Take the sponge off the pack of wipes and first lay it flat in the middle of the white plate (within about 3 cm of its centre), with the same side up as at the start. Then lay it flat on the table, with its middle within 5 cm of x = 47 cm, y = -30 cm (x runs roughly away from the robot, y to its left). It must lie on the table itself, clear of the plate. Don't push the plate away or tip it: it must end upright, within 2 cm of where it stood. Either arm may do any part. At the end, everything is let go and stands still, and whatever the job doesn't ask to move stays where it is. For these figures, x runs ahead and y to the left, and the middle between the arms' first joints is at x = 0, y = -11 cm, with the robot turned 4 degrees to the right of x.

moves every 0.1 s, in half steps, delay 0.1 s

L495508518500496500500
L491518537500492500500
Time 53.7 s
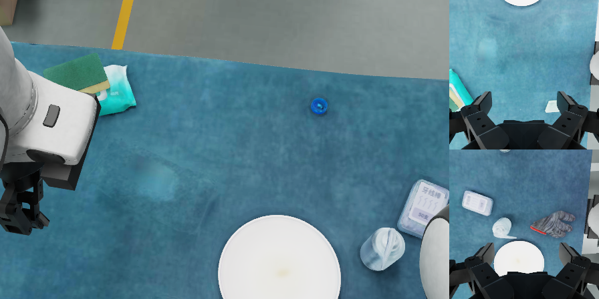C566 R572655284501600496488496401085e555567170 L450652305500600499484499401085e431567190

L483536571500482500500
L475552598498474500500
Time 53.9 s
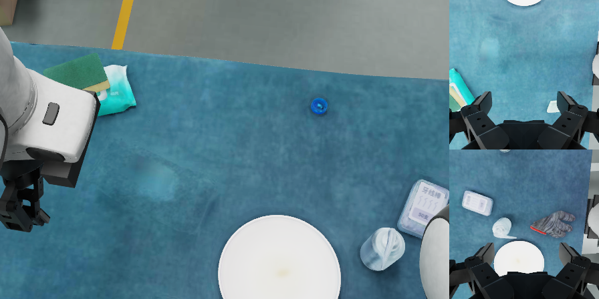C566 R572655284501600496488496401085e555567170 L450653307501600500485500401085e431566191

L470570631496468502500
L465582651494464502500
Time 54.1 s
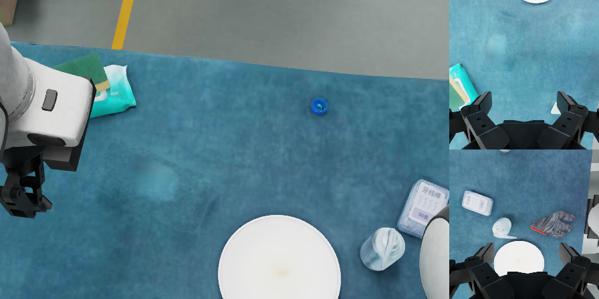C566 R572655284501600496488496401085e555567170 L449655313501600502491502400085e432564196

L464590665492462503500
L463592671492460503500
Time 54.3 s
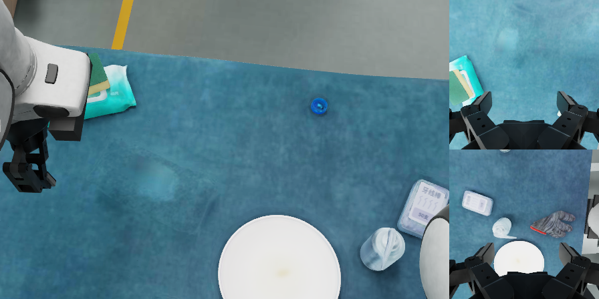C566 R572655284501600496488496401085e555567170 L446660323501600503499503400085e434561207

L463592673492460503500
L463590673494460502500
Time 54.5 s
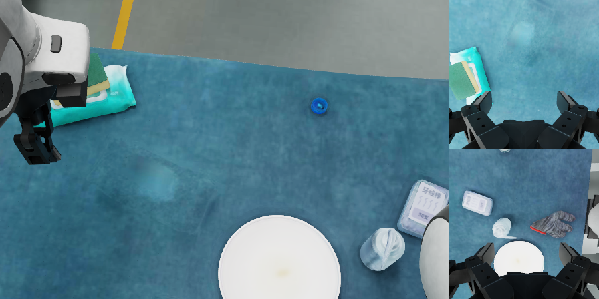C566 R572655284501600496488496401085e555567170 L444666334501600502509502400085e436560221

L463590671494460500500
L465590671496460500500
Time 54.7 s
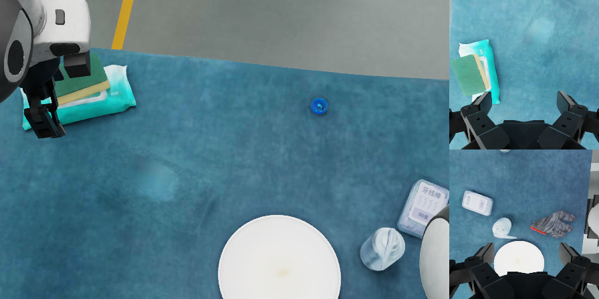C566 R572655284501600496488496401085e555567170 L441672346500600501518501402085e437560236

L468592657496462500500
L475592644498464498500
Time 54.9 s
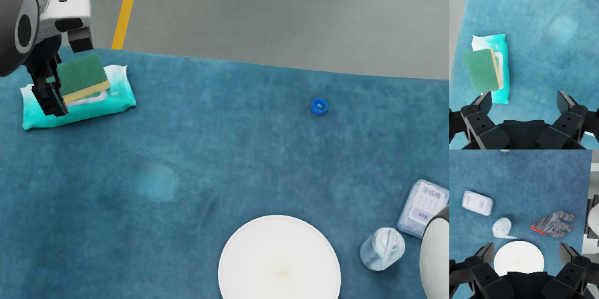C566 R572655284501600496488496401085e555567170 L437679360499600501529501404085e438564251

L483590618498472498500
L487584597498478496500
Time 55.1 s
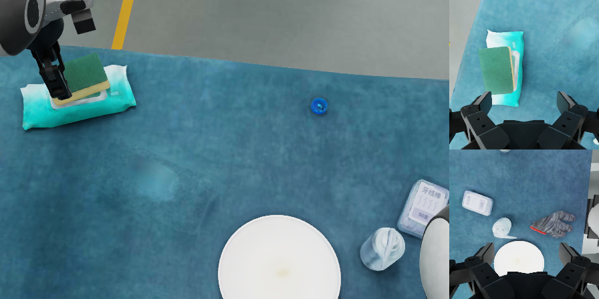C566 R572655284501600496488496401085e555567170 L435684367498600501535501406085e438568259

L493568569500486496500
L496554550500490496500
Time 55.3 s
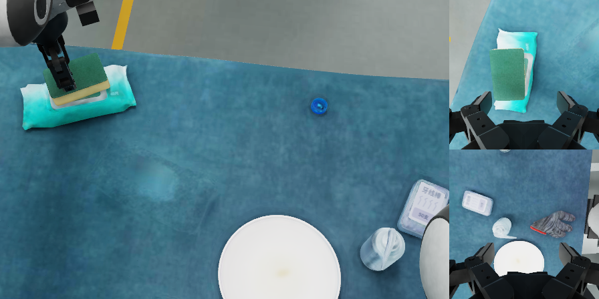C566 R572655284501600496488496401085e555567170 L434689373498600500538501408085e438572267

L498534532500492496500
L502518520500494496500
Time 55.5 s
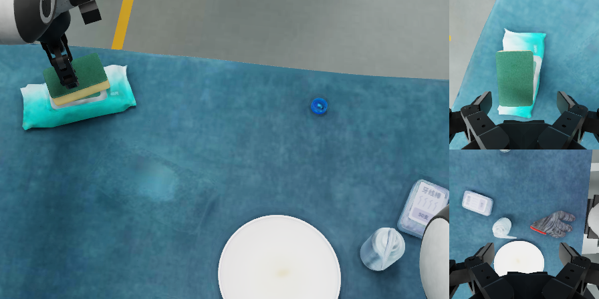C566 R572655284501600496488496401085e555567170 L434693376498600500540501408085e438574271

L503508512500494496500
L503504508500494496500
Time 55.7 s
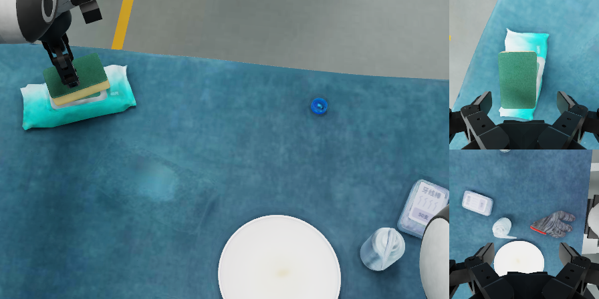C566 R572655284501600496488496401085e555567170 L434694377498600500540501408085e438575272

L502506506500494496500
L502508504500494496500
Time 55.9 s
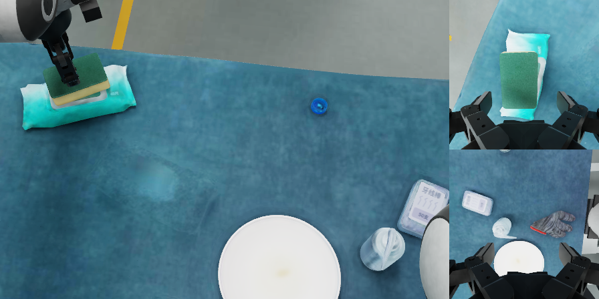C566 R572655284501600496488496401085e555567170 L434694377498600500540501408085e438575272

L502508504
L500508504
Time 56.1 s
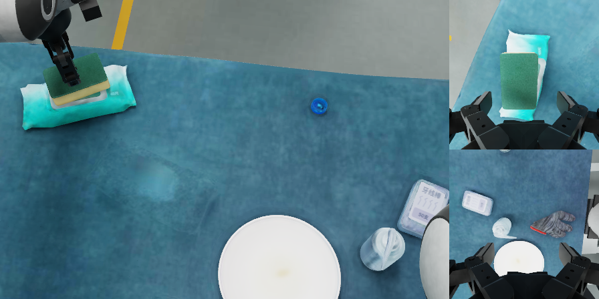C566 R572655284501600496488496401085e555567170 L434694377499600500541500409085e438575272

L500506504
L500504504
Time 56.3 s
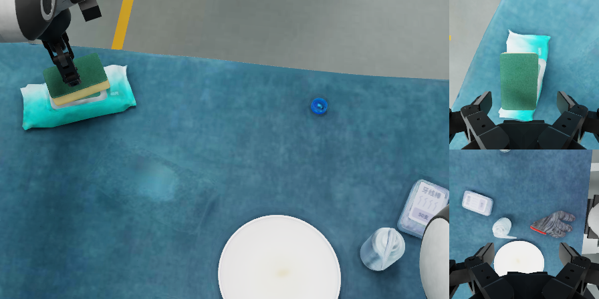C566 R572655284501600496488496401085e555567170 L434695378500600500542500409085e438576273

hold
hold
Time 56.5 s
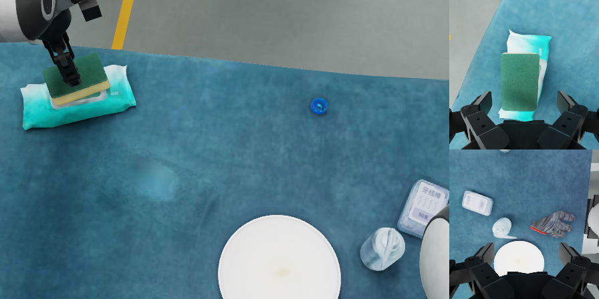C566 R572655284501600496488496401085e555567170 L434695378500600500542500409085e438576273

hold
hold
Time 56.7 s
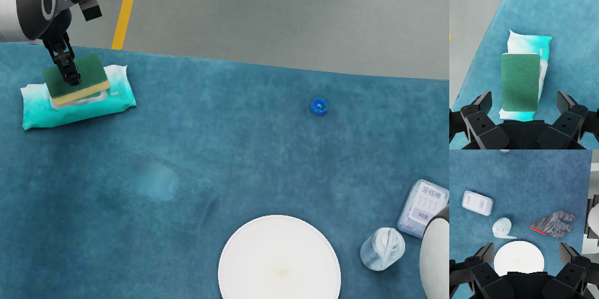C566 R572655284501600496488496401085e555567170 L434695378500600500542500409085e438576274

hold
L501520508500502500500
L501540518
L499558518500504500500
L501566518
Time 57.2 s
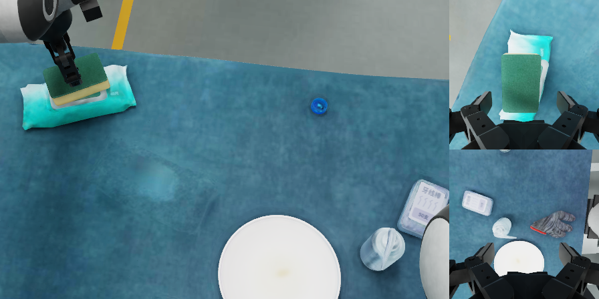C566 R572655284501600496488496401085e555567170 L434697379500600500542500409085e438577275

L501562514
L503550510
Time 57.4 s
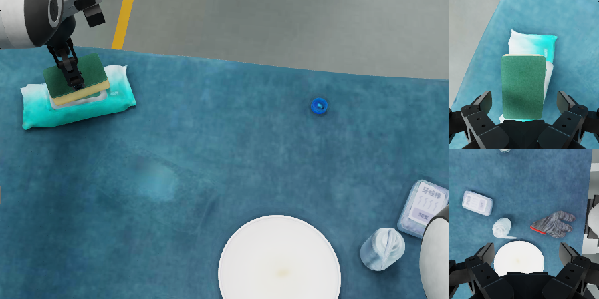C566 R572655284501600496488496401085e555567170 L434702380499600500542500409085e438579277

L503530508
L502520506502506498500
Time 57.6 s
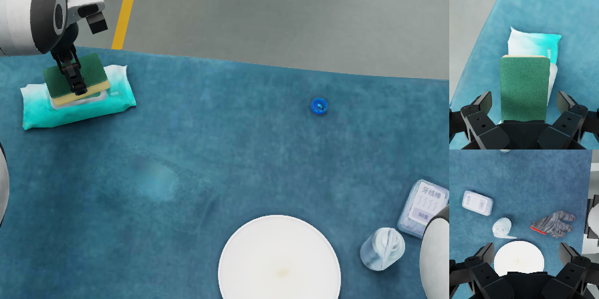C566 R572655284501600496488496401085e555567170 L433706380499600499543500409085e439581279

L504514504502506498500
L504514502502506498500
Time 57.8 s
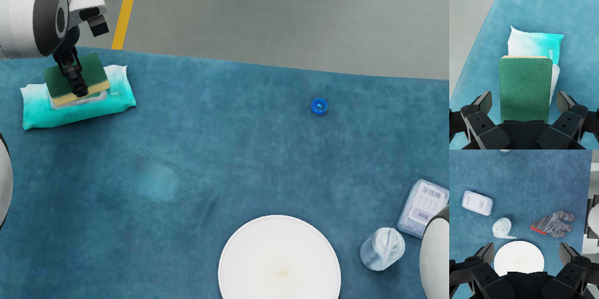C566 R572655284501600496488496401085e555567170 L433708380499600499543500410085e439582280

L504518500502506498500
L504520500502506498500
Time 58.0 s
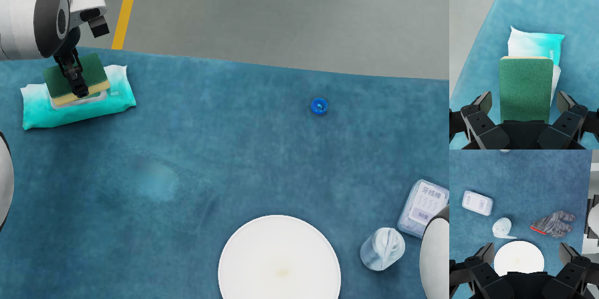C566 R572655284501600496488496401085e555567170 L433709380499600499543500410085e439583281

L502522498502506498500
L502516498500506498500
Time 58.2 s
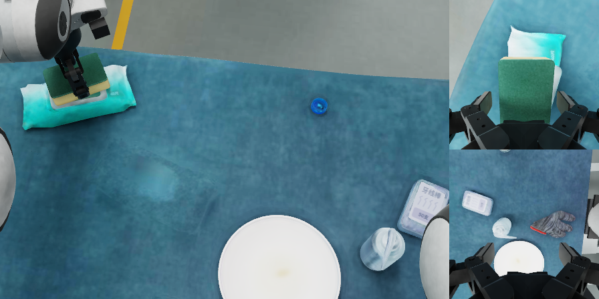C566 R572655284501600496488496401085e555567170 L434710380499600500543500410085e439583281

L502510498500506498500
L504504498502506498500
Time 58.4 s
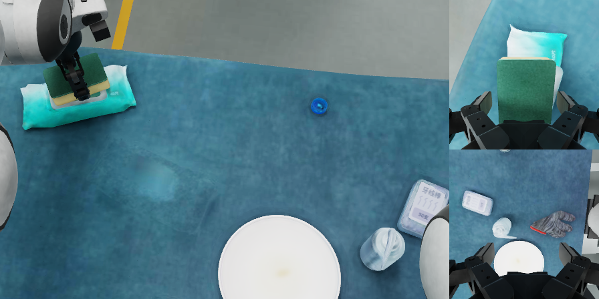C566 R572655284501600496488496401085e555567170 L433711380499600499543500410085e439584282

L504502500502506498500
L504500500502506498460
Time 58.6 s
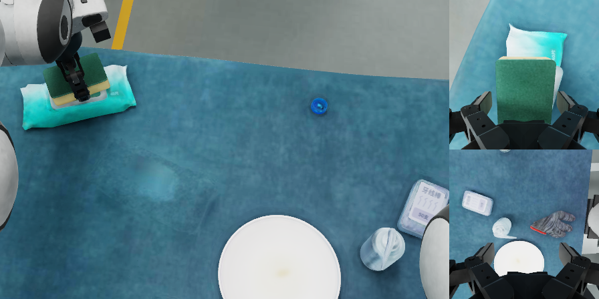C566 R572655284501600496488496401085e555567170 L434711380499600499542500409085e439584282

L502502498500506498460
L502502498500504500460
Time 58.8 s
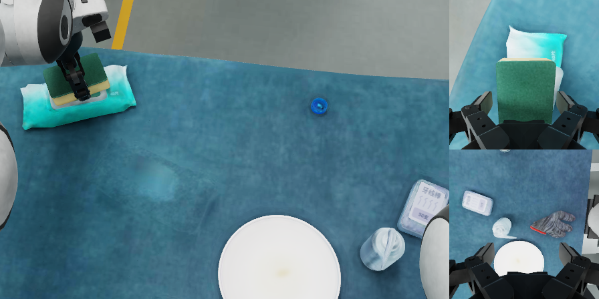C566 R572655284501600496488496401085e555567170 L434711380500600500541500409069e439584282

L500502498500502500460
L500502498500500500460
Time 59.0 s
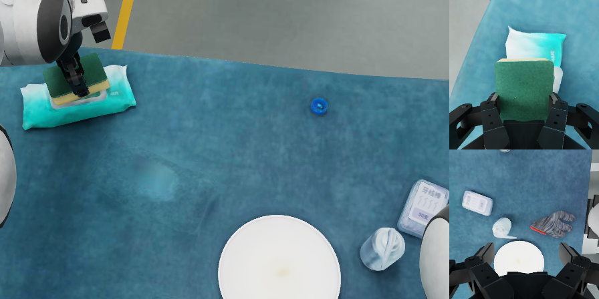C566 R572655284501600496488496401085e555567170 L434711380500600500540500408053e438584282

L500502496500500500460
L500502496500500500460
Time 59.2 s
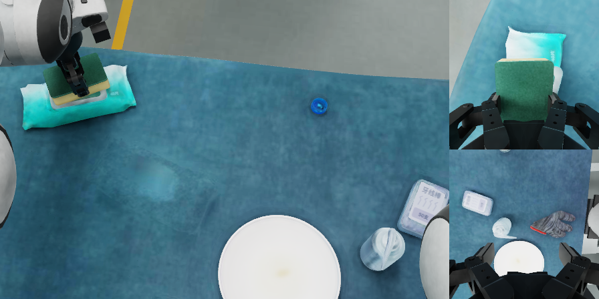C566 R572655284501600496488496401085e555567170 L434711380500600500540500408052e438584282

L500502496500500500460
hold
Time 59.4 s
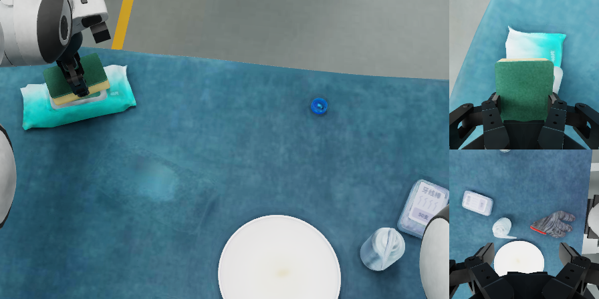C566 R572655284501600496488496401085e555567170 L434712380500600500540500408052e438584282

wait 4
L504482494
L507464489
L530444468
L552428446
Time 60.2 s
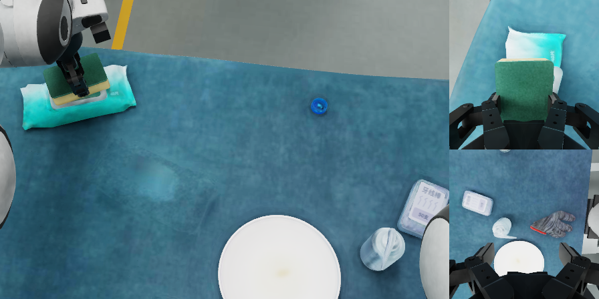C566 R572655284501600496488496401085e555567170 L434711380500600500540500408052e439583281

L586430411
L609438383
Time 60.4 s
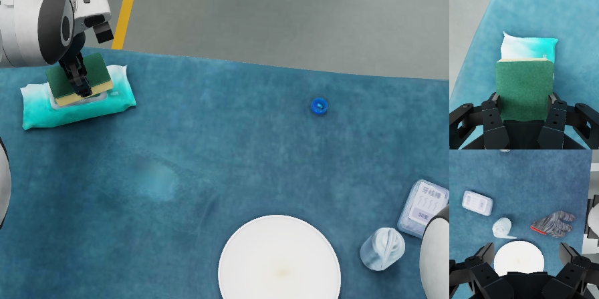C566 R572655284501600496488496401085e555567170 L437708378501600501539500408052e439580278

L624456364
L628468358
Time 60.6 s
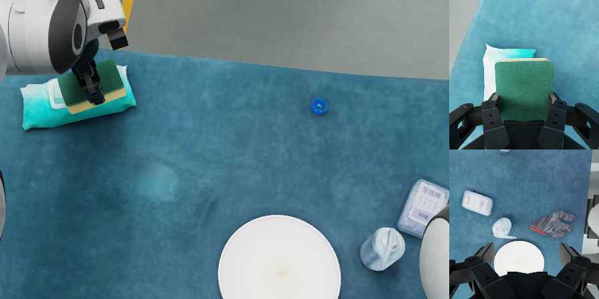C566 R572655284501600496488496401085e555567170 L446705370502600499539499408052e441576273

L622478360502496504490
L616482365502496506490
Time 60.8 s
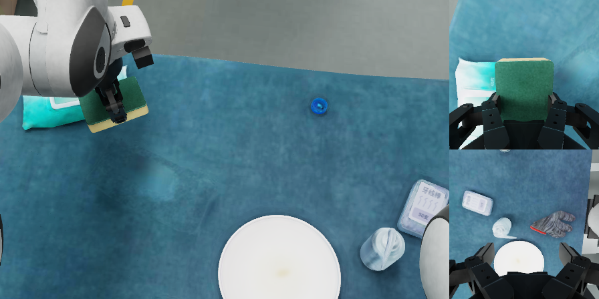C566 R572655284501600496488496401085e555567170 L457704360502600498539498408052e444572267

L612482369504496506490
L611480373504498506490
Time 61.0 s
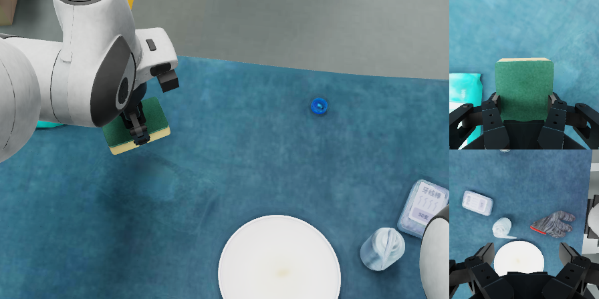C566 R572655284501600496488496401085e555567170 L466704350502600498539497408052e446569261

L609480375505498508490
L609478377505498508490
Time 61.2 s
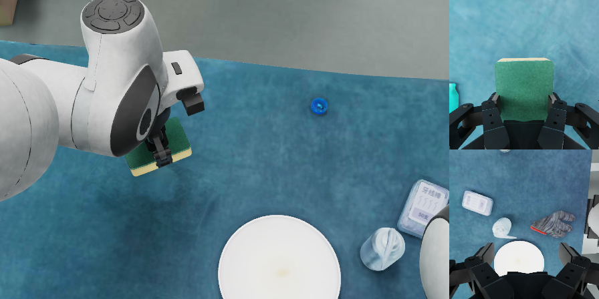C566 R572655284501600496488496401085e555567170 L478704338503600497539497408052e447566255

L609480379507498508490
L611480381506498506490
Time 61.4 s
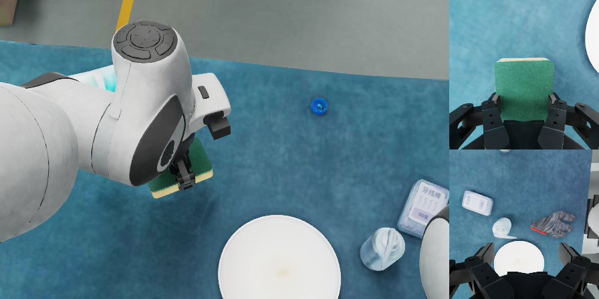C566 R572655284501600496488496401085e555567170 L485704331502600497540497408052e448565251

L611482381506498506490
L611482381506498506490
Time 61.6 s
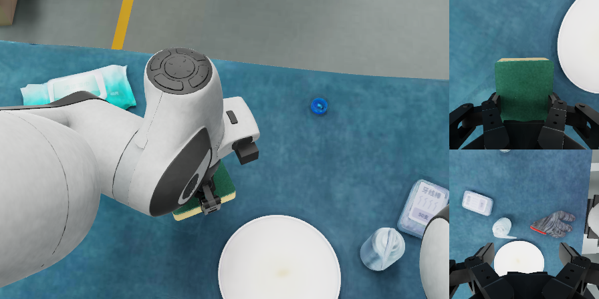C566 R572655284501600496488496401085e555567170 L494703321502600497540497408052e450564247

L613486383506498504490
L614490385506498504490
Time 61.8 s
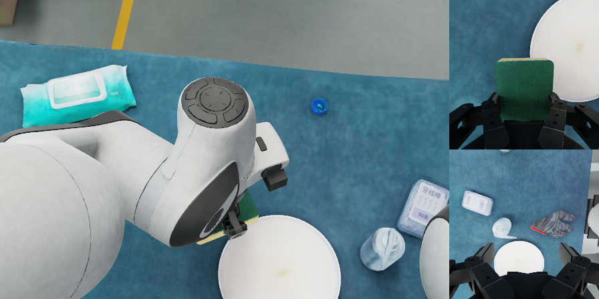C566 R572655284501600496488496401085e555567170 L503703312501600497540497408052e451563244

L603516400506498504490
L592538413506498504490
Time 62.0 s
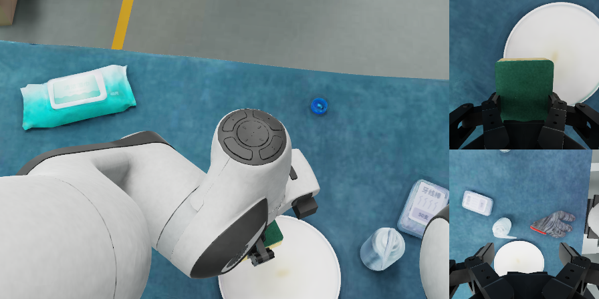C566 R572655284501600496488496401085e555567170 L512704302501600497540497408052e453563241

L566564441506498504490
L547586464
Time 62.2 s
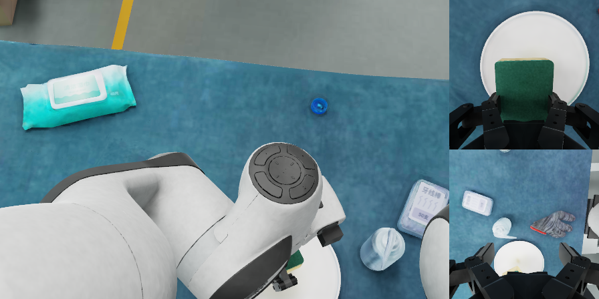C566 R572655284501600496488496401085e555567170 L519705295501600499540498408052e455563241

L529588486
L520582498
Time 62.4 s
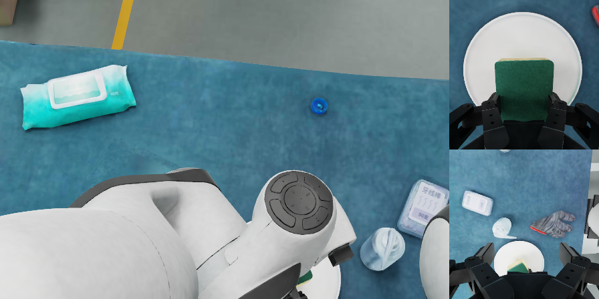C566 R572655284501600496488496401085e555567170 L522711291501600499539499408052e458564244

L517562509
L517540515
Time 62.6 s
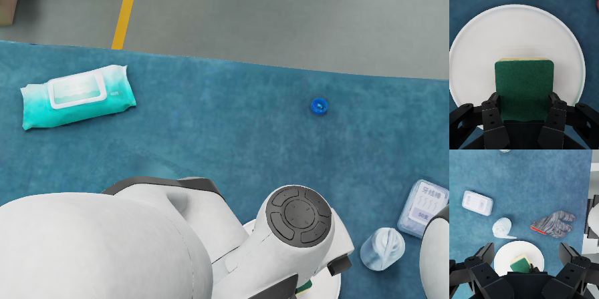C566 R572655284501600496488496401085e555567170 L522717289501600498540498408052e461567248

L517520517
L517506517
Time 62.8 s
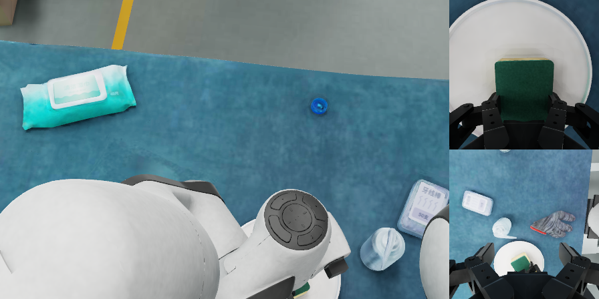C566 R572655284501600496488496401085e555567170 L522720289500600498540498408052e463568251

L517502517
L515502515
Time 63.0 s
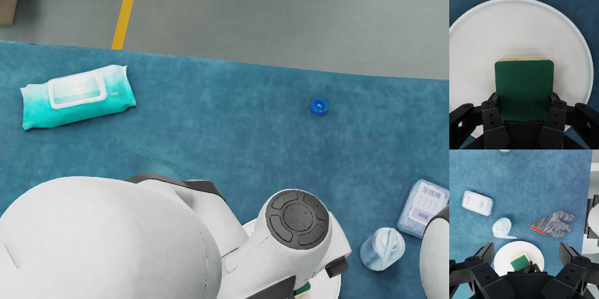C566 R572655284501600496488496401085e555567170 L522721289501600498540498408052e463569251

L513502515
L513504515
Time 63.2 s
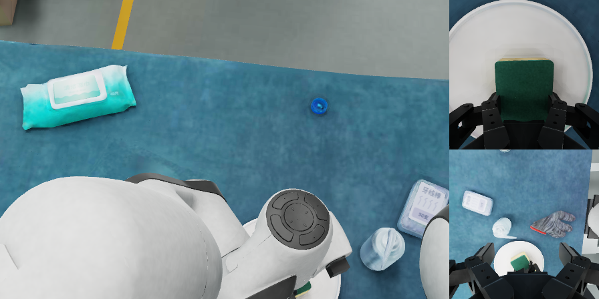C566 R572655284501600496488496401085e555567170 L522720290501600498540498408052e463569251

L513504511
L511504507
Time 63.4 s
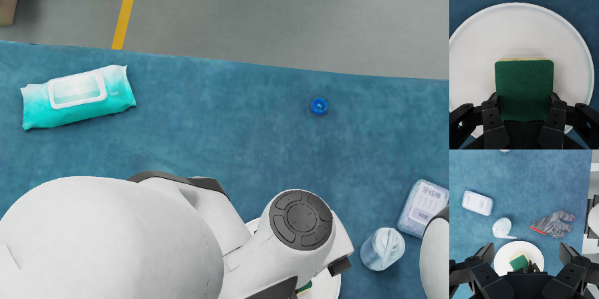C566 R572655284501600496488496401085e555567170 L523720291500600500540499408052e464569251

L506504504
hold
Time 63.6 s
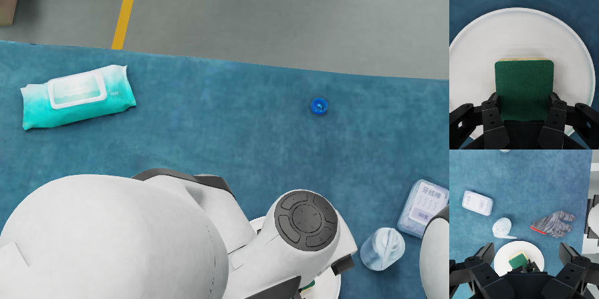C566 R572655284501600496488496401085e555567170 L524721291500600500540500408052e464569252

hold
L496500500
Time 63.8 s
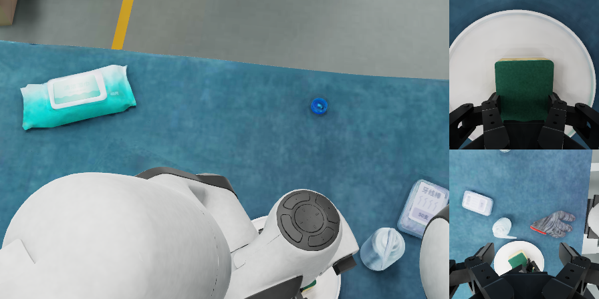C566 R572655284501600496488496401085e555567170 L525721291500600500540500409052e465570252

L496498500
L496498500
L496498500
L496498500
L496498498
L496498498
L496498498
L496498498
L496498498
L496498500
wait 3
L498498500500500500533
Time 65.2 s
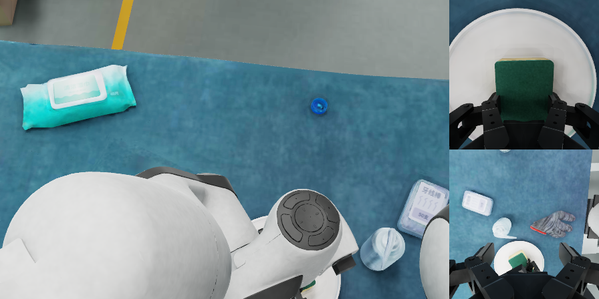C566 R572655284501600496488496401085e555567170 L524721291499600500540500409052e465570252

L498498500500500500533
L498496500500500500533
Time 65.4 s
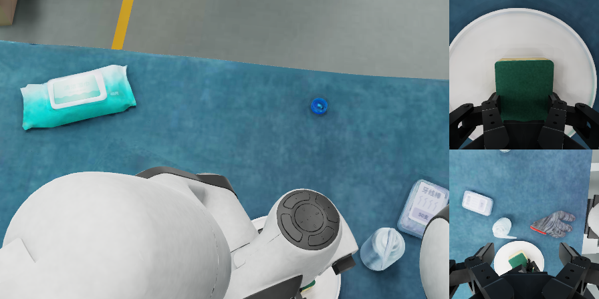C566 R572655284501600496488496401085e555567170 L524721291499600500541500409055e465570252

L500494500500500500526
L502472500500502498514
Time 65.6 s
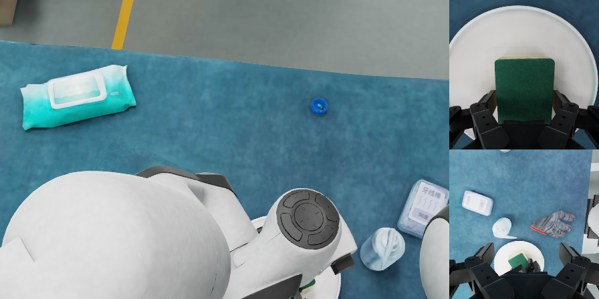C566 R572655284501600496488496401085e555567170 L524721291499600500541500409077e465570252

L504452500
L506418500
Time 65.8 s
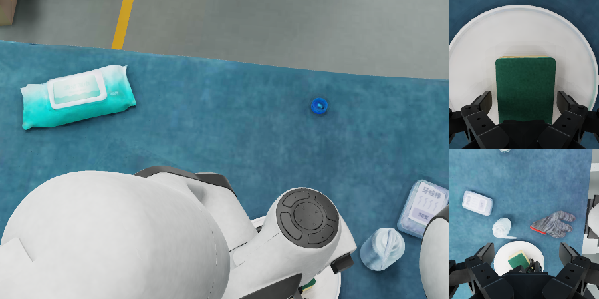C566 R572655284501600496488496401085e555567170 L523720292498600500541500409085e464569251

L506390498
L506408494
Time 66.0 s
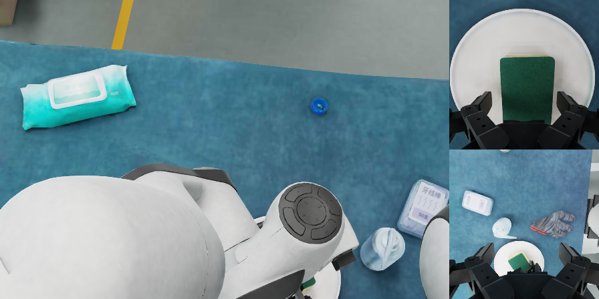C566 R572655284501600496488496401085e555567170 L523716292498600500541501409085e462567249

L505434492
L505468488
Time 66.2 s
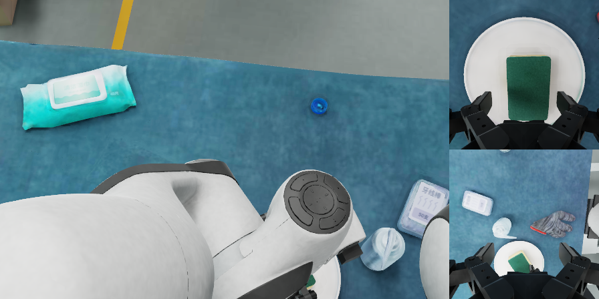C566 R572655284501600496488496401085e555567170 L524707293498600501540502408085e458564243

L503494484
L503506484496500496500
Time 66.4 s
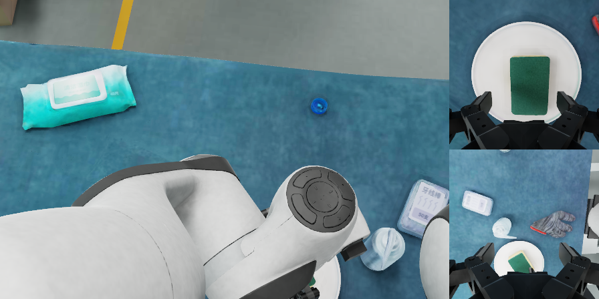C566 R572655284501600496488496401085e555567170 L524706293498600502540503408085e457564242

L505506484496500496500
L507502489
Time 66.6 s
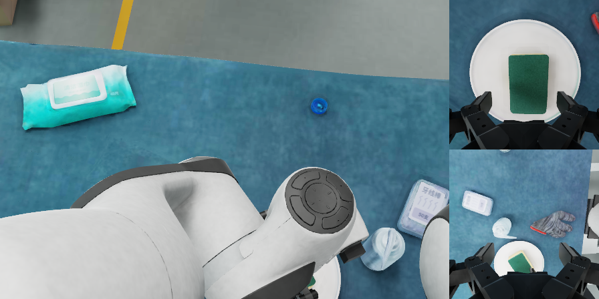C566 R572655284501600496488496401085e555567170 L523706292498600501540502408085e457564241

L508500493
L506500500
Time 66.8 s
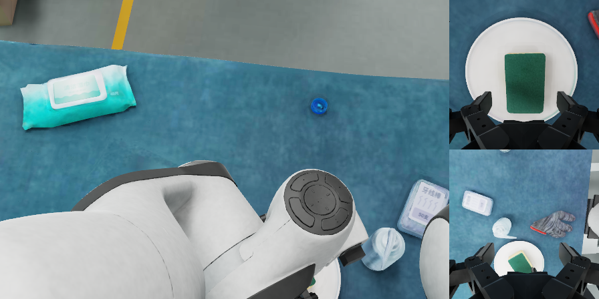C566 R572655284501600496488496401085e555567170 L523707291498600500540501408085e457564241

L504500504
L502500504
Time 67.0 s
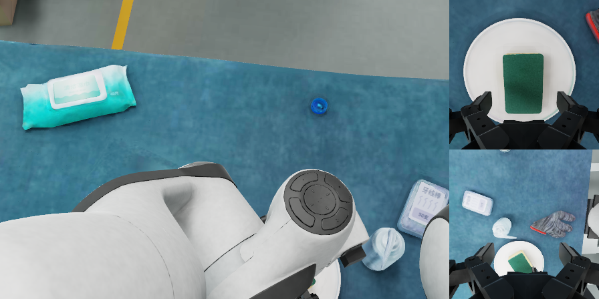C566 R572655284501600496488496401085e555567170 L524707291499600499540500408085e457564241

hold
hold
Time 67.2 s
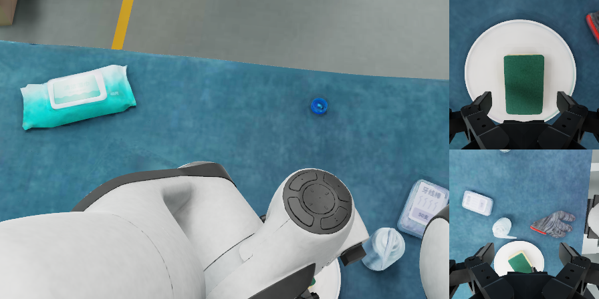C566 R572655284501600496488496401085e555567170 L524706291499600500540500408085e457564241

hold
hold
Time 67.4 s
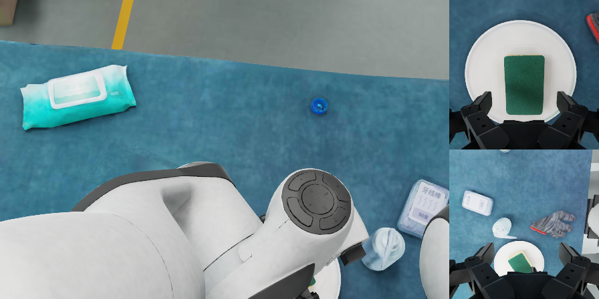C566 R572655284501600496488496401085e555567170 L524707291499600500540500408085e457564241

L502522500
L504540502
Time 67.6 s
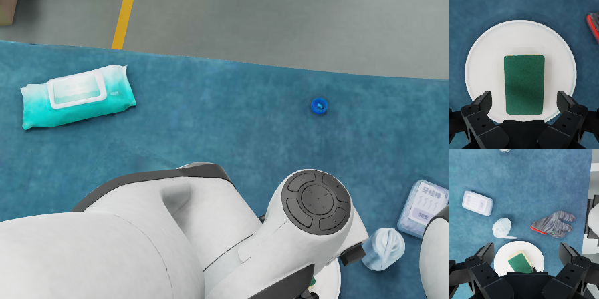C566 R572655284501600496488496401085e555567170 L524707291500600500540500408085e457564242

L506554504
L504556504
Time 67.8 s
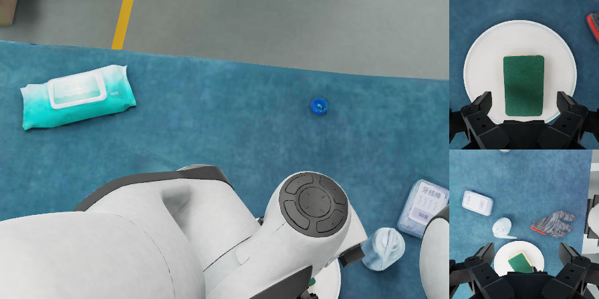C566 R572655284501600496488496401085e555567170 L524708291500600500540500408085e457564242

L502556506
L501548510
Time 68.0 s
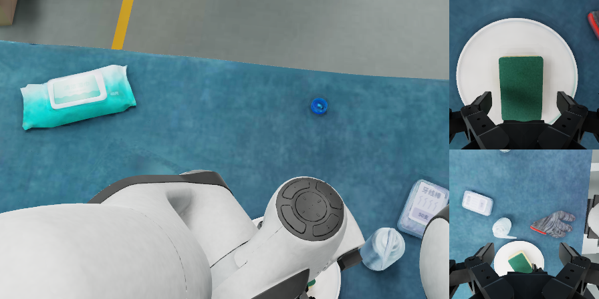C566 R572655284501600496488496401085e555567170 L524712290501600499540499408085e459565245

L501540512
L503532512
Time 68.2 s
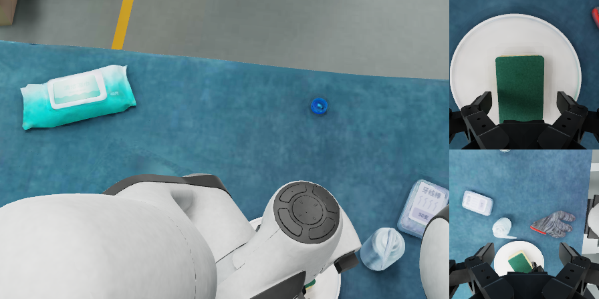C566 R572655284501600496488496401085e555567170 L524715290501600499540498408085e461566247

L503528512
L505528510
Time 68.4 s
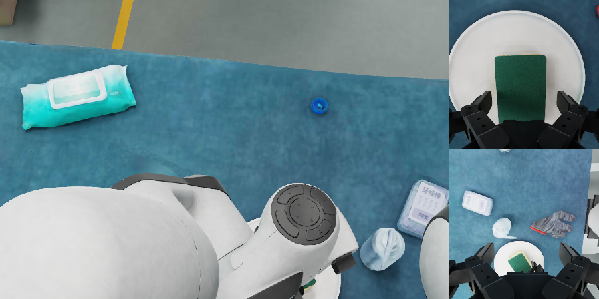C566 R572655284501600496488496401085e555567170 L524717290501600499540498408085e461567249

L505528510
L505526510
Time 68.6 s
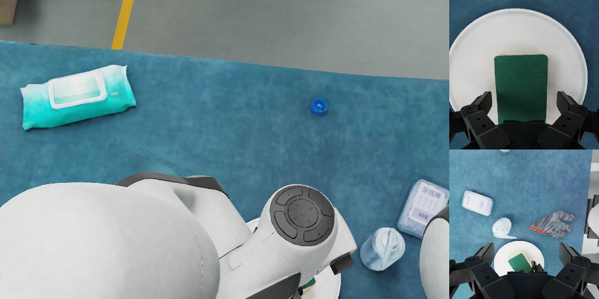C566 R572655284501600496488496401085e555567170 L523718290501600499540498408085e462568250

L507520510
L507516510
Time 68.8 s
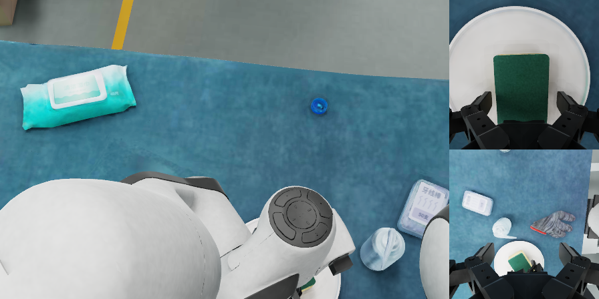C566 R572655284501600496488496401085e555567170 L523719290501600499540498408085e463568251

L509512509
L509510509
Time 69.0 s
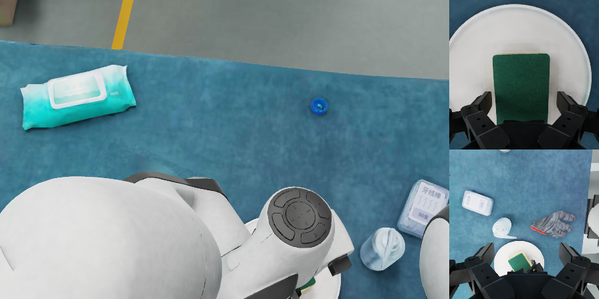C566 R572655284501600496488496401085e555567170 L523720290501600498540498408085e463568251

L509510509
L509508509
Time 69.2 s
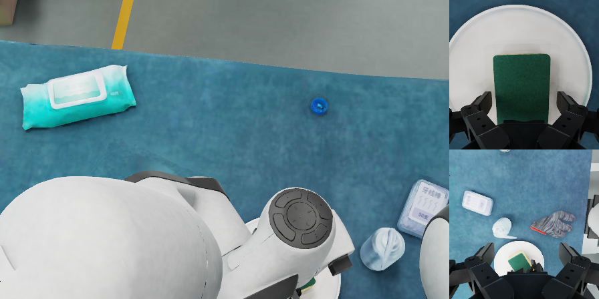C566 R572655284501600496488496401085e555567170 L523720291500600499540499408085e463569251

L506508506
L502506504
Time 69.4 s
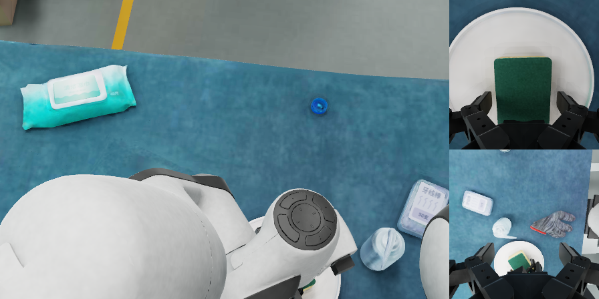C566 R572655284501600496488496401085e555567170 L524720291500600500540500408085e464569252

hold
hold
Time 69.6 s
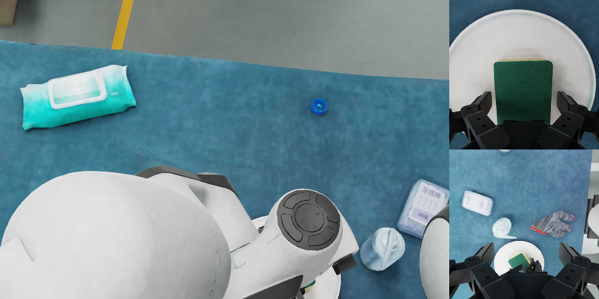C566 R572655284501600496488496401085e555567170 L524721291500600500540500408085e465570252

L498496500
L498494498
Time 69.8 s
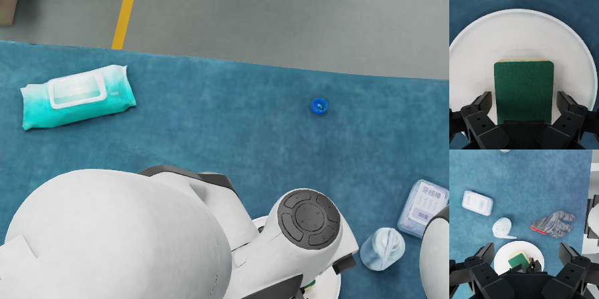C566 R572655284501600496488496401085e555567170 L524721292500600500540500408085e465570253

L498494498
L498494498
L498494498
L498494498
L498494498
L498494498
L498494498
L498496498
L498496498
L496498496
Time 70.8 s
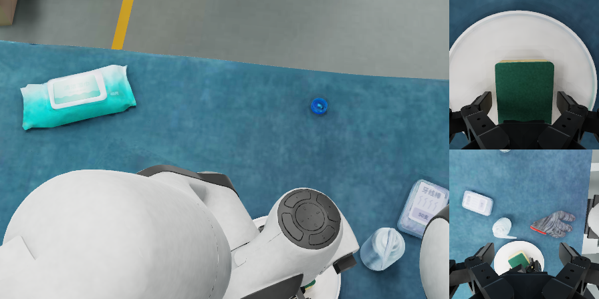C566 R572655284501600496488496401085e555567170 L525721292500600500540500408085e465570253

L496498496
L496500496
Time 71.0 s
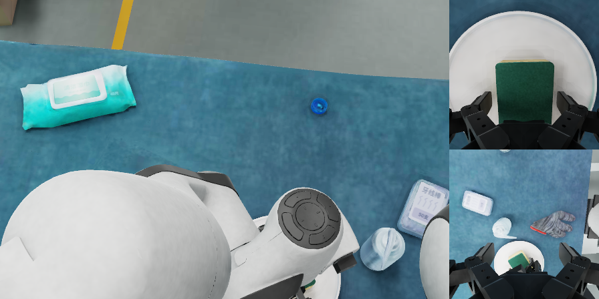C566 R572655284501600496488496401085e555567170 L524721292499600500540500408085e465570252

L498500496
L498500496
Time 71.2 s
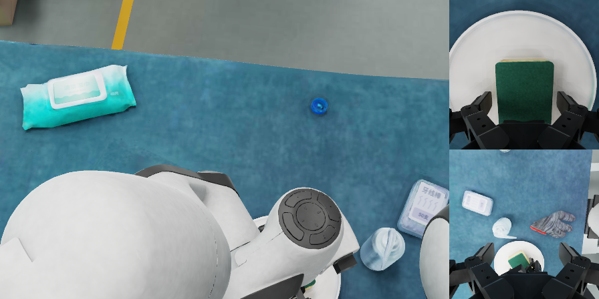C566 R572655284501600496488496401085e555567170 L524721292499600500540500408085e465569252

L498500498500498500460
L498500498500498500460
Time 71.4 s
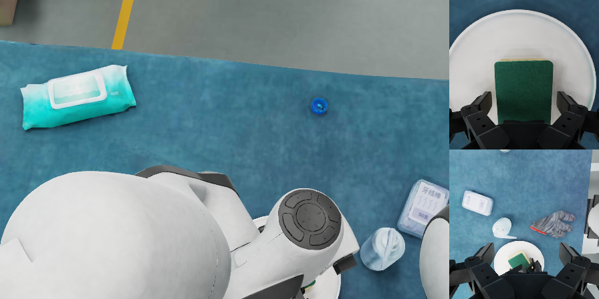C566 R572655284501600496488496401085e555567170 L524721291499600500540500408084e465569252

L498500500500498500460
L500500500500500500460
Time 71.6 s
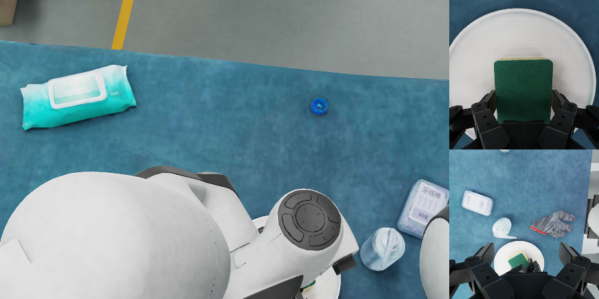C566 R572655284501600496488496401085e555567170 L524721291499600500540500409054e464569252

L500500500500500500460
L500502500500500500460
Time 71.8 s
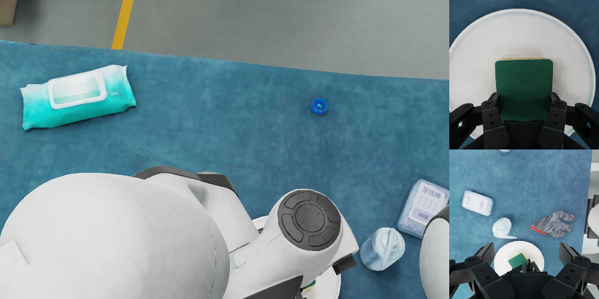C566 R572655284501600496488496401085e555567170 L524720291499600500541501409052e464569252

L500502500500500500460
L500502500500500500460
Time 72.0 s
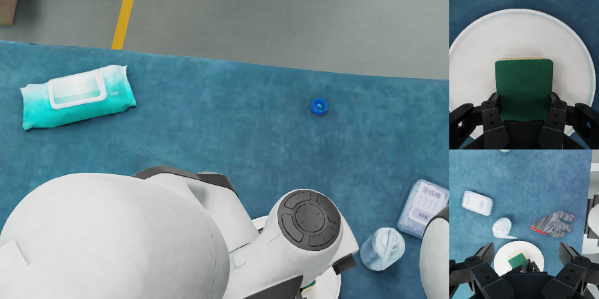C566 R572655284501600496488496401085e555567170 L524720291499600500541501409052e464569252

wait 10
L502486504
L505468508
L512442525500504500490
L521418541500506498490
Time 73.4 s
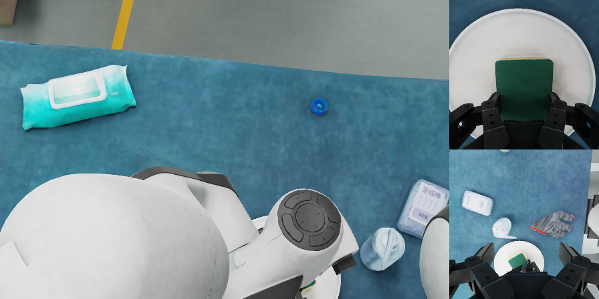C566 R572655284501600496488496401085e555567170 L524719292499600501540501409052e463569251

L542416579498516498490
L556426608498522496490
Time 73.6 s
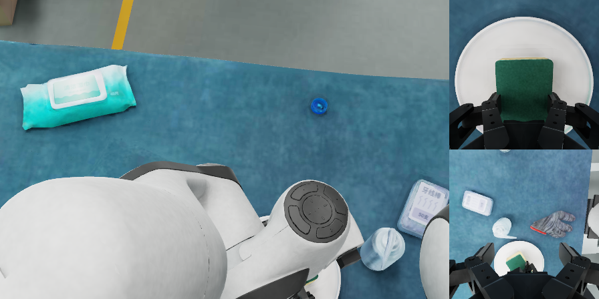C566 R572655284501600496488496401085e555567170 L525715294498600501539502408052e462568250

L572452627496528496490
L584480634494530496490
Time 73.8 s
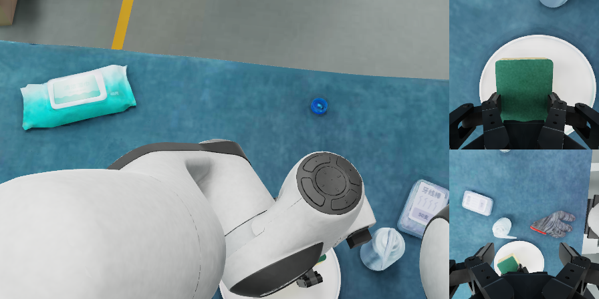C566 R572655284501600496488496401085e555567170 L528708302498600503534504406052e461567249

L602506629492530499490
L616522626490532499490
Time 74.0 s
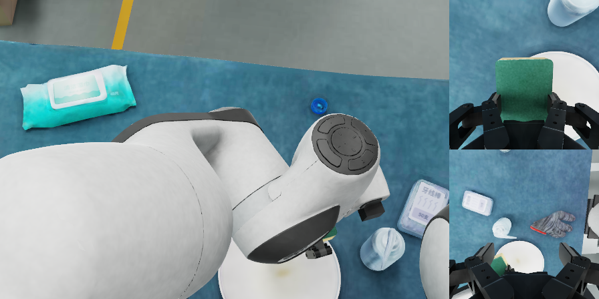C566 R572655284501600496488496401085e555567170 L533704311499600504528504404052e462569252

L621544613492532499490
L620556605494532500490
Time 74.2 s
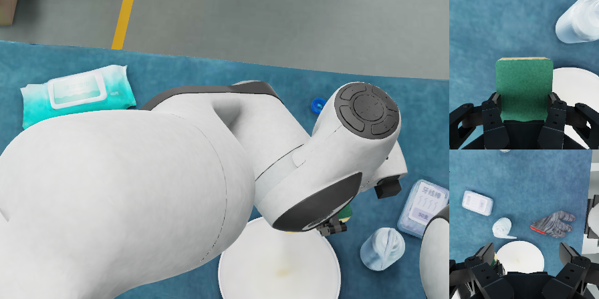C566 R572655284501600496488496401085e555567170 L540704319499600503521503402052e465573258

L598574581494524500490
L579586558494518500490
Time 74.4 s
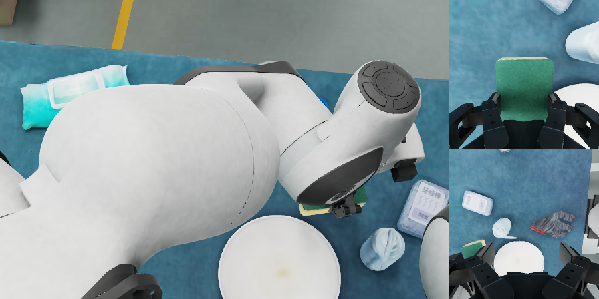C566 R572655284501600496488496401085e555567170 L547707326500600502515502401052e470578265

L553584538496512500490
L534574527498508500490
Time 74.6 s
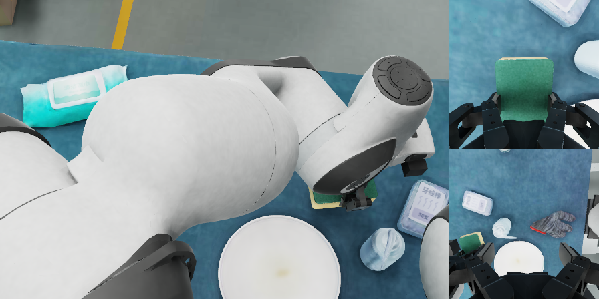C566 R572655284501600496488496401085e555567170 L553715330500600500512500401052e474585270

L522552522500508500490
L520534521502506498490
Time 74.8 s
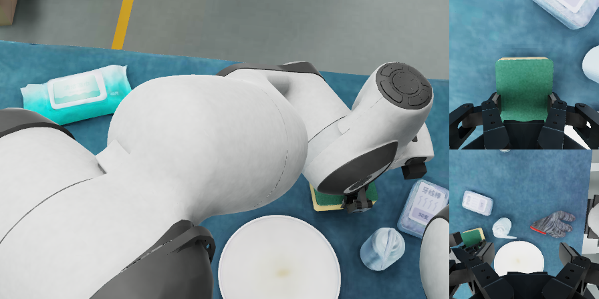C566 R572655284501600496488496401085e555567170 L553719330499600499511499401052e476588272

L517516519502506498490
L517508517502506498490
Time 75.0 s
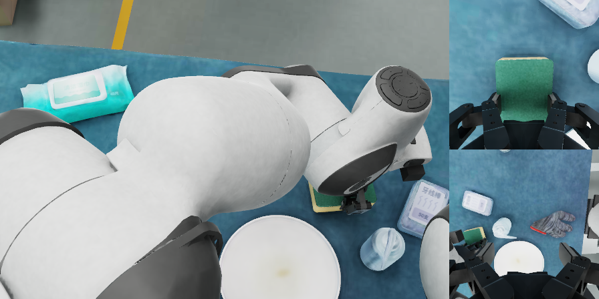C566 R572655284501600496488496401085e555567170 L554721330498600499511499401052e477590273

L515506515502506498490
L513506515502506498490
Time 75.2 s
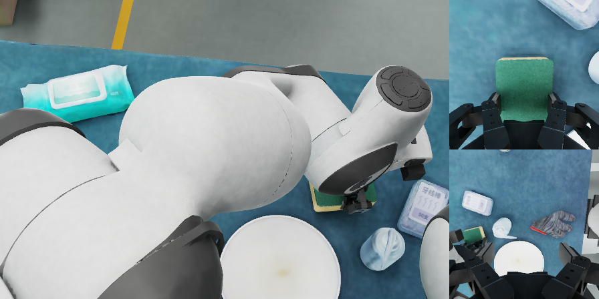C566 R572655284501600496488496401085e555567170 L554721331499600499511499401052e477590274

L513508513502506498490
L511508513502506498490
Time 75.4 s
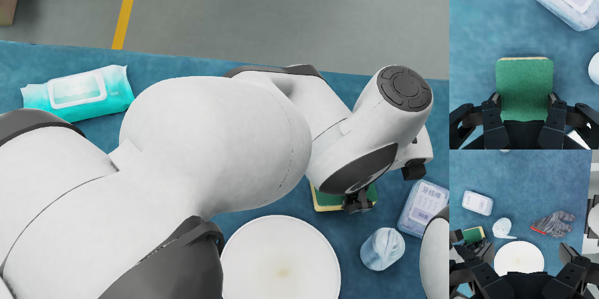C566 R572655284501600496488496401085e555567170 L554721331499600499511499401052e477590273

L511508513
L511508509
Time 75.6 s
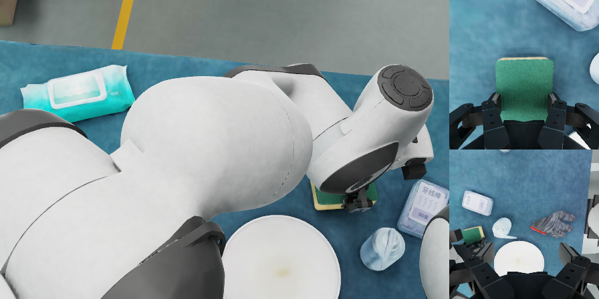C566 R572655284501600496488496401085e555567170 L554721332499600500510500400052e478591274

L508506505
L504504502
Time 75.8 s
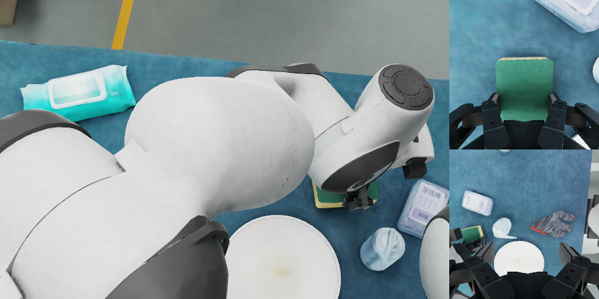C566 R572655284501600496488496401085e555567170 L555722333499600500508500400052e478592274

hold
hold
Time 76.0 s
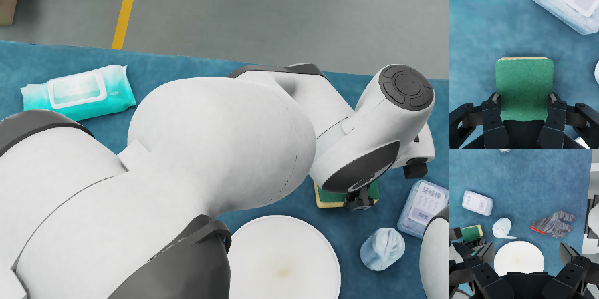C566 R572655284501600496488496401085e555567170 L556722333499600500508500400052e479592274

hold
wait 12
L498498498500500500533
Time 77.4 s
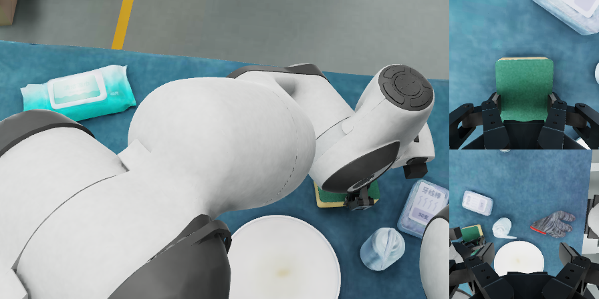C566 R572655284501600496488496401085e555567170 L556722333500600500508500400052e479592274

L498498498500500500533
L498496498500500500533
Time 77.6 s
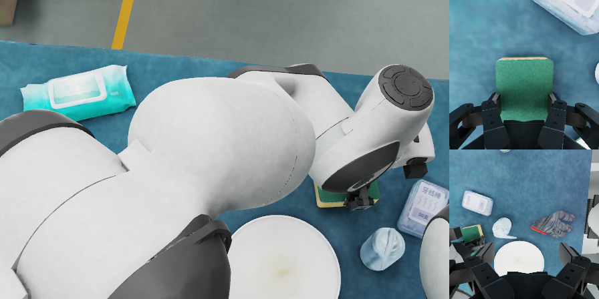C566 R572655284501600496488496401085e555567170 L556722333500600500508500400059e479592274

L498494498500500500526
L500472498500500500514
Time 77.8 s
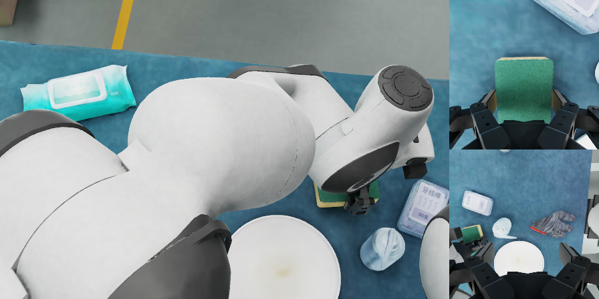C566 R572655284501600496488496401085e555567170 L556722333499600500508500400077e479592274

L500452498
L500424498
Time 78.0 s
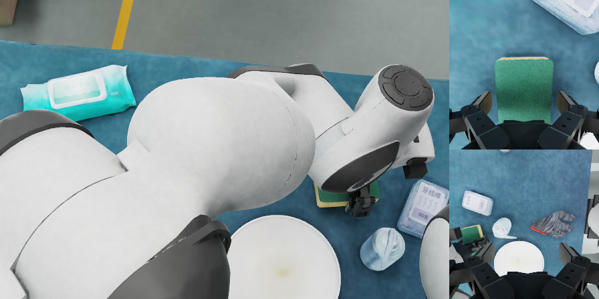C566 R572655284501600496488496401085e555567170 L556721333500600501508501400085e478591274

L498402494
L495390490
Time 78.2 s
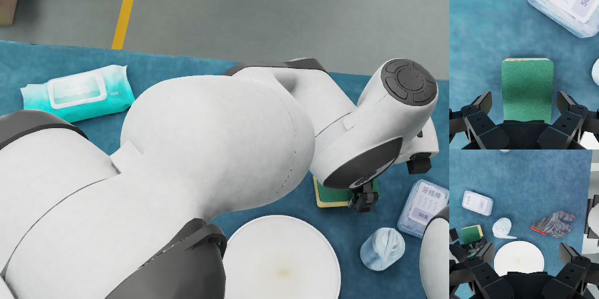C566 R572655284501600496488496401085e555567170 L556717334500600502508502400085e477589273

L495384486
L493416485494500502500
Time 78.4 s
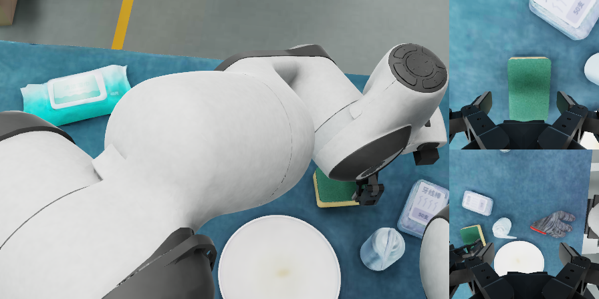C566 R572655284501600496488496401085e555567170 L556709335500600503509503400085e476586270

L493452485494500502500
L493484485492500501500
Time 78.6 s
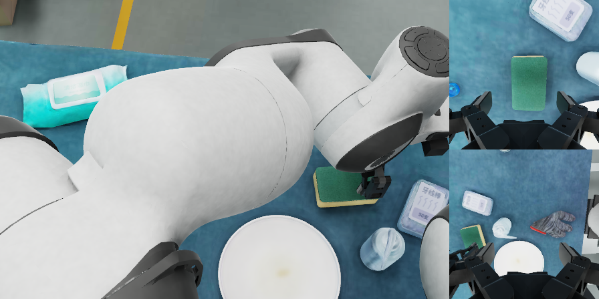C566 R572655284501600496488496401085e555567170 L556701334500600503509503400085e474583268

L495504486492500501500
L497508488492500501500
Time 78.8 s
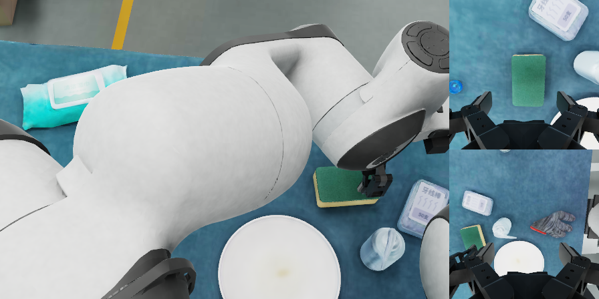C566 R572655284501600496488496401085e555567170 L556700334500600503509503400085e473581267

L499504490494500500500
L502502494
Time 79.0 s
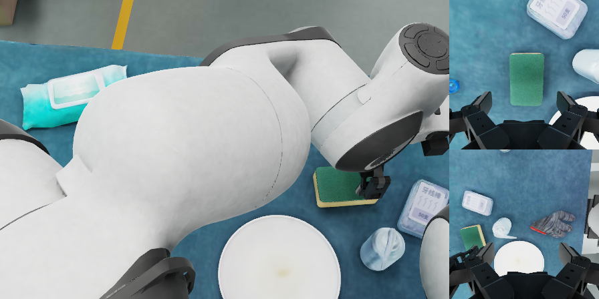C566 R572655284501600496488496401085e555567170 L555700333500600502509502400085e473581267

L504500498
hold
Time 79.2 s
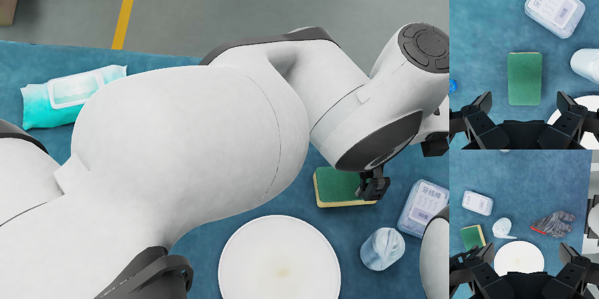C566 R572655284501600496488496401085e555567170 L555700332500600501509501400085e473581267

L504500502
L504500504
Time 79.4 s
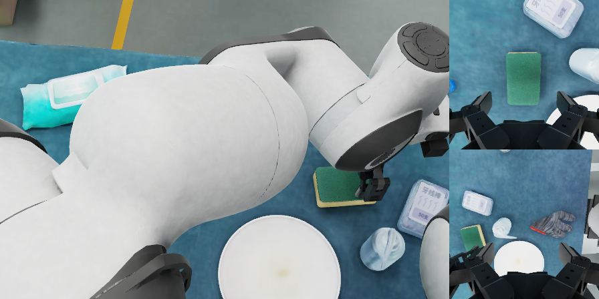C566 R572655284501600496488496401085e555567170 L555700332500600500509500400085e473581267

L504500504
L504500504
L504502504
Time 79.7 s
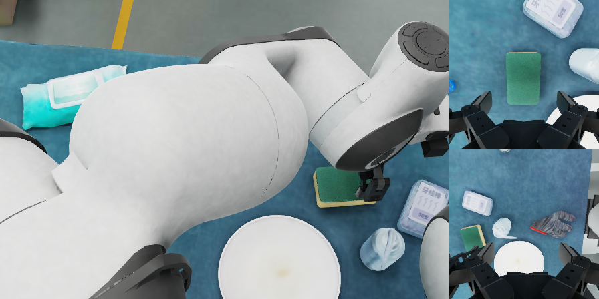C566 R572655284501600496488496401085e555567170 L555700332500600500509500400085e473581267

L504502502
L502502502
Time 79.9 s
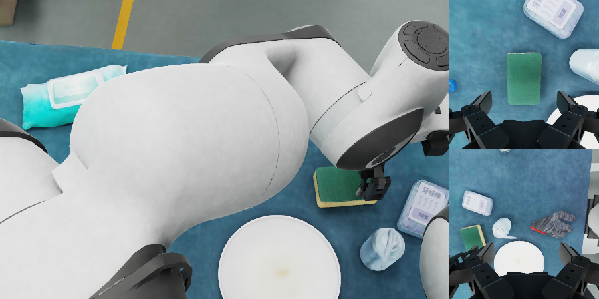C566 R572655284501600496488496401085e555567170 L555700332500600500509500400085e473582267

hold
hold
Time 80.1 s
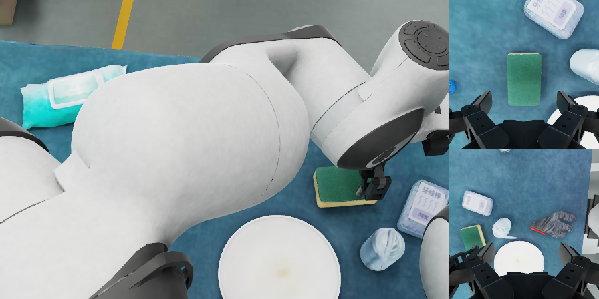C566 R572655284501600496488496401085e555567170 L556700333500600500509500400085e473582267

hold
hold
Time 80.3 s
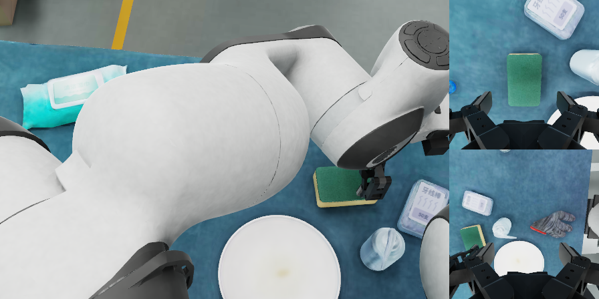C566 R572655284501600496488496401085e555567170 L556700333500600500509500400085e473582267

hold
hold
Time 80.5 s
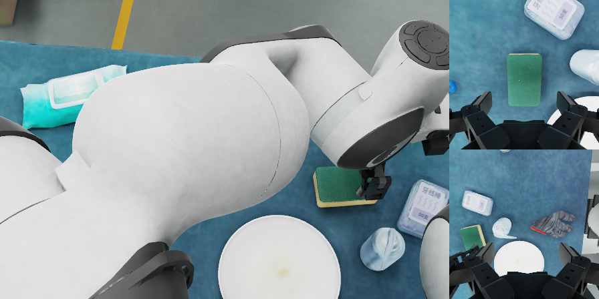C566 R572655284501600496488496401085e555567170 L556700333500600500509500400085e473582267

hold
hold
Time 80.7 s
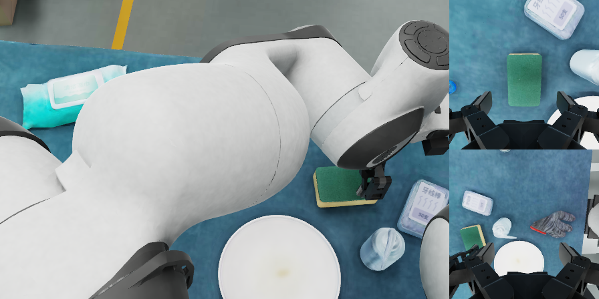C566 R572655284501600496488496401085e555567170 L556700333500600500509500400085e473582267

hold
hold
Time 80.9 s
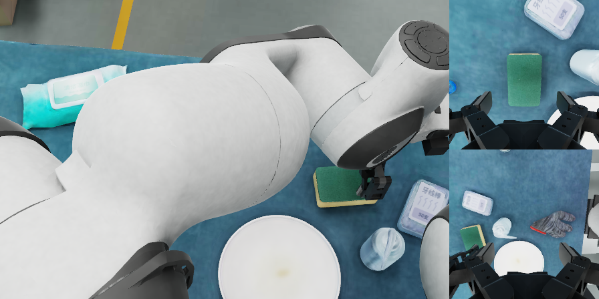C566 R572655284501600496488496401085e555567170 L556700333500600500509500400085e473582267

hold
hold
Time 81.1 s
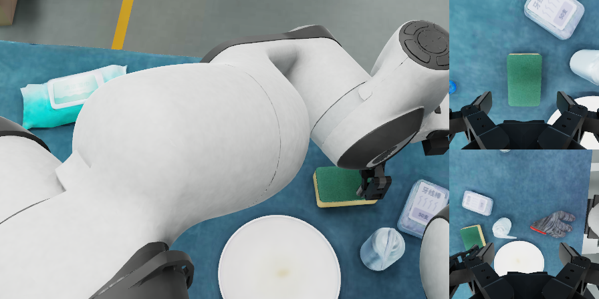C566 R572655284501600496488496401085e555567170 L556700333500600500509500400085e473582267

hold
hold
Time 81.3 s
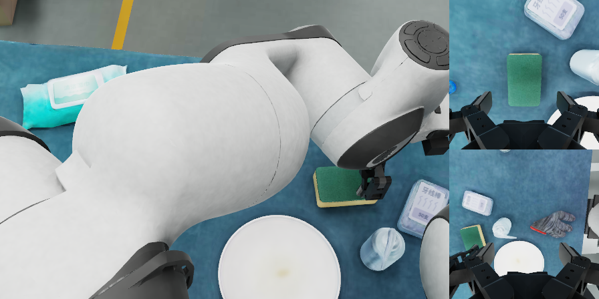C566 R572655284501600496488496401085e555567170 L556700333500600500509500400085e473582267

done
